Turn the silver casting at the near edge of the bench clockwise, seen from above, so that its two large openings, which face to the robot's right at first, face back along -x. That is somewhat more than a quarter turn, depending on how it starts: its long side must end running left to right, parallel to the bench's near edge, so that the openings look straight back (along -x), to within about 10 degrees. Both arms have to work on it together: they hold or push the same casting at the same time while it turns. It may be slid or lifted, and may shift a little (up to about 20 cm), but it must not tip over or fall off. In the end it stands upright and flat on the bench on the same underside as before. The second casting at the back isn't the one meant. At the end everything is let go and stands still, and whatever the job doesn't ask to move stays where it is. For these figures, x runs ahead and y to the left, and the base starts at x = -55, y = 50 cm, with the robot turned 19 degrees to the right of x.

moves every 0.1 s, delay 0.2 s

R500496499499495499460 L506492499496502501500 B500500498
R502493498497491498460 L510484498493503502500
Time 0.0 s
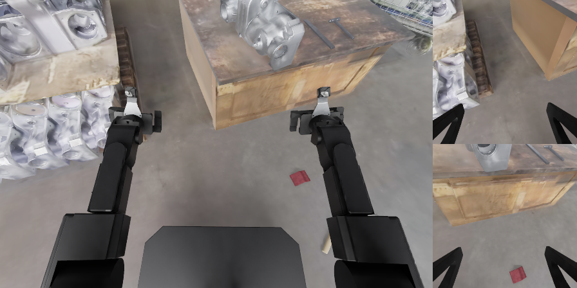C562 R576626349510552585599483499099e580605231 L437628349489553584599516502099e433605231

R506486497496488497460 L518469500493506503500
R510481497496486496460 L521460502492507504500
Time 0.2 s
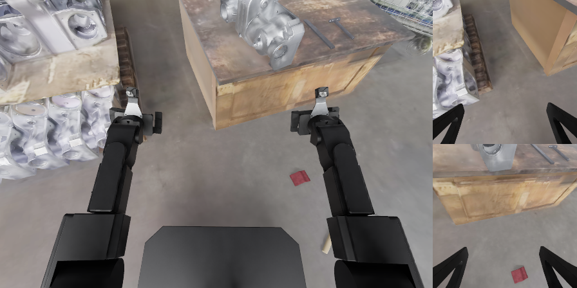C562 R573626349505553585599484504075e582605231 L438628347490558581599516500099e433605231

R509483500498490496460 L515462506496505503500
R506482502498490497466 L513463505496505503500
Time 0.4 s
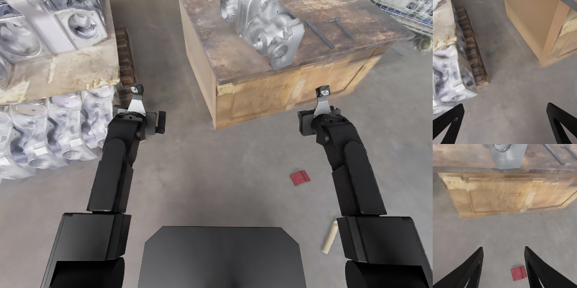C562 R573624348497557582598484514041e587603231 L443625346493565576598517494099e433605233

R500482500496486498486 L515469499491506504500
R507482502498490496500 L513470502495505503500
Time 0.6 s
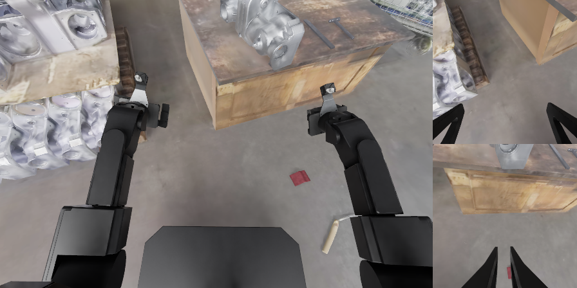C562 R574622347492559580596483522007e592601232 L446619346494568573598518490099e433605236

R510481502499490496500 L513465505496505503500
R501482499497485497500 L517469499491506504500
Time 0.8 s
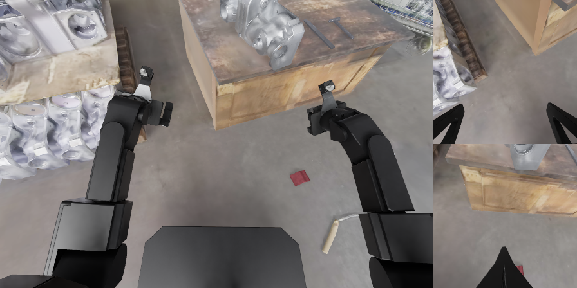C562 R573620346485561577593482532000e596599233 L450615345496574567597519485099e433604240

R507485501498490496500 L515470503495505503500
R510483503498491496500 L518468503496505502500
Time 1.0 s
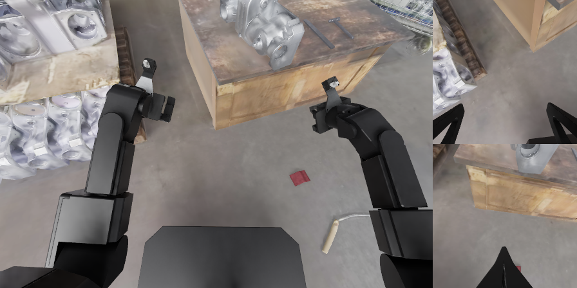C562 R573618345478563574589483542000e600596234 L453611344496579562596520480099e433603244

R503485499495486498500 L521471498490506503500
R507487501497490496500 L521473502494506501500
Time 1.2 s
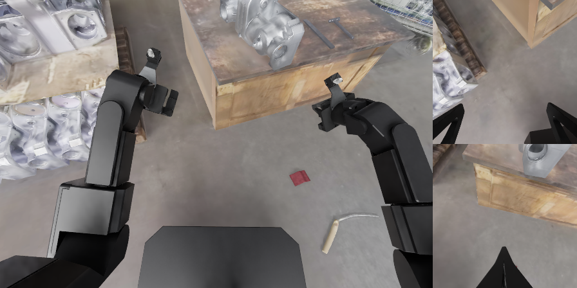C562 R573615345473565571585481549000e605593236 L455605344496581558595522476099e432601249

R513487503497492495500 L499469503496507513500e407403571
R506490497494487497500 L508473496490506508500
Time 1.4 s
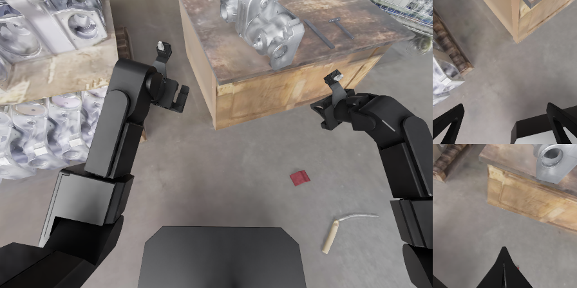C562 R572611344466567566579482558000e608591238 L464601343504586551595514471099e425595257

R507489501496490497500 L511475498494508510500e465408560
R513487503497491496500 L510470500495507509500e487416550
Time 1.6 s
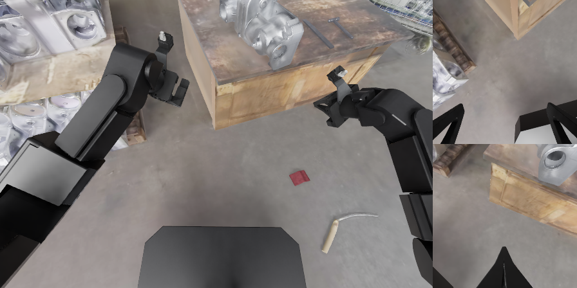C562 R571610343462569561574483566000e611587241 L465597342503589545593514467099e409578270

R507489497495487497500 L516477493488506506500
R510491500496491496500 L510478499494506507500
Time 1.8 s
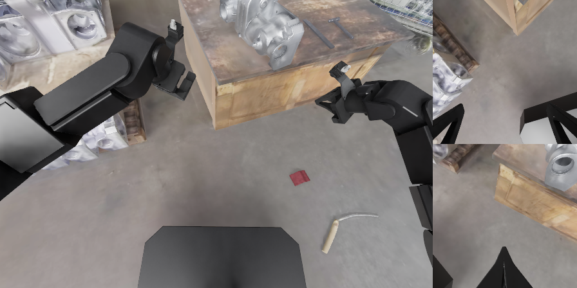C562 R572607343458571556567483572000e614584244 L469592342501591541591516461099e404559283

R511488502497492496500 L513473503495505504500
R506489497495487497500 L519479494489505504500e517443526
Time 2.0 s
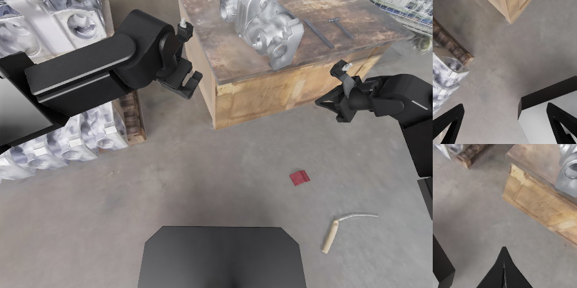C562 R571605342454573550560485579000e617581247 L472588340499594533588517456099e404547290

R508490500496490497500 L517477502495505505500e518449523
R512488502496492496500 L519471507496505504500
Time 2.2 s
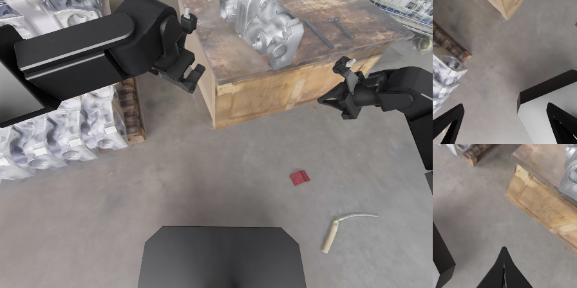C562 R571603341450575543552486584000e619577249 L475585338499597525586513452099e406538294

R508489496494488496500 L519480498489504504500
R509491500496491496500 L517483502493504504500
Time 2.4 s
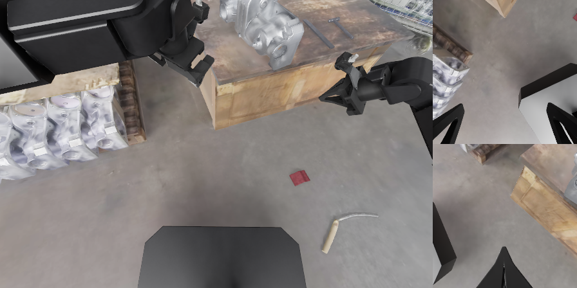C562 R571601340448577537545487589000e621573253 L479579338498598522584514447099e410527299

R510489502497491497500 L519474506495504504500e526455512
R508490496495488497500 L519477500490504504500e529452511
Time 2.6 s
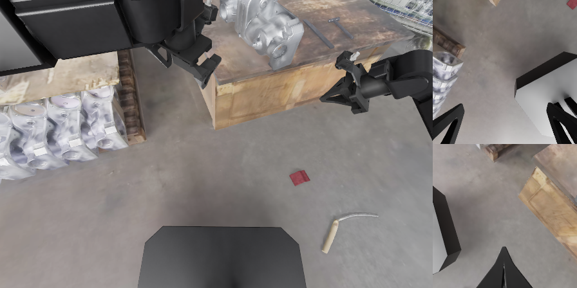C562 R571599339446579529535490593000e622570256 L483576336496599513581511443099e413521302

R510491500496492496500 L516478507496504505500
R511490501497494496500 L517478506496502503500
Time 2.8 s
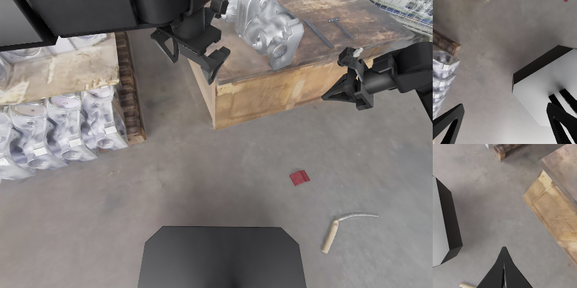C562 R570597338444580522526492596000e623566259 L487573335495600505579507439099e418513304

R509493497496492497500 L513486501492501503500
R509493499497493497500 L513485503494502503500
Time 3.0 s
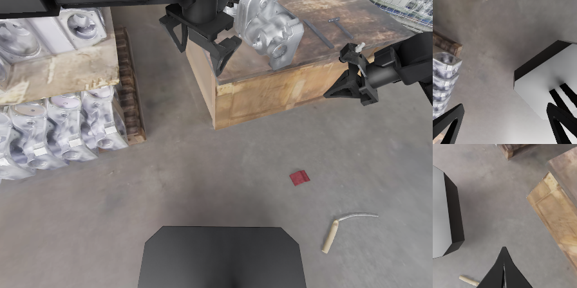C562 R570595337444581517519493598000e624562263 L491568335494600502577506436099e423506306

R510493501498495497500e508474510 L512482506497502502500
R510496500498498497500e508478506 L506490505e516476499
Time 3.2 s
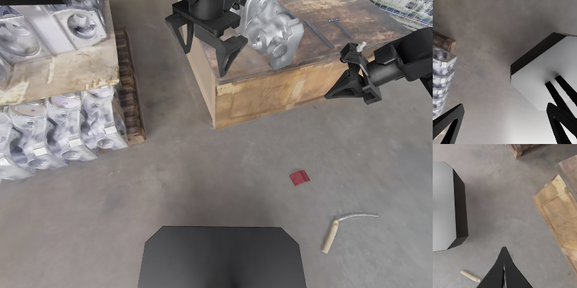C562 R570594336444582510512496599000e624558265 L494567334492600495575503434099e427503306

R512496500498499496500 L504493504499499502500e515478499
R508496500498498499500 L504491504499500503500
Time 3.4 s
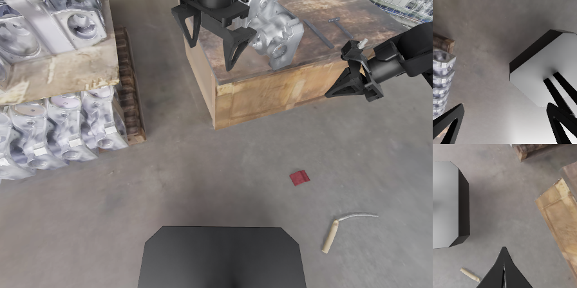C562 R570593336444583507507497600000e625554267 L496564334492599493574501433099e431498307

R507497500499498498500 L507491504498501502500
R507495502499499498500 L506493502e516482498
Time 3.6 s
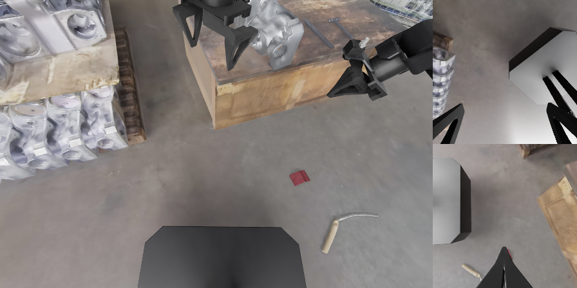C562 R571592335445583504505498600000e626552268 L497563334490599491574501432099e433495306

R506495500499498499500 L506492503499500501500e517477496
R508495502499499498500 L503488506500501504500
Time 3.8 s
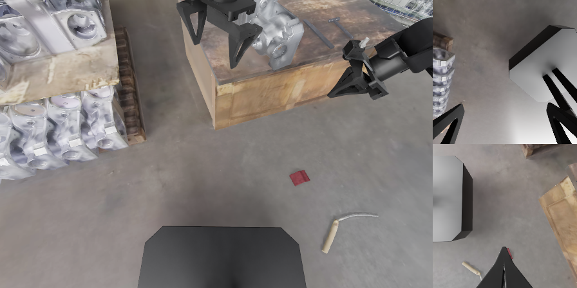C562 R571592335446584502503499600000e626551269 L498563333490599489573499431099e435493306

R508496502e504486502 L504491505
R508497502e505488501 L502497503
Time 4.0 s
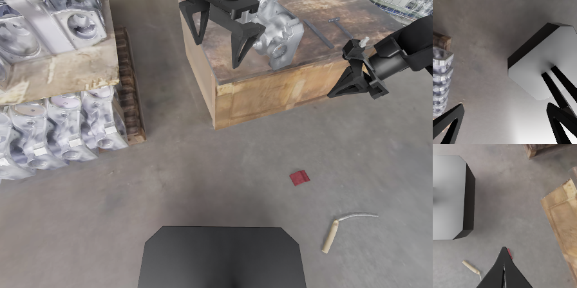C562 R570591334446584500500500600000e626549271 L499561333489599488572500430099e438489306

R511497502 L500499502e506490497
R508497502 L499499502e506490497
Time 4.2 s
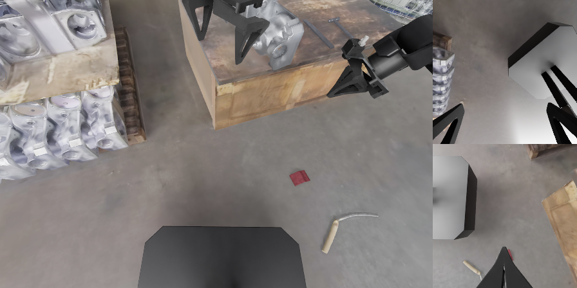C562 R570591334446584499499500600000e626548271 L500560334488599488572500430099e439488306

R506497502 L498495505
R505497502 L500495505
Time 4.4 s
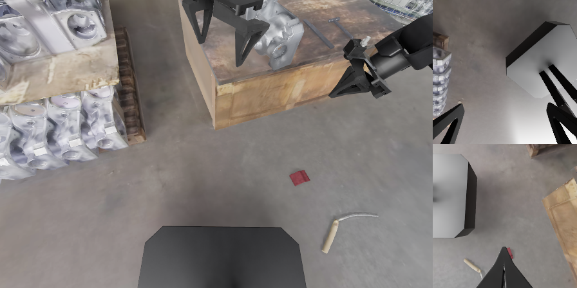C562 R571591334446584499499500600000e626547271 L500561333489598486572498430099e440487306

R504499501 L501497502
L501498501
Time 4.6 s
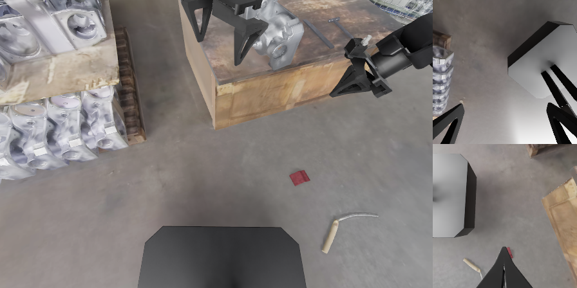C562 R572591334447585500499500600000e626546271 L500561334488598487572500431099e440486305

L501498500
hold
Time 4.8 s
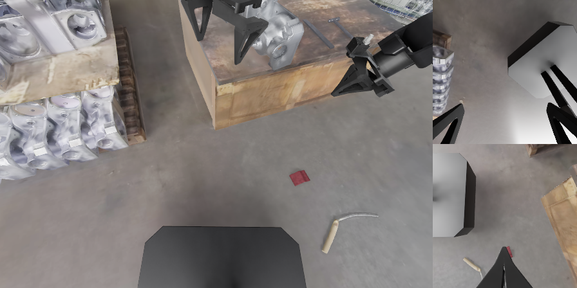C562 R572590334447585500500500600000e627546271 L500560334488598487572500431099e441486305

hold
B505501498
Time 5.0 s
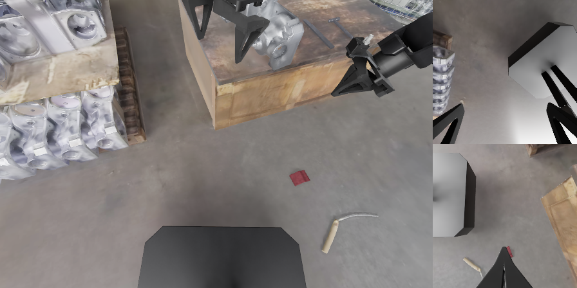C562 R572590334447585500500500600000e627546271 L500560334487598487572500431099e441486305

B510502497
B514504496
B518505496
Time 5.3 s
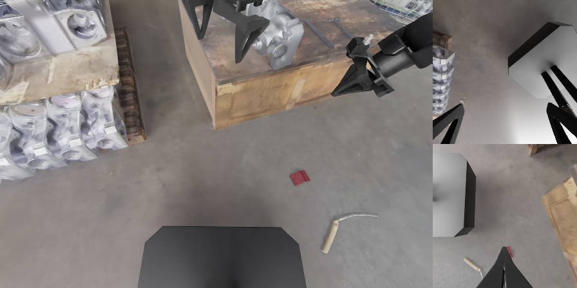C562 R572591334447585500500500600000e627546271 L500560334488598487572500431099e441486305

B519506495
B520506495
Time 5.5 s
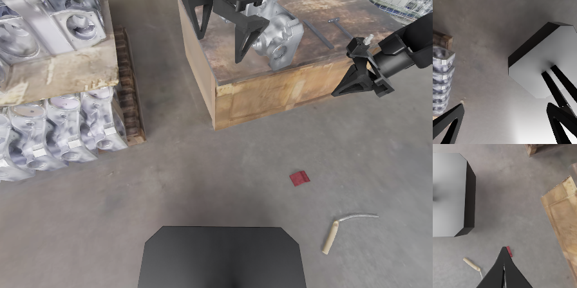C562 R573591334447585500500500600000e627546271 L500560334487598487572500431099e441486305

B520506495
B520506495
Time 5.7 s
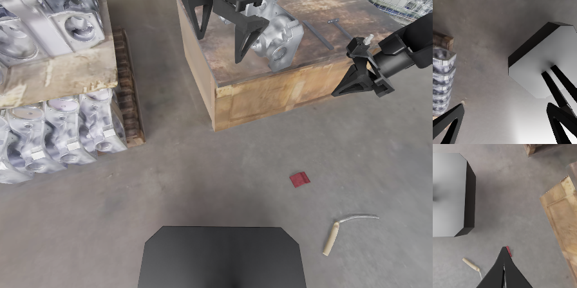C562 R573591334447585500500500600000e627546271 L500560334487598487572500431099e441486305

B520506495
B519506495
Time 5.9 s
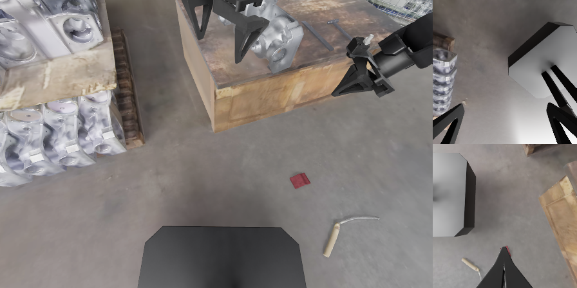C562 R573591334447585500500500600000e627546271 L500560334487598487572500431099e441486305

B519506495
B519506495
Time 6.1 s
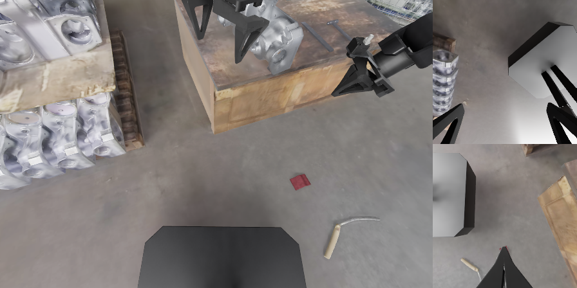C562 R573591334447585500500500600000e627546271 L500560334487598487572500431099e441486305

B519506495
B519506495
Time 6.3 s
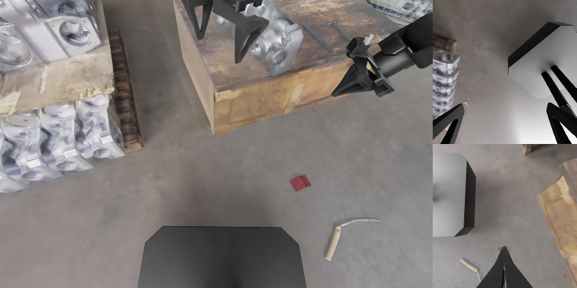C562 R573591334447585500500500600000e627546271 L500560334487598487572500431099e441486305

B519506495
B520506495
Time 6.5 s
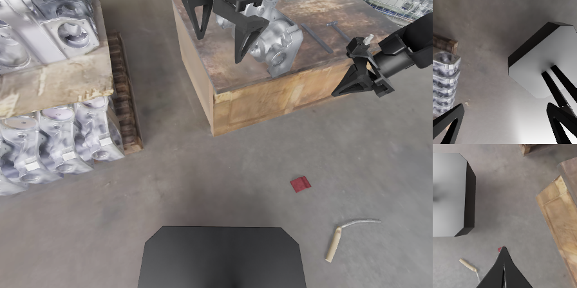C562 R573591334447585500500500600000e627546271 L500560334487598487572500431099e441486305

B520506496
B520506496
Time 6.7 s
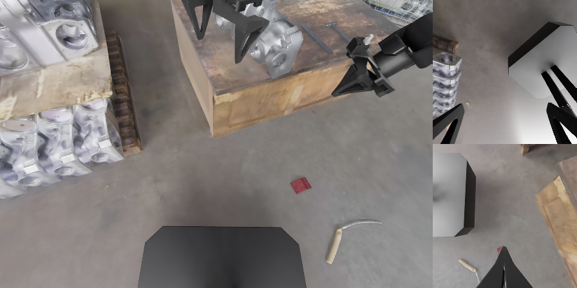C562 R573591334447585500500500600000e627546271 L500560334487598487572500431099e441486305

B520506495
B519506495
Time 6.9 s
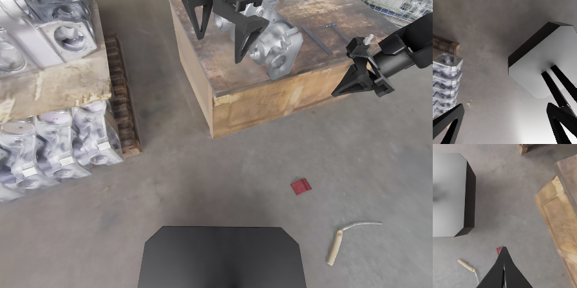C562 R573591334447585500500500600000e627546271 L500560334487598487572500431099e441486305

B519506495
B519506495
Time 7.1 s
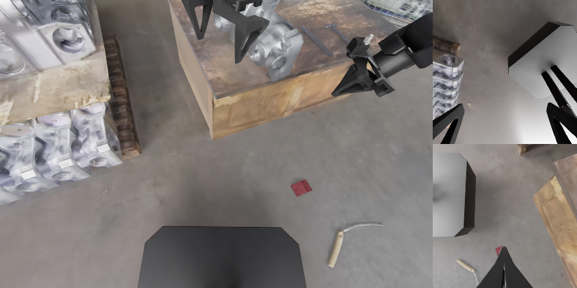C562 R573591334447585500500500600000e627546271 L500560334487598487572500431099e441486305

B519507495
B519507495
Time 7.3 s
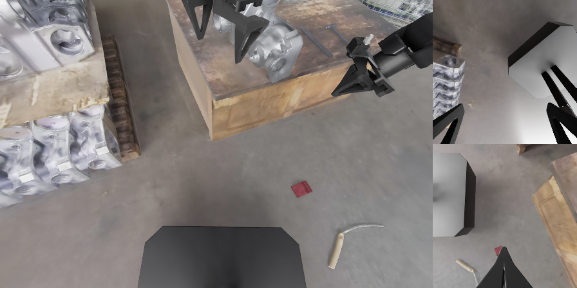C562 R573591334447585500500500600000e627546271 L500560334487598487572500431099e441486305

B519507495
B520506495
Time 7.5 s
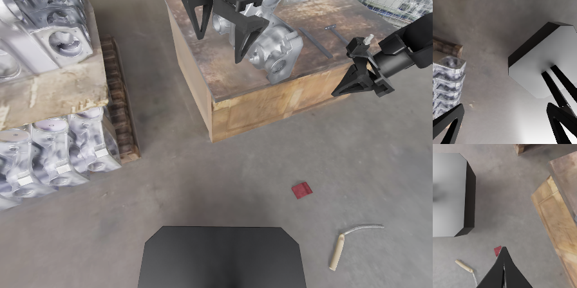C562 R573591334447585500500500600000e627546271 L500560334487598487572500431099e441486305

B520506495
B520506495
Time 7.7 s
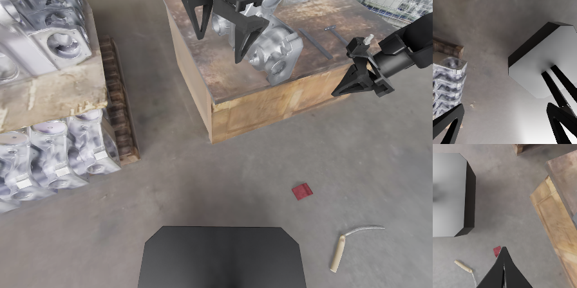C562 R573591334447585500500500600000e627546271 L500560334487598487572500431099e441486305

B520506495
B519506495
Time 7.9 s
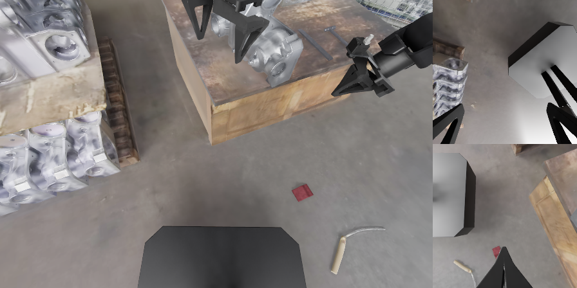C562 R573591334447585500500500600000e627546271 L500560334487598487572500431099e441486305

B519506496
B519506496
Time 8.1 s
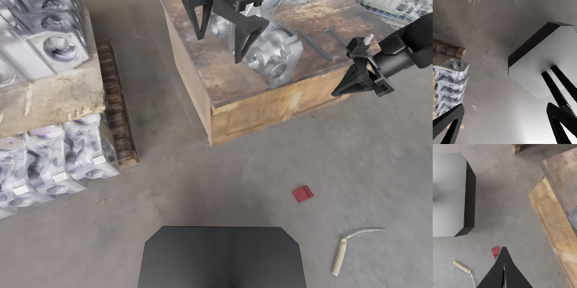C562 R573591334447585500500500600000e627546271 L500560334487598487572500431099e441486305

B519506495
B519506495
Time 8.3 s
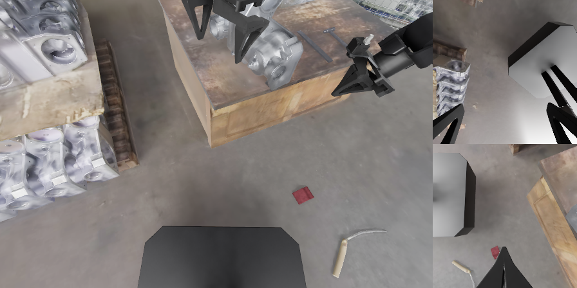C562 R573591334447585500500500600000e627546271 L500560334487598487572500431099e441486305

B519506495
B519506495
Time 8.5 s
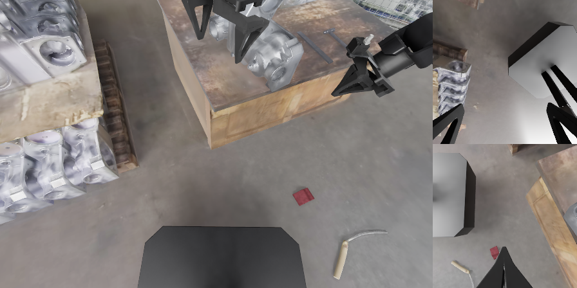C562 R573591334447585500500500600000e627546271 L500560334487598487572500431099e441486305

B520506495
B520506495
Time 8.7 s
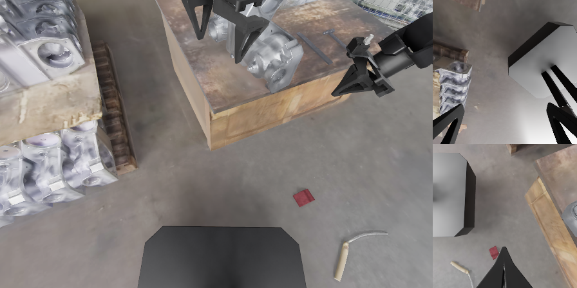C562 R573591334447585500500500600000e627546271 L500560334487598487572500431099e441486305

B520506495
B520507495
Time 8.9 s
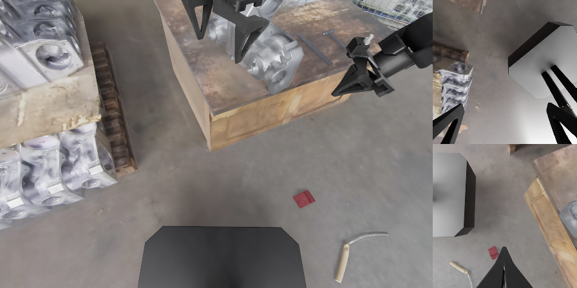C562 R573591334447585500500500600000e627546271 L500560334487598487572500431099e441486305

B519507495
B519507495
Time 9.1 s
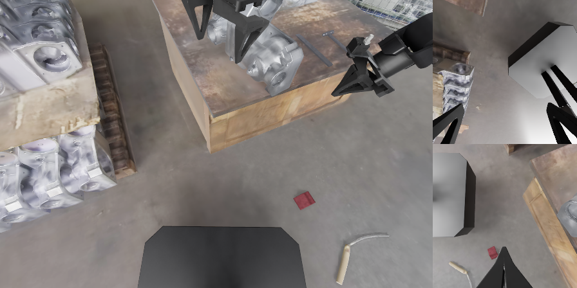C562 R573591334447585500500500600000e627546271 L500560334487598487572500431099e441486305

B519506495
B519506495
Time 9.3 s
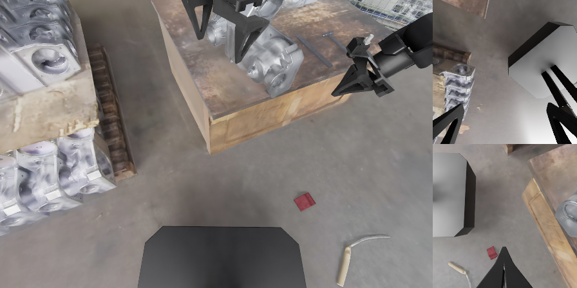C562 R573591334447585500500500600000e627546271 L500560334487598487572500431099e441486305

B519506495
B519506495
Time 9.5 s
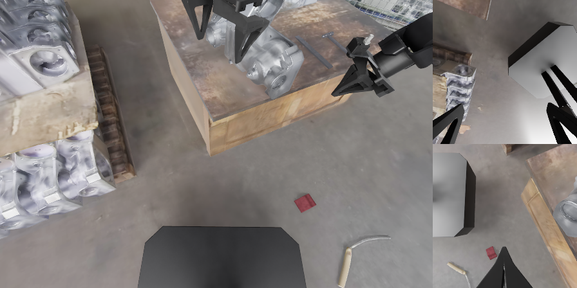C562 R573591334447585500500500600000e627546271 L500560334487598487572500431099e441486305

B519506496
B519506496
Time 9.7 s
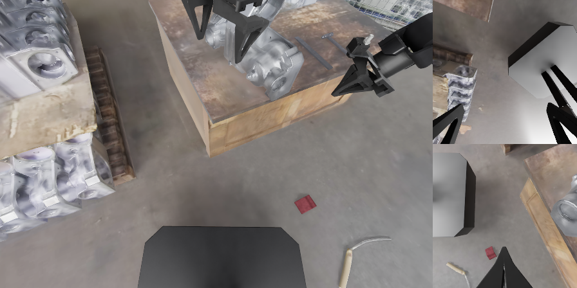C562 R573591334447585500500500600000e627546271 L500560334487598487572500431099e441486305

B520506495
B520506495
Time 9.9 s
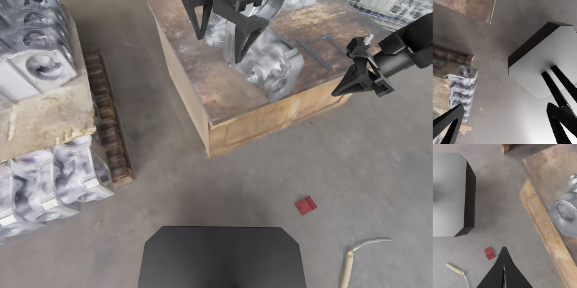C562 R573591334447585500500500600000e627546271 L500560334487598487572500431099e441486305

B520506495
B519506495
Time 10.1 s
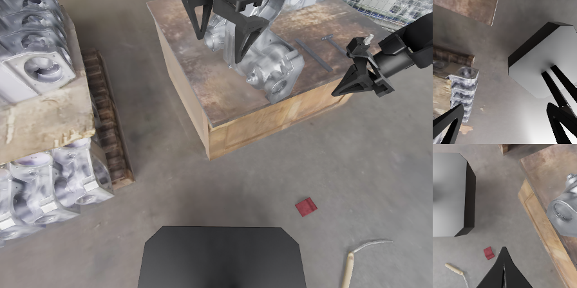C562 R573591334447585500500500600000e627546271 L500560334487598487572500431099e441486305

B519506495
B519506495
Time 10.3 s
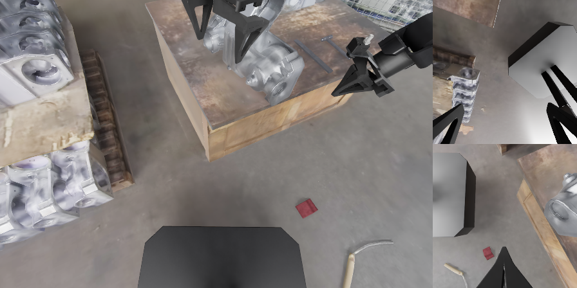C562 R573591334447585500500500600000e627546271 L500560334487598487572500431099e441486305

B519507495
B519507495
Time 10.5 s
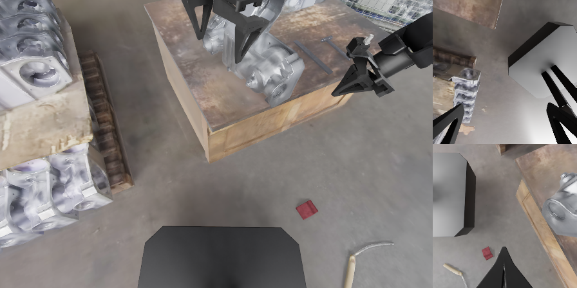C562 R573591334447585500500500600000e627546271 L500560334487598487572500431099e441486305

B519507495
B519506495
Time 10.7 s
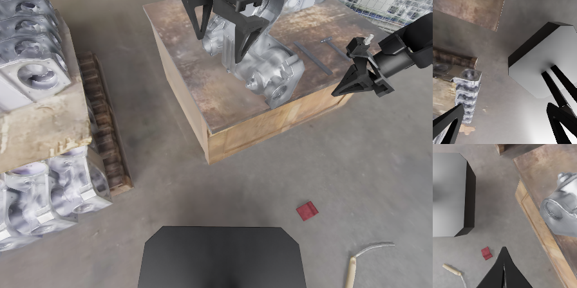C562 R573591334447585500500500600000e627546271 L500560334487598487572500431099e441486305

B520506496
B520506496
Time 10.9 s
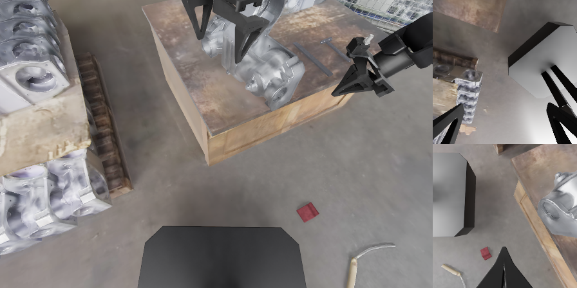C562 R573591334447585500500500600000e627546271 L500560334487598487572500431099e441486305

B520506495
B519506495
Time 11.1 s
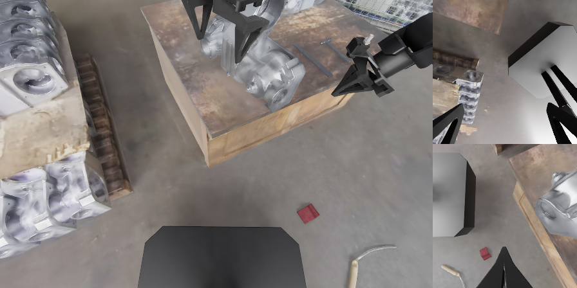C562 R573591334447585500500500600000e627546271 L500560334487598487572500431099e441486305

B519506495
B519506495
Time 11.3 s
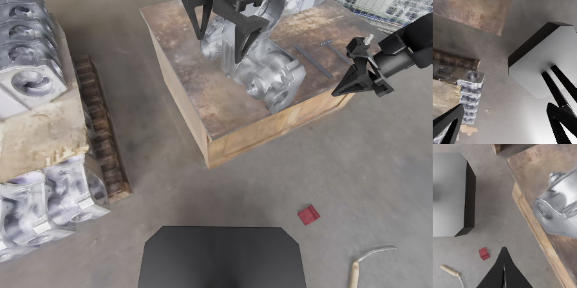C562 R573591334447585500500500600000e627546271 L500560334487598487572500431099e441486305

B519506495
B519506495
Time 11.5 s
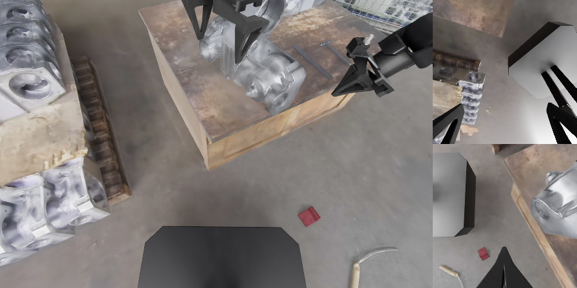C562 R573591334447585500500500600000e627546271 L500560334487598487572500431099e441486305

B519506495
B519506495
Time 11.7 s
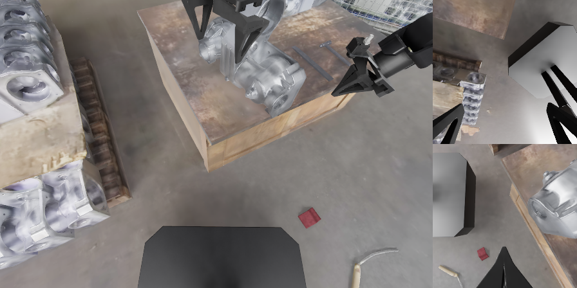C562 R573591334447585500500500600000e627546271 L500560334487598487572500431099e441486305

B519507495
B520507495
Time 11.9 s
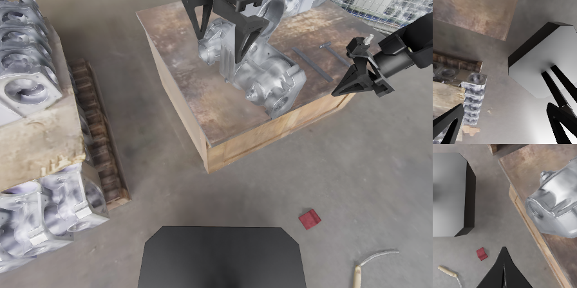C562 R573591334447585500500500600000e627546271 L500560334487598487572500431099e441486305

B520507495
B520506495
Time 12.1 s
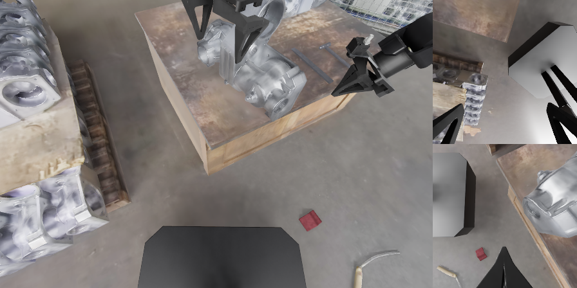C562 R573591334447585500500500600000e627546271 L500560334487598487572500431099e441486305

B520506496
B519506495
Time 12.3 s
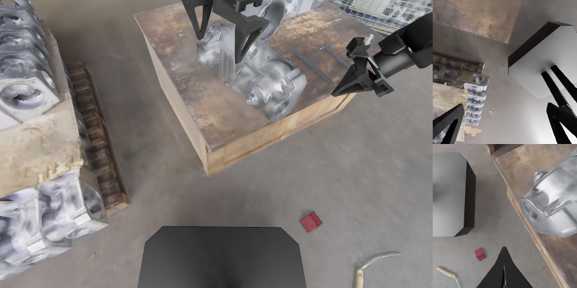C562 R573591334447585500500500600000e627546271 L500560334487598487572500431099e441486305

B519506495
B519506495
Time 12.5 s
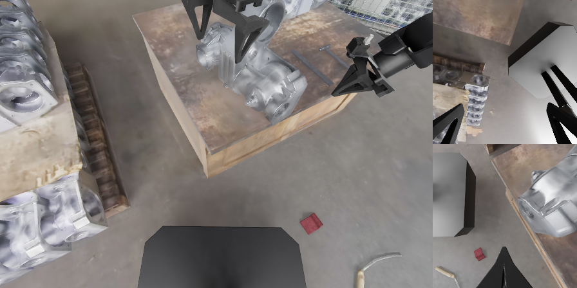C562 R573591334447585500500500600000e627546271 L500560334487598487572500431099e441486305

B519506495
B519506495
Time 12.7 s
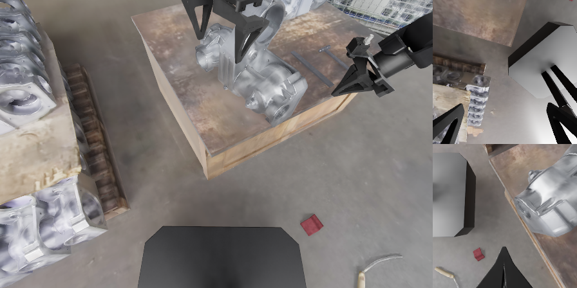C562 R573591334447585500500500600000e627546271 L500560334487598487572500431099e441486305

B519506496
B519506495
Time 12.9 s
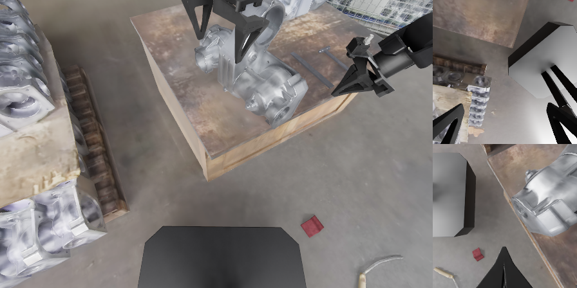C562 R573591334447585500500500600000e627546271 L500560334487598487572500431099e441486305

B519507495
B519507495
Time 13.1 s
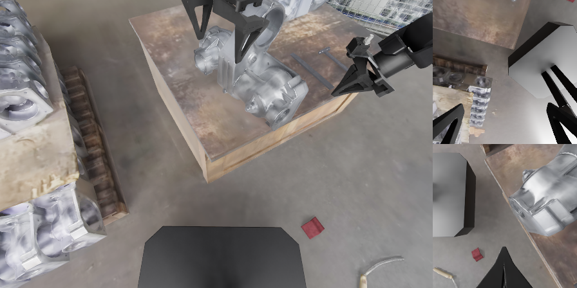C562 R573591334447585500500500600000e627546271 L500560334487598487572500431099e441486305

B519507495
B519506495
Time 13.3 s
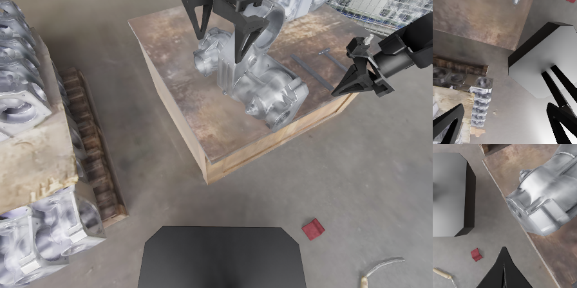C562 R573591334447585500500500600000e627546271 L500560334487598487572500431099e441486305

B520506495
B520506495
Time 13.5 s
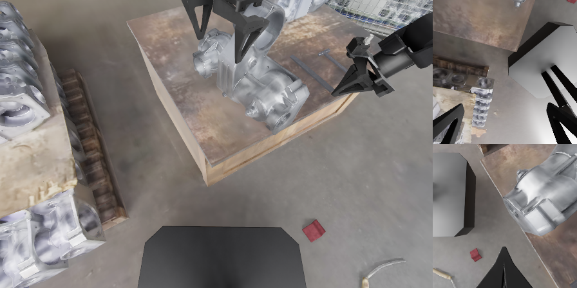C562 R573591334447585500500500600000e627546271 L500560334487598487572500431099e441486305

B520506495
B519506495
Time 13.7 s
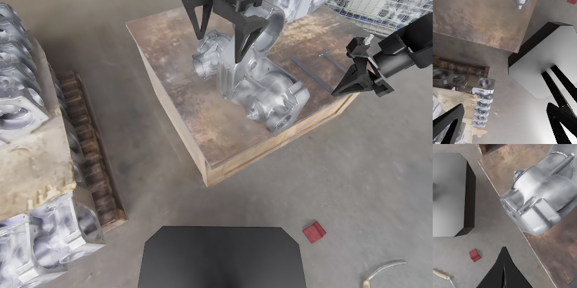C562 R573591334447585500500500600000e627546271 L500560334487598487572500431099e441486305

B519506496
B519506496
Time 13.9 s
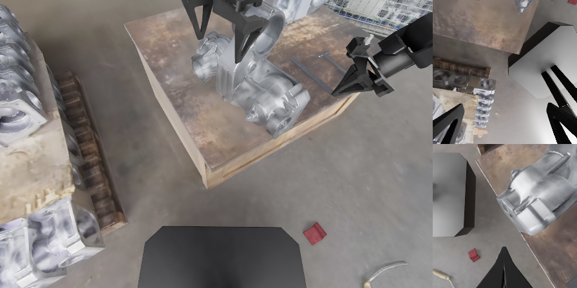C562 R573591334447585500500500600000e627546271 L500560334487598487572500431099e441486305

B519506495
B519507495
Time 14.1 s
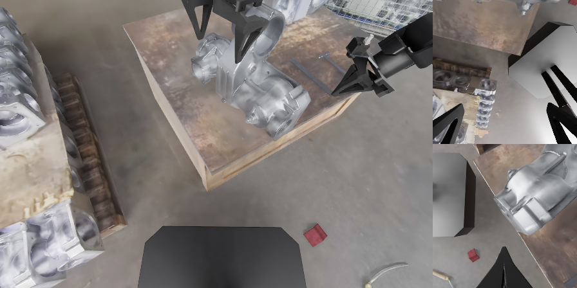C562 R573591334447585500500500600000e627546271 L500560334487598487572500431099e441486305

B519507495
B519507495
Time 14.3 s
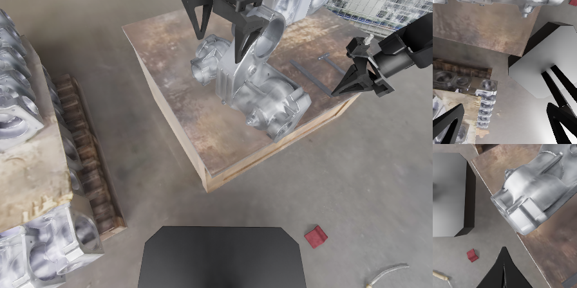C562 R573591334447585500500500600000e627546271 L500560334487598487572500431099e441486305

B519506495
B519506495
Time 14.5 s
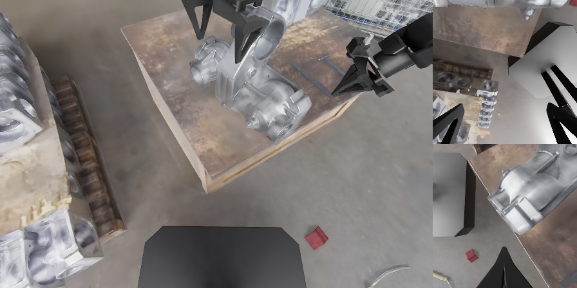C562 R573591334447585500500500600000e627546271 L500560334487598487572500431099e441486305

B519506495
B519506495
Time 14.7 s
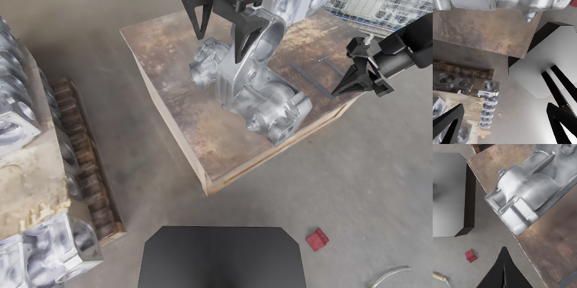C562 R573591334447585500500500600000e627546271 L500560334487598487572500431099e441486305

B520506495
B520506496
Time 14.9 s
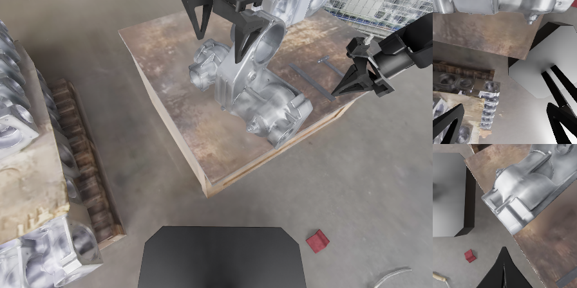C562 R573591334447585500500500600000e627546271 L500560334487598487572500431099e441486305

B520506496
B519506495
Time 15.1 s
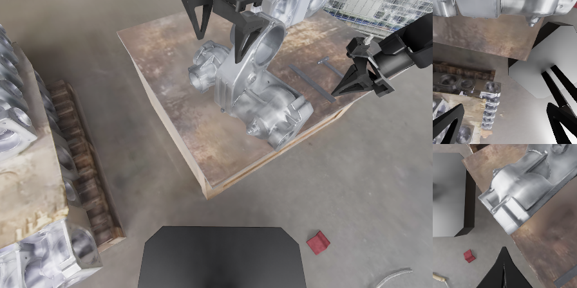C562 R573591334447585500500500600000e627546271 L500560334487598487572500431099e441486305

B519506495
B519506495
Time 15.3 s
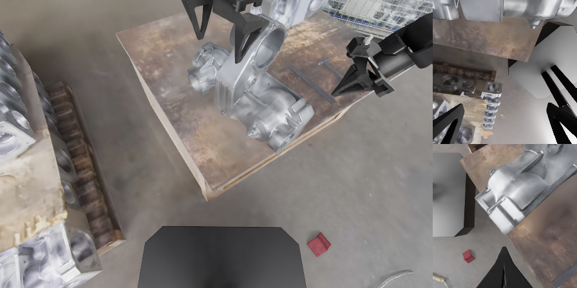C562 R573591334447585500500500600000e627546271 L500560334487598487572500431099e441486305

B519506495
B519507495
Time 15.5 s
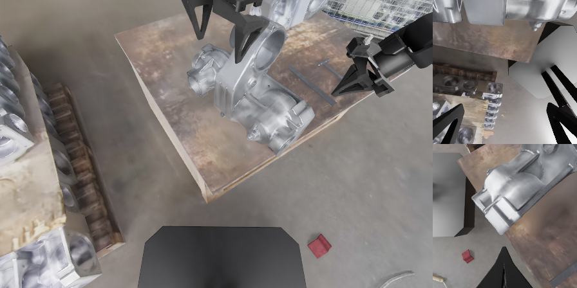C562 R573591334447585500500500600000e627546271 L500560334487598487572500431099e441486305

B519507495
B519507495
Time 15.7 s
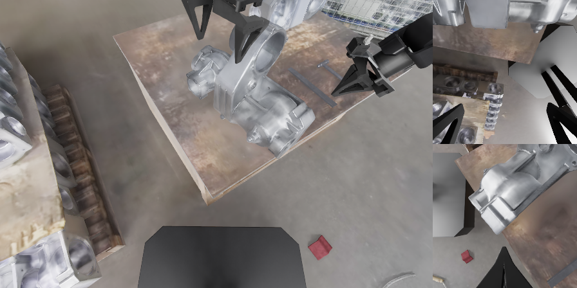C562 R573591334447585500500500600000e627546271 L500560334487598487572500431099e441486305

B519506495
B519506495
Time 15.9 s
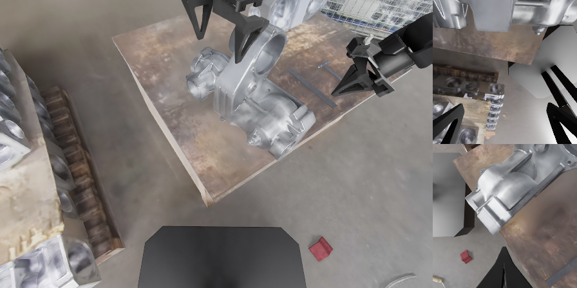C562 R573591334447585500500500600000e627546271 L500560334487598487572500431099e441486305

B519506495
B519506495
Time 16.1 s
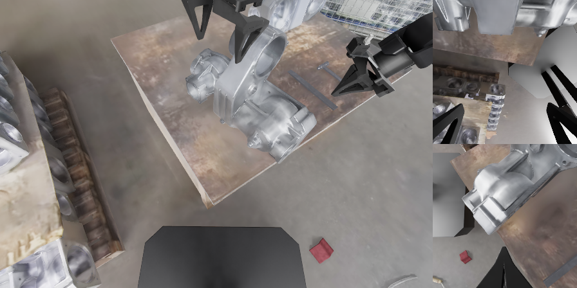C562 R573591334447585500500500600000e627546271 L500560334487598487572500431099e441486305

B519506495
B519506495
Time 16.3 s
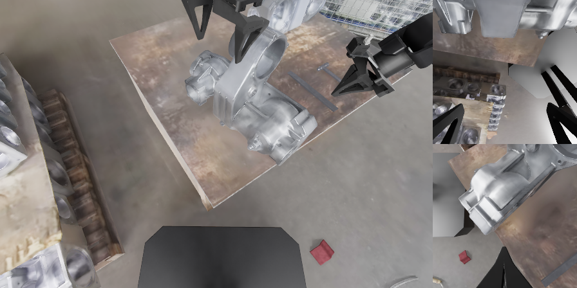C562 R573591334447585500500500600000e627546271 L500560334487598487572500431099e441486305

B519506496
B519506496
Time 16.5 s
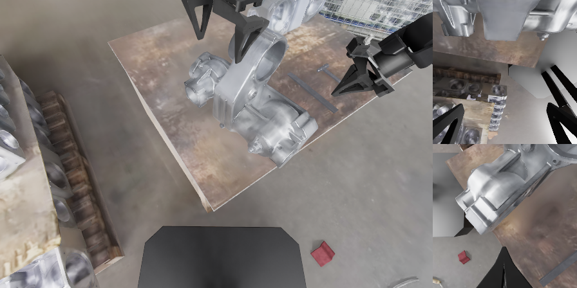C562 R573591334447585500500500600000e627546271 L500560334487598487572500431099e441486305

B520506495
B520506495
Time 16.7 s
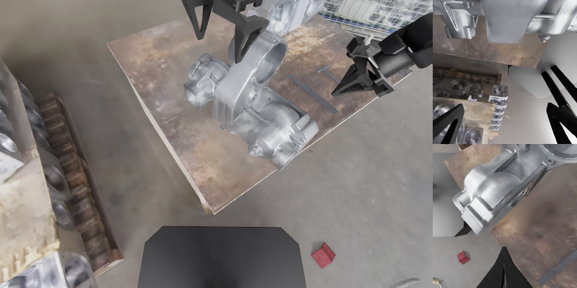C562 R573591334447585500500500600000e627546271 L500560334487598487572500431099e441486305

B515505496
B510503498
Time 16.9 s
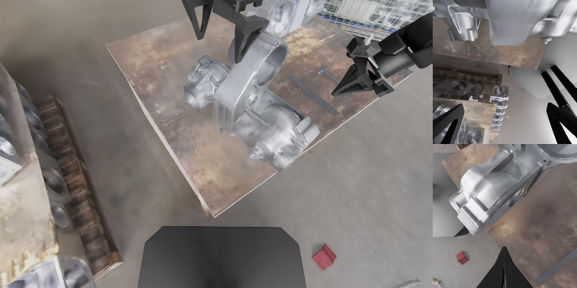C562 R573591334447585500500500600000e627546271 L500560334487598487572500431099e441486305

B505502499
hold
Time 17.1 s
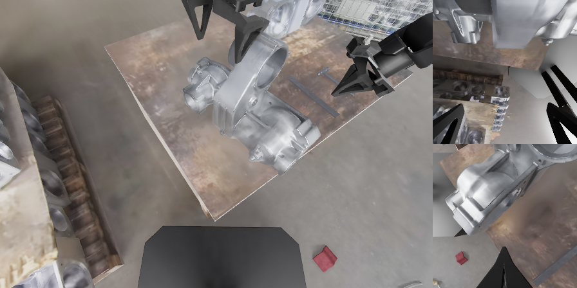C562 R573591334447585500500500600000e627546271 L500560334487598487572500431099e441486305

hold
hold
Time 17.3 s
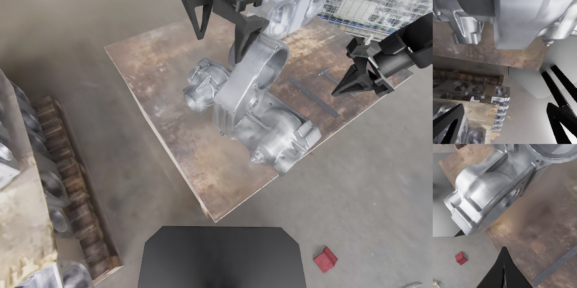C562 R573591334447585500500500600000e627546271 L500560334487598487572500431099e441486305

R500501499 L502502501501500499500
R500503498 L504504501502500498500
R500508496 L509509500503501496500e507495499
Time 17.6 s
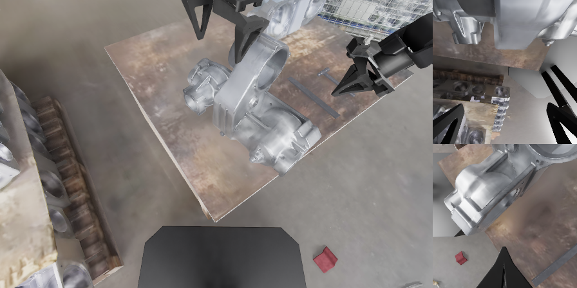C562 R573591334447585500500500600000e627546271 L500560334488598488572500431099e441486305

R499512494 L513514499504502495500e508497500
R498519489 L514521501508503496500
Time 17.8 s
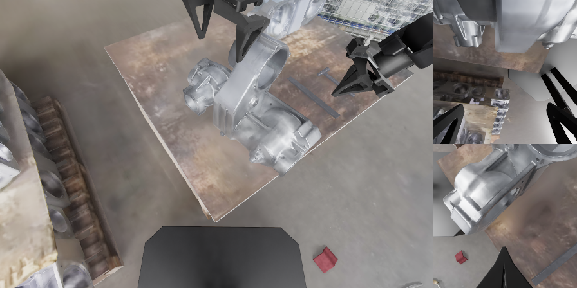C562 R573591335448585501500500600000e627546271 L501561335491599490573499432099e441485305

R498523486 L522526501509504492500
R496523485 L521534498507504491500
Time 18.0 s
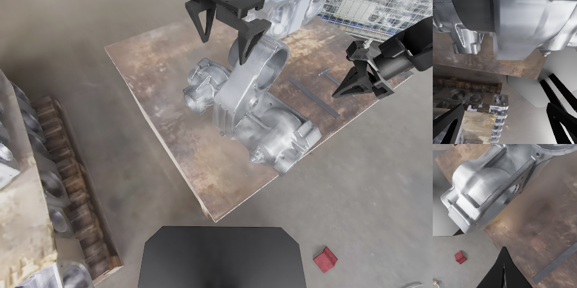C562 R574593334448586501502499600000e627548269 L503563337495600495573500432099e442485305

R492522486e499514491 L521536499507504490500
R489520487500498502500e499511493 L518530500507504491500
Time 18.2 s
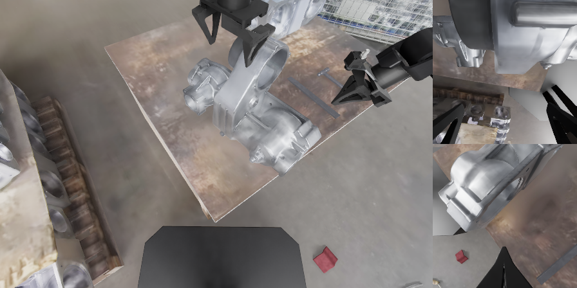C562 R575598332449586502503500600000e627551267 L507567339502600504572501431099e442488306

R492518487 L515525501507503491500
R494518487 L512523502506502492500
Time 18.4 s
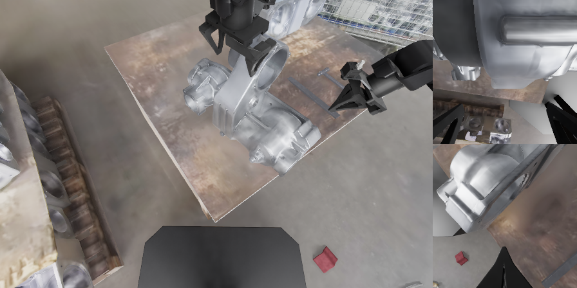C562 R574602330448586501502500600000e627553265 L510574341509599510571501429099e442493308

R492516488 L511523500505502492500
R489514489 L509522501505501493500
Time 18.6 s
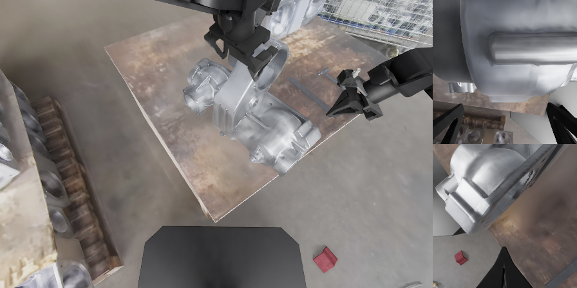C562 R575605328449586501502500600000e627555264 L514578342515598516570501428099e442497309

R489513489e501504495 L506521501504500493500
R489511489e502500496 L505519501503500494500e491526502
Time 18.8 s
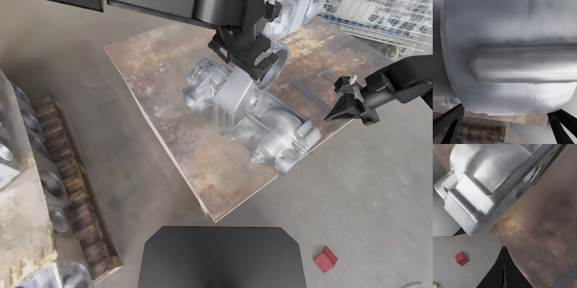C562 R574608326449586501502500600000e627557262 L516582343520596521569501428099e442501310

R493509487 L502517501502500495500e491525502
R497506492 L501511499500499496500
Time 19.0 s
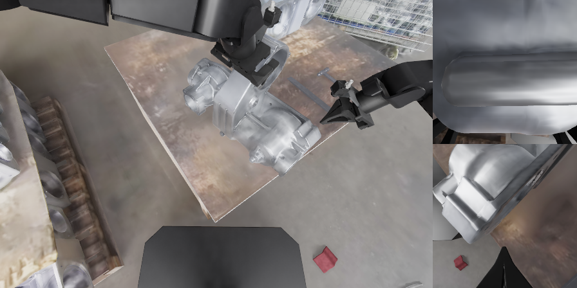C562 R571610325447585502502499600000e627559261 L518585344524594525568502427099e442505310

R498506492 L499506501501499497500
R498505493e504494498 L501504503502500497500
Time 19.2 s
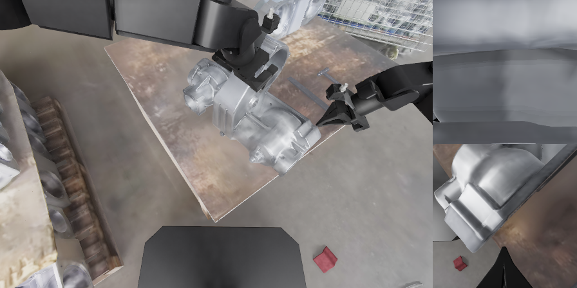C562 R569611324447585501500499600000e627559261 L519589344527593526568500427099e441509311

R496504491e505493498 L499505501501500498480
R499504489499498497500 L498506499499499499480
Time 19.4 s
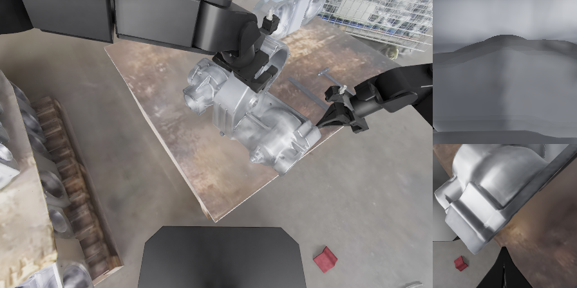C562 R569611324446584501501499600000e627559261 L519589345529592527568500427099e440510311

R496499493 L499504497499500499489
R494499492 L502504494499501499488
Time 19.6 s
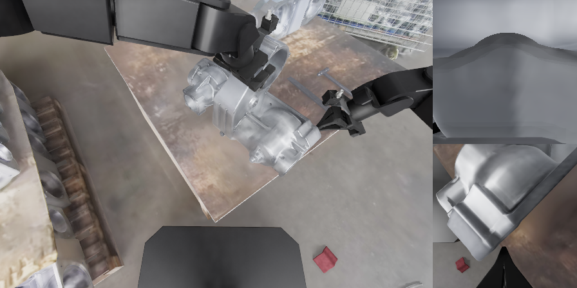C562 R568613322447585500501500600000e627558261 L519589346529591529569501428085e440510311

R495499491 L503504493498501499488
R498500492 L503504493498501500488
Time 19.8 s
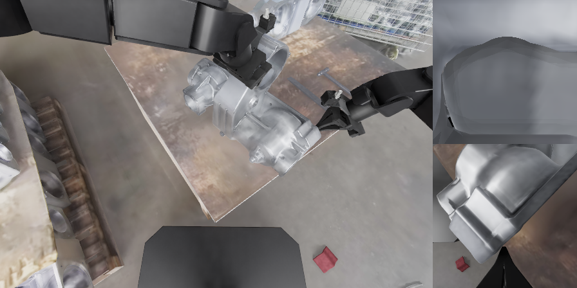C562 R567612322447585501501500600000e628558261 L518589347529591529570501428080e439510311

R500502492e505494498 L503504494
R500504493e504494498 L503504494
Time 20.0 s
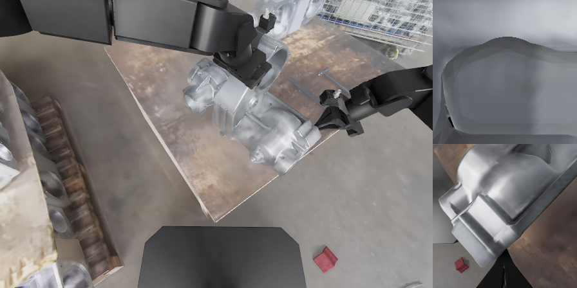C562 R566611321447585501500499600000e628557261 L518589347529591529570501428080e439510311

R501502493 L501504495
R498500496 L501504495
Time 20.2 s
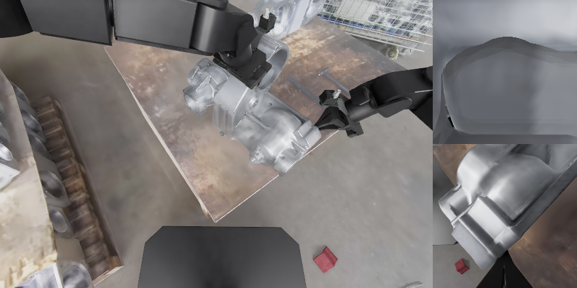C562 R566612321447585502502499600000e628557260 L518589347529591529570501428080e439510311

R498499496 L501503495
R498499496 L502504495
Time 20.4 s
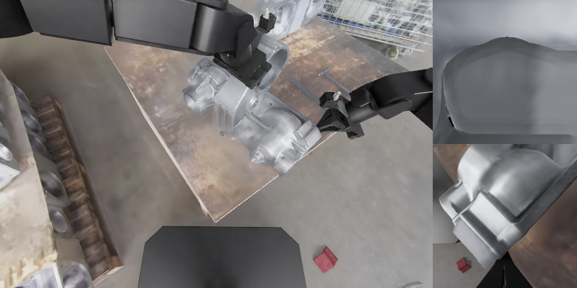C562 R567613321448585501502500600000e629556260 L518589347529591529570501428080e439510311

R498499497 L502503495
R498500497 L501503495
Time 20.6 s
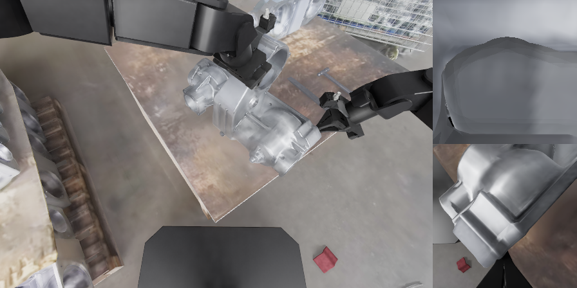C562 R567613320448585501502500600000e629556260 L518589346529591529570501428080e439510311

R498500498 L501503496
R498500498 L501503496
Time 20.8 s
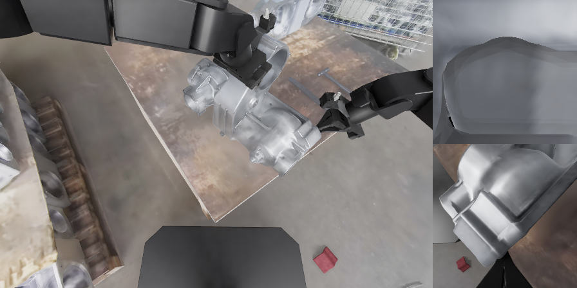C562 R567612320448586501502500600000e629556260 L518589346529591529570501428080e439511311

R498500498 L501503496
R498500498 L500503496
R498500498 L500503496
R498500498 L500503496
R498500498 L501503496
R498500498 L501503496
R498500498 L501503496
R498500498 L500503497
R498500498 L500503497
R498499498 L500502498499502500490
R497499495500500500500 L500501498499504500490
R496499493500501499500 L500501498499504500490
R496500491 L499500499500505500490
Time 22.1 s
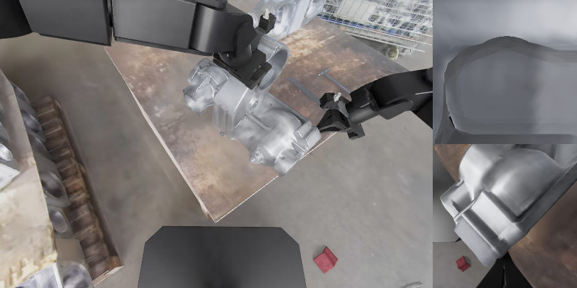C562 R566612320449586501501499600000e629556260 L518589346530591529569500427080e439511310

R495502488499501498500 L499499499500507500490
R493504484499502497500 L499499498500509501490
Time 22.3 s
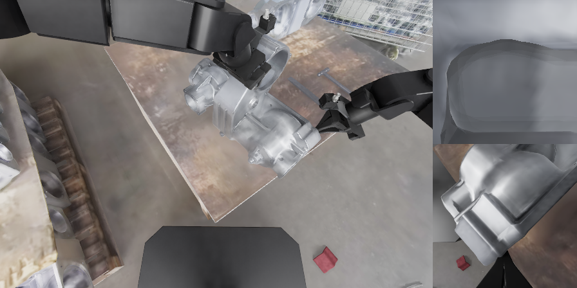C562 R566611319449586502501499600000e630555259 L518589346531591528567500426080e438511310

R491504482499502497500 L498499498500509501490
R487504476498502498500 L498499497501511501490
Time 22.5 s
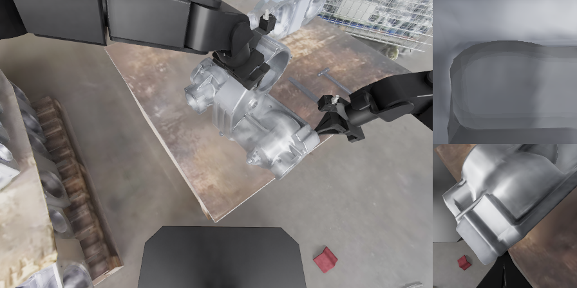C562 R564611317451587502502498600000e630555258 L518589345533591526564499423080e437511310

R484504474498502497500 L497498496501512502490
R480504471499501497500 L496498496501514502490
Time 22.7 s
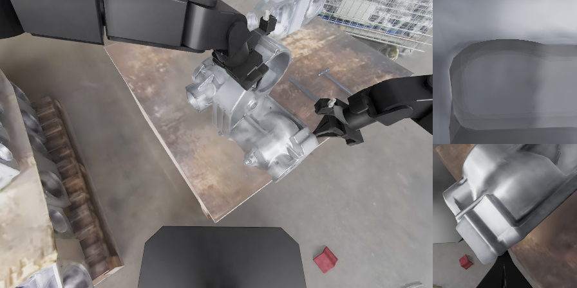C562 R563611314453588504504498600000e631554256 L518589345535591524559498419080e436511310

R478504471499501497500 L495498496501514502490
R476504471498501497500 L493498497501514502490
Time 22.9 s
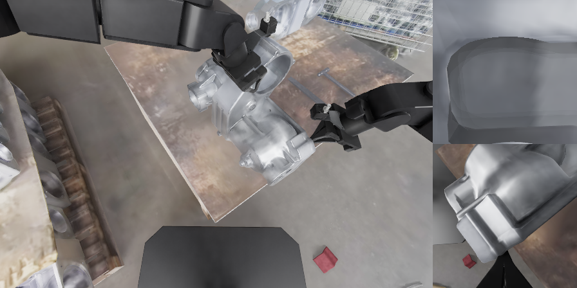C562 R560611310455589505506498600000e632555255 L518589344537591521552499415081e435510310

R475503473498501498500 L493498497501514502490e494498498
R474503475498501498500 L492498498501513502490e494498498
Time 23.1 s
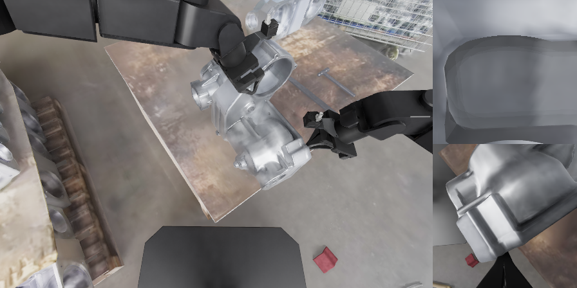C562 R556611305458591505508498600000e632556253 L518589343539590517543499410081e435510309

R472503477498502498500 L493498498500513501490
R469501480499502499500 L491498499500513501490
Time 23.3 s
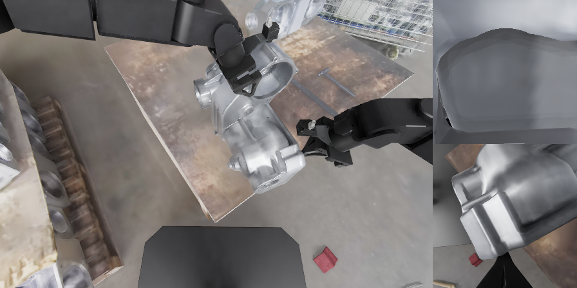C562 R553611300460592505508498600000e632557252 L517589342540591514534499406081e434509309

R467502480499502500500 L491498500501513501490
R465502482499501500500 L490498501501512502490
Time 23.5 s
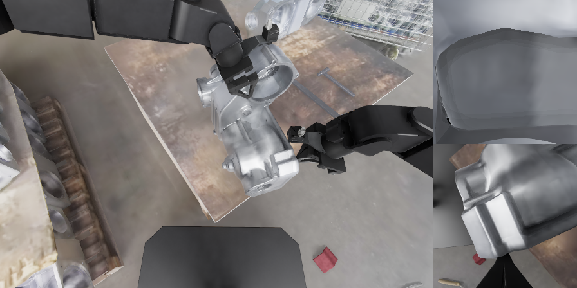C562 R548611297463593505510498599000e631559252 L517589340541591509525499403081e433510309

R464502482498501500500 L490497501501513502490
R463502484498502501500e480519513 L490497502502513502490
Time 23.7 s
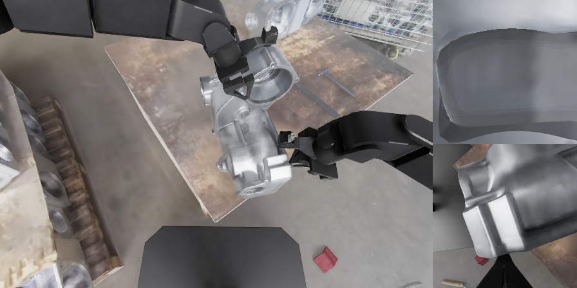C562 R543611293465594506512498599000e628563253 L516589340543590505516499401081e433510309

R462502485e479517515 L490497503502512502490
R500500500500500500500 L500500500500500500490
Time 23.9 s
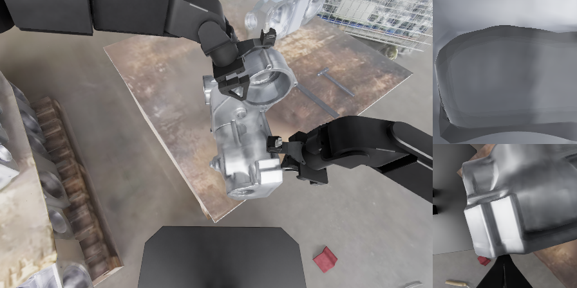C562 R538611291467594506514498599000e625566255 L515590339543590502509498400081e433510309

R500500500500500500500 L500500500500500500490 B500500500
R507502505500504498500 L499500499501504499490
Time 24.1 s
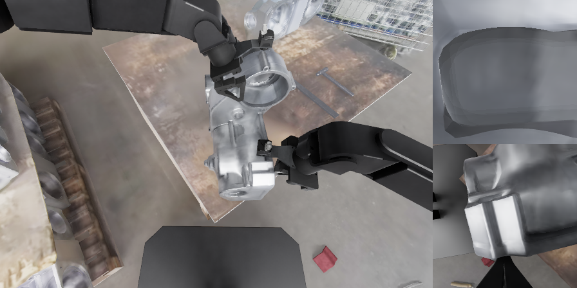C562 R533611288466594506514499599000e623567257 L514590338543590500503498400081e432510309

R501501505 L497500501
R502502506 L498500501
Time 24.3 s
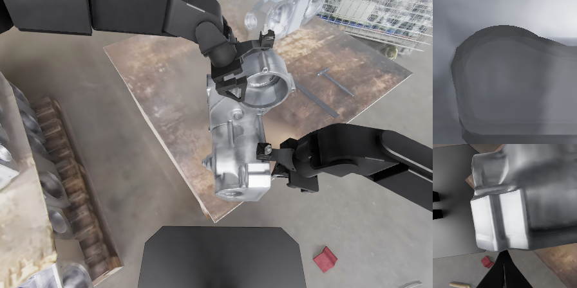C562 R534611287466594505513499599000e624567257 L514590338544590500503498400080e432510309

R503502506
R503503506500503499500 L498500501
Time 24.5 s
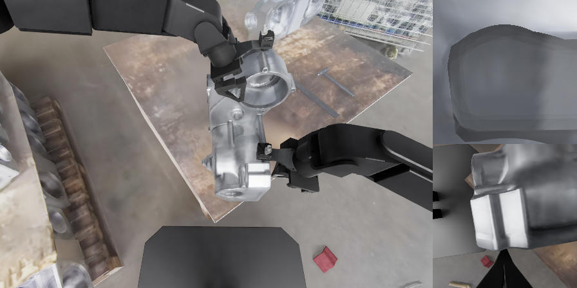C562 R534611287466594505513499599000e624567257 L514590338544590500502498400080e432510309

R501503505500503499500 L498499501500501502490
R500503504 L498499501501502502490
R494502500 L498498501501503502490
R491502498499502500500e496499509 L498497500501504503490
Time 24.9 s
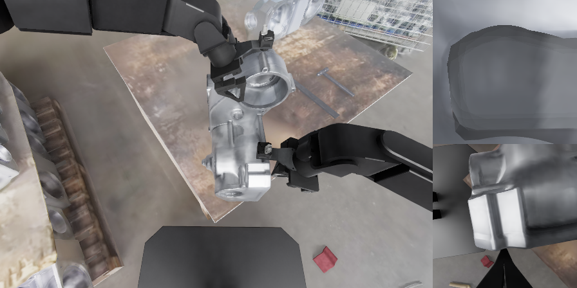C562 R534611288467594506514498599000e624567257 L514590338544590499502498400080e432510309

R487503495e494500511 L497497500502506504490
R486500496500500500500 L497497499502508504490
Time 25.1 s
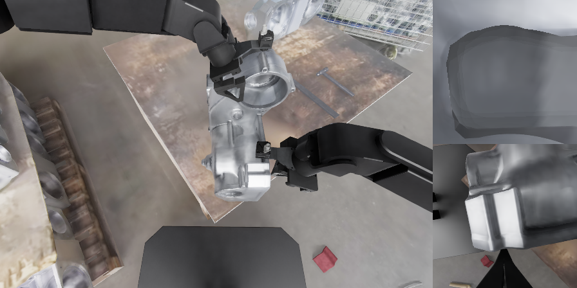C562 R533611288467594506516499599000e623567257 L514590338544590499501498400080e433510309

R481498499 L496497499502509503490
R477498497501501501500 L496497499502510502490
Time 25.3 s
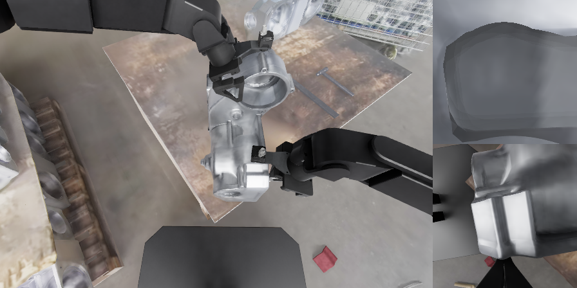C562 R532612286468594505517500599000e622568259 L513590338543590497498498400081e433509309

R474498497500502501500e481508519 L496497500502511502490
R471499495e479506522 L496497501501511502490
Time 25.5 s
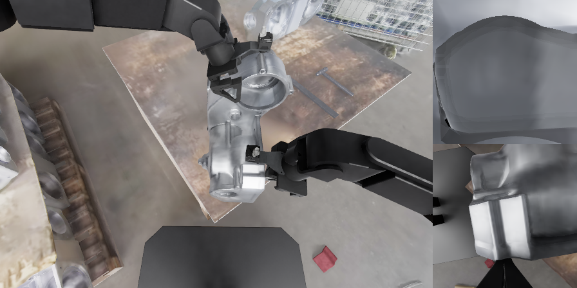C562 R528612286468594507518499598000e620570260 L513590337542591495492499400081e433509309

R471498498501500500500 L496497502501511502490
R470498500 L496497502502510502490
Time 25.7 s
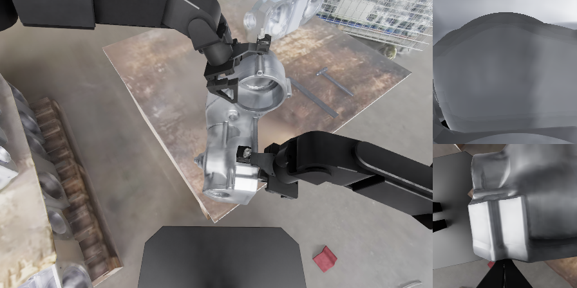C562 R524612285468594506520500598000e616572263 L512590337542591492484499401081e434509309

R469498500500501502500e474507521 L496497503502510502490
R469499502e474503524 L496496504501510501490
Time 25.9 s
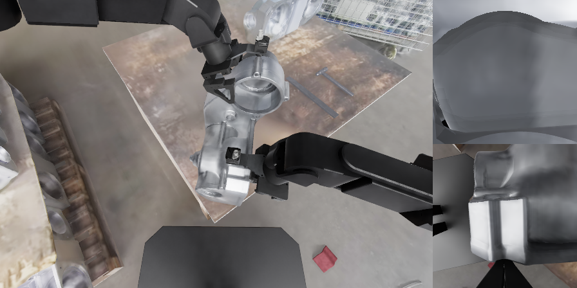C562 R519612284469595507521499598000e612573266 L511590336541591489476498403081e435509310

R469498504501500501500 L497495505501510501490
R469499506501502501500 L497495506502509501490
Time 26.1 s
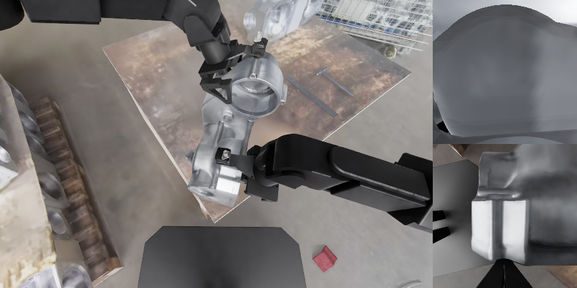C562 R514612283468594507522500598000e608575269 L510590336539591486469498405081e436509310

R470500508501503502500e473501521 L498495507502509500490e504504501
R471501509501503502500e474496524 L498495507502509500490e504506501
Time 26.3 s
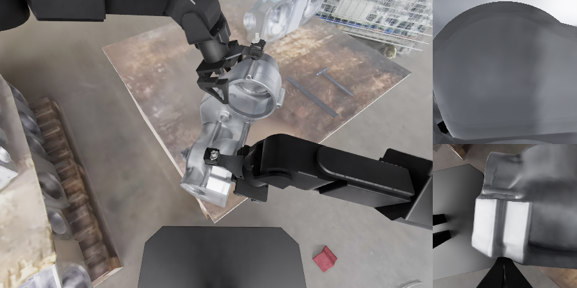C562 R509611283467594507522500598000e603576273 L509590335537591482461498408081e437509310

R474500512 L498496508501508499490
R474502512501502501500 L499495509502508499490
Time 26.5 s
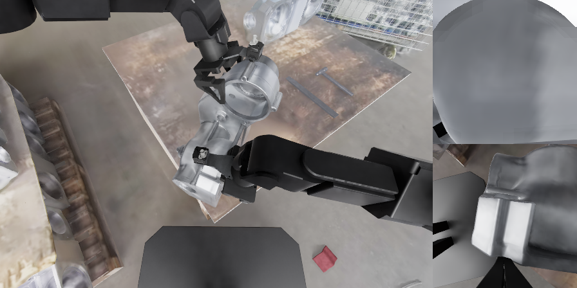C562 R503611284465593508524500597000e598577276 L507590335535591480454498411081e438510310

R474502513501503501500 L499496509502508500490
R475503514501504501500e476493519 L499495510502507500490
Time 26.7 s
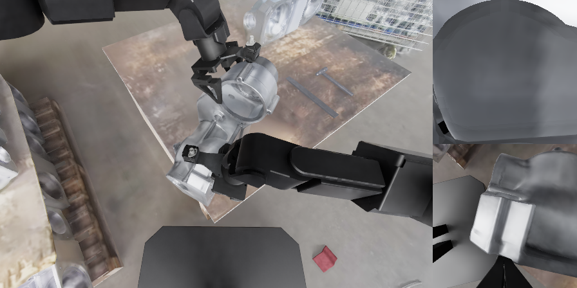C562 R498611284465593509523500597000e593577279 L506590335534591476447498415081e438511310

R475502515501503501500e476489522 L499495510502507500490
R476501518502502501500 L500495511502508499490
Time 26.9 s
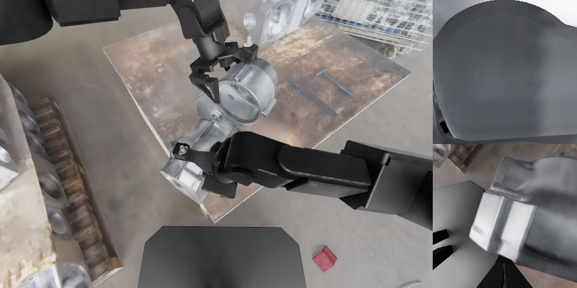C562 R493611285463593509525500597000e589577282 L505590335532591474441498419081e439513311

R475502518501504502500 L499495511502508499490e511494502
R477502518501504501500e478494514 L500494511501506499490e514487501
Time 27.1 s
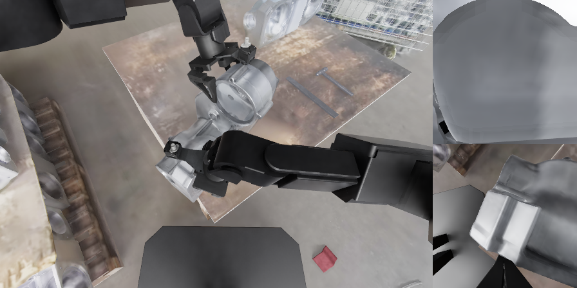C562 R489611287462592510525500597000e585576285 L505590335530591471435498424081e440514311

R477501520501504502500e479490515 L499495511503508501490
R479499523503503501500 L501495511504507501490
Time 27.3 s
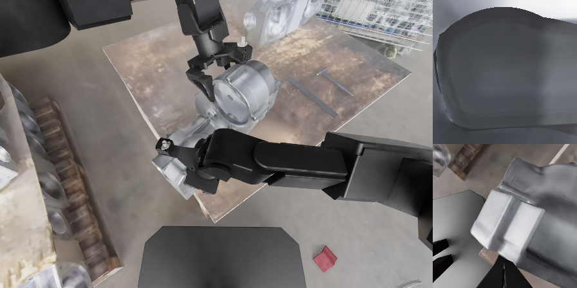C562 R485612288461592510527501596000e581576287 L504590335529590468430497429081e441515311

R485500519502504501500 L501495511505505500490
R487500519502504501500 L501495510504504500490e515476500
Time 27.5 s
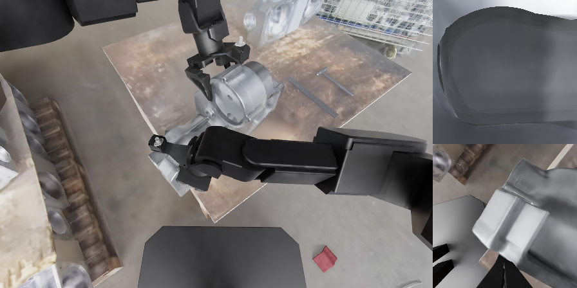C562 R481612290460591510527501596000e578574289 L503590335527590465426496433081e444513311

R488499519502503501500e489491510 L501495510504504500490e517475499
R488499520502503501500e489489511 L499495512505504502490
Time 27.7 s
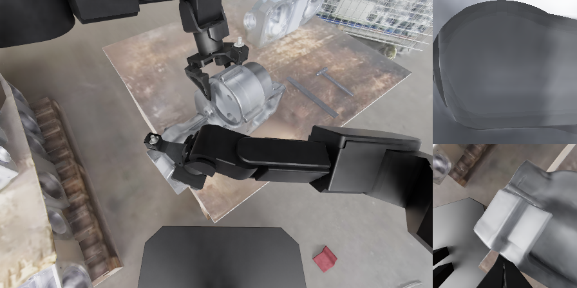C562 R478612291460591511528501596000e576574290 L503590335526590465424497435081e445511311

R491498520503503500500 L502494510504504500490
R493498518502504501500 L502494510504503500490
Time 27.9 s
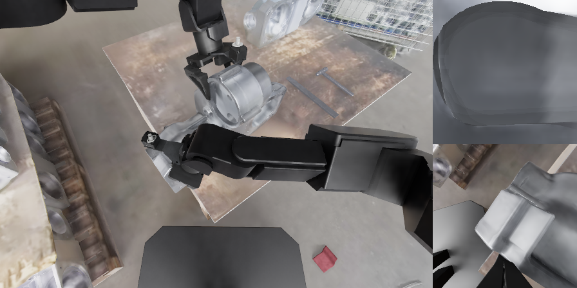C562 R477612292459590511528502596000e574574291 L502590335525590464422497438080e447508311

R493498518502504501500 L502495510504502500490
R492498519502504501500 L502495511504503500490e511487499
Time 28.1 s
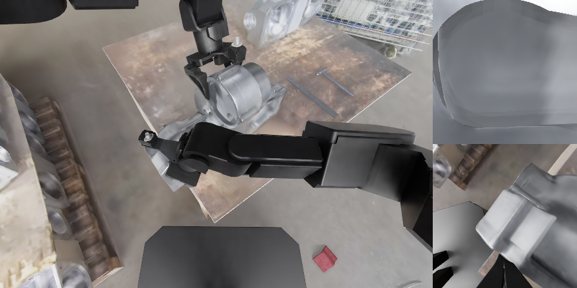C562 R475612292458590511528501596000e573573292 L502590336524590463420497440081e448507311

R492498519502504500500e492491509 L502494510504503500490e511487499
R495498518502504500500e494491508 L502495510504502501490
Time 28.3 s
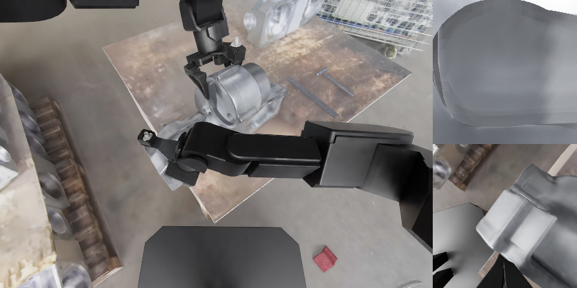C562 R474613293458590511528501596000e572573292 L502590336524590463420497441080e449506311

R497497517503503500500 L503494510504500500490
R498497516502503500500 L503494510504500500490
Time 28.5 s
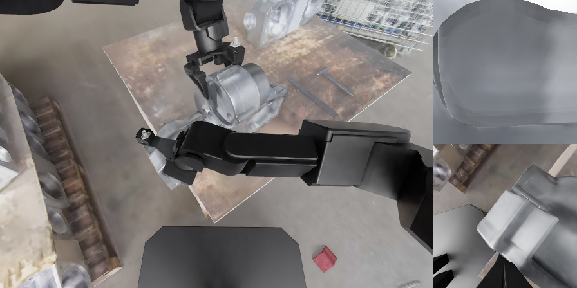C562 R473613293458590511529502596000e571572292 L502590336523590462418497442080e451505311

R498498516502503500500 L503494510504500500490
R498498516502503500500 L503494509504500500490
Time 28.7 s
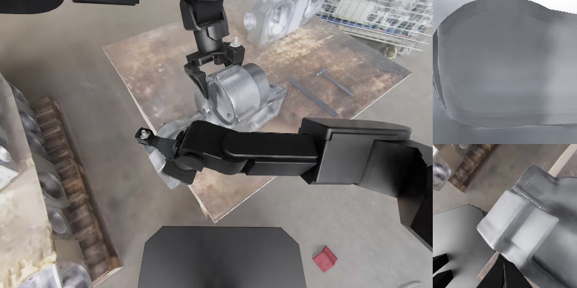C562 R473613293458590511529502596000e571571293 L502590336523590463418497442080e451505311

R498497516502503500500 L503494509504500500490
R498498516502503500500 L502494509503499499490
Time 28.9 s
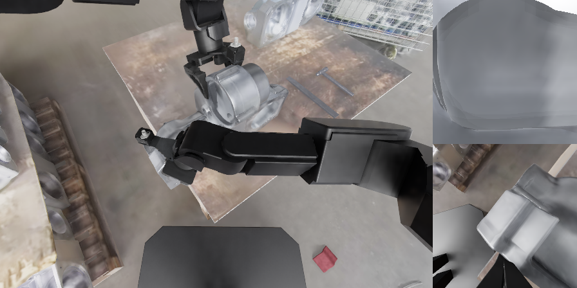C562 R473613294458590511529502596000e571571293 L502590336522590463418497443081e451505311

R498497516502503500500 L502494508
R498497516502503500500 L501495509
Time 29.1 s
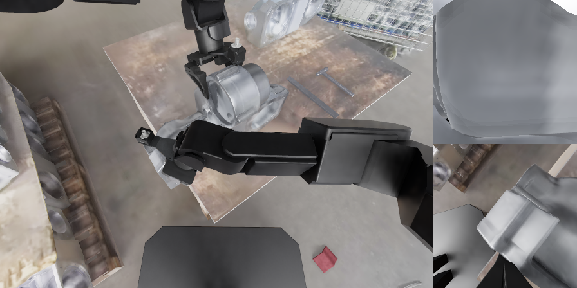C562 R473613294458590511529501596000e571571293 L502590336522590463418497443081e451504311

R498498516502503500500 L501495509
R498497516502503500500 L501494509
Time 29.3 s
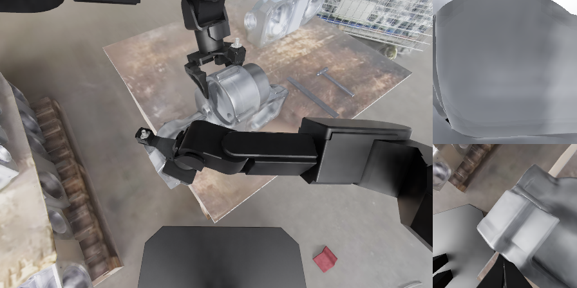C562 R473613294458590511528501596000e571571293 L502590336522590463418497443081e451504311

R498497516502504500500 L502494509
R498498515502504500500 L501494509
R498497515502503500500 L501495509
R498497515502503500500 L501495508
R498498516502503500500 L501495508
R498498516502503500500 L500495508
R498498515502503500500 L500495508
R498498515502503500500 L501495508
R499497515502503500500 L501495508
R499497515502503500500 L500495508
R499498515502503500500 L500495508
R499498515502503500500 L501495507
R499498515502503500500 L501495508
R500496514502503500500 L500495508502499499520
R501495513502503500500 L501495508502499499520
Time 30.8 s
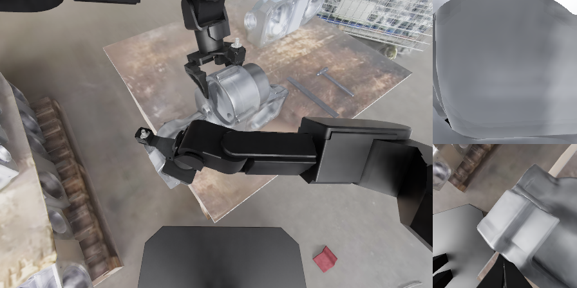C562 R473613294458590511528501596000e571571293 L502590336522591463418497443081e451504311

R503492511502503500500 L500495506502499500516
R505489509502503500500 L500500497
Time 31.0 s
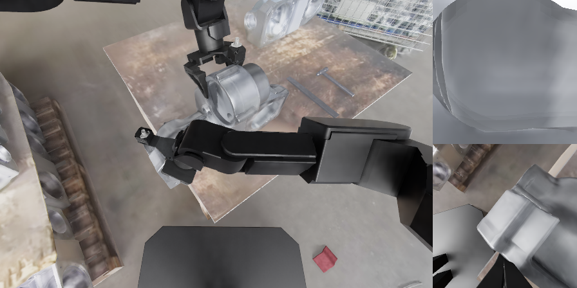C562 R473613294458590511529501596000e571571293 L502590338523591465418498442090e451504311

R508483505502502501500 L502491495
R509479501502502501500 L501480497
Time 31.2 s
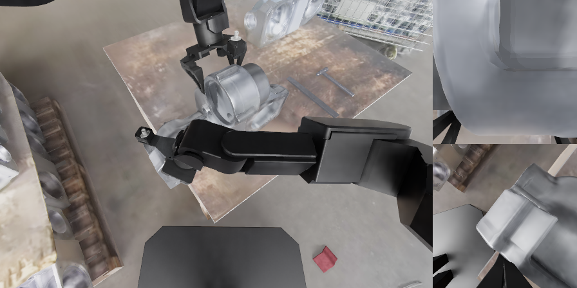C562 R473612294459590512530501595000e571571293 L501588340523592468419499441098e451503311

R509481498e509487507 L500474501
R509489496e508487507 L499476501
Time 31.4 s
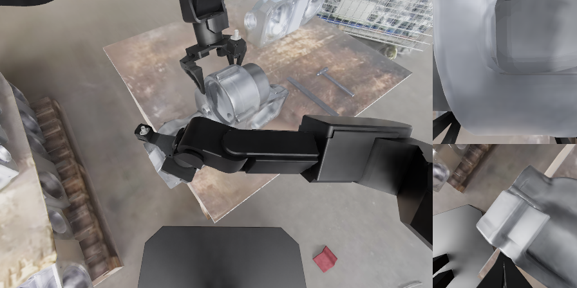C562 R474609294458590513531501595000e571570294 L501587339523591466419498441098e451502311

R510494497 L499483499
R508497495 L499488497
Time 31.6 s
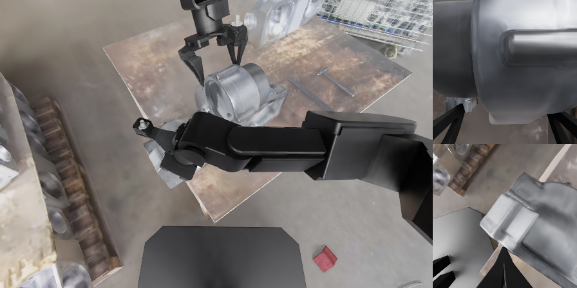C562 R474605295457589515532500595000e572568295 L501581340523591467419499441099e451498310

R507498495 L498490499
R508499496 L499491498
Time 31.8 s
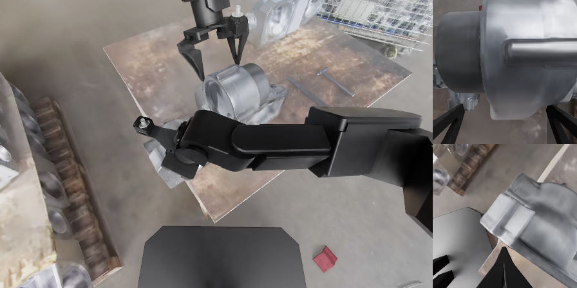C562 R475604294457589515532499595000e572567296 L502578341523591467419499441099e451496310

R508499497e505489506 L498493498
R508499498e505487507 L498494497
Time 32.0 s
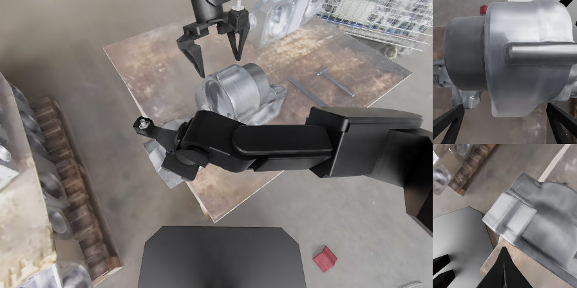C562 R475603294456589515532499595000e573566296 L502576341524591467419500441099e451495309

R507497500 L498494498
R506499498 L498494498
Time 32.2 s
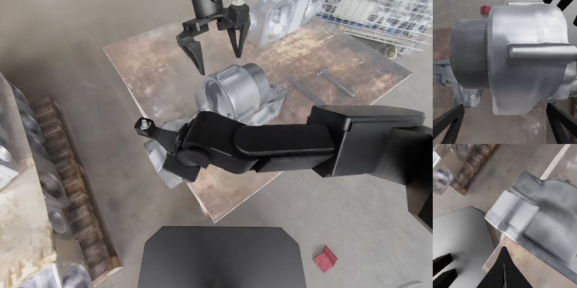C562 R476603293457589514532500595000e573565297 L502574341524591467419500441099e451494309

R506501497 L497497498
R506502498 L497501497
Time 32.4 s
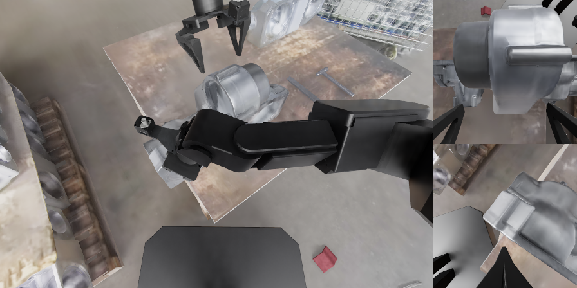C562 R476602293457589515532499595000e573563298 L502573341524591467419500441099e451493309

R506502498 L497503496
R506502498 L498502496
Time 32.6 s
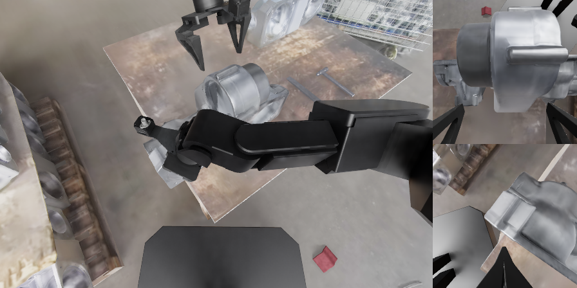C562 R476602293456589515532499595000e573563298 L502572341524591467419500441099e451492309

R505502498 L498502496
R504502499 L498502496
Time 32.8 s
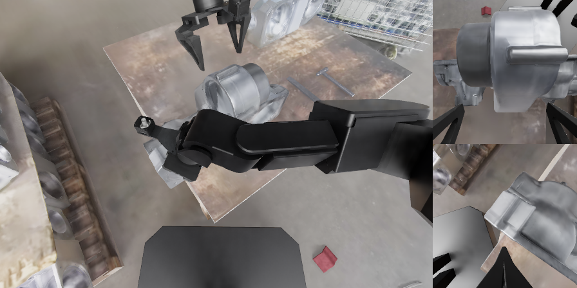C562 R476602293456589515532499595000e573563298 L502572341524591467419500441099e451492309

R502501499 L498502497
L499501499
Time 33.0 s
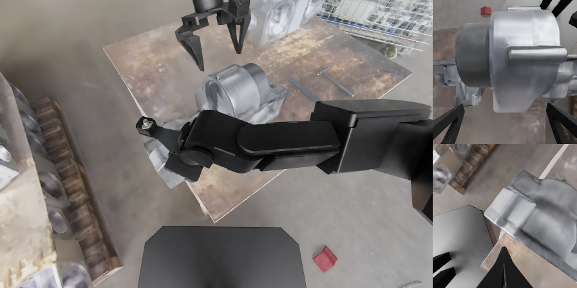C562 R477602293457589515532499595000e574563298 L502572341524591467419500442099e451492309

hold
hold
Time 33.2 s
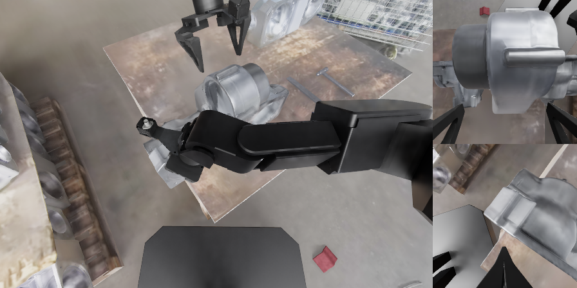C562 R477602293457589515532499595000e574563298 L501573340523591466419499442099e451492309

hold
hold
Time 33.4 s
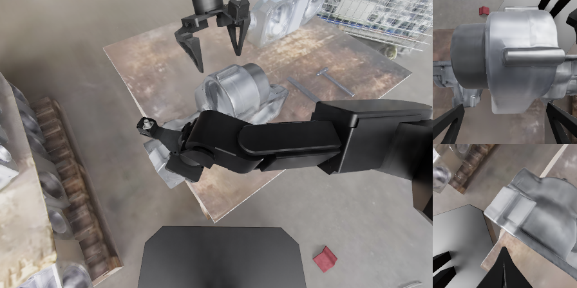C562 R478602293457589515532499595000e574563298 L501573340523591466419499442099e451492309

hold
hold
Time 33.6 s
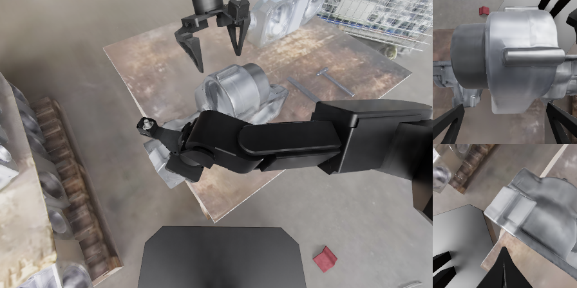C562 R478602293457589515532499595000e574563298 L501573340523591466419499442099e451492309

hold
hold
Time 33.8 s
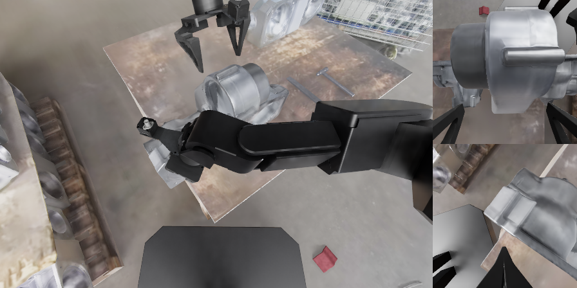C562 R478602293457589515532499595000e574563298 L501573340523591466419499442099e451492309

hold
hold
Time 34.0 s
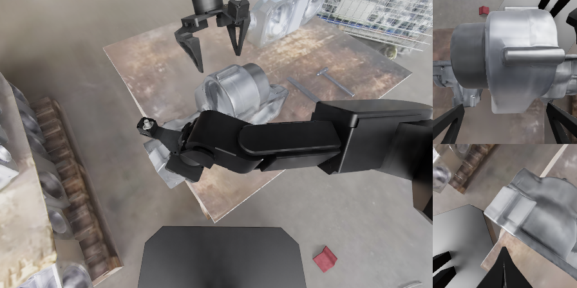C562 R478602293457589515532499595000e574563298 L501573340523591466419499442099e451492309

hold
hold
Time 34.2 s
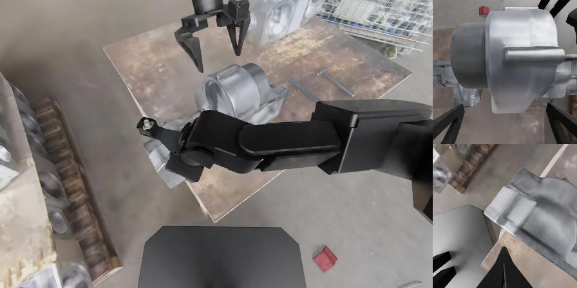C562 R478602293457589515532499595000e574563298 L501573340523591466419499442099e451492309

hold
hold
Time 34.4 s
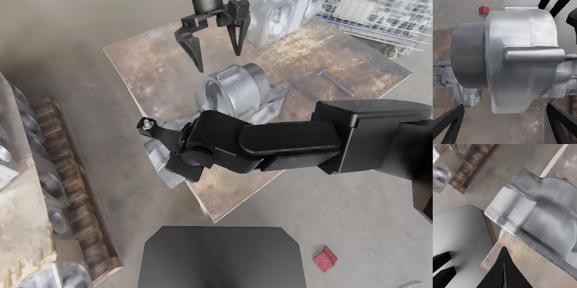C562 R478602293457589515532499595000e574563298 L501573340523591466419499442099e451492309

done
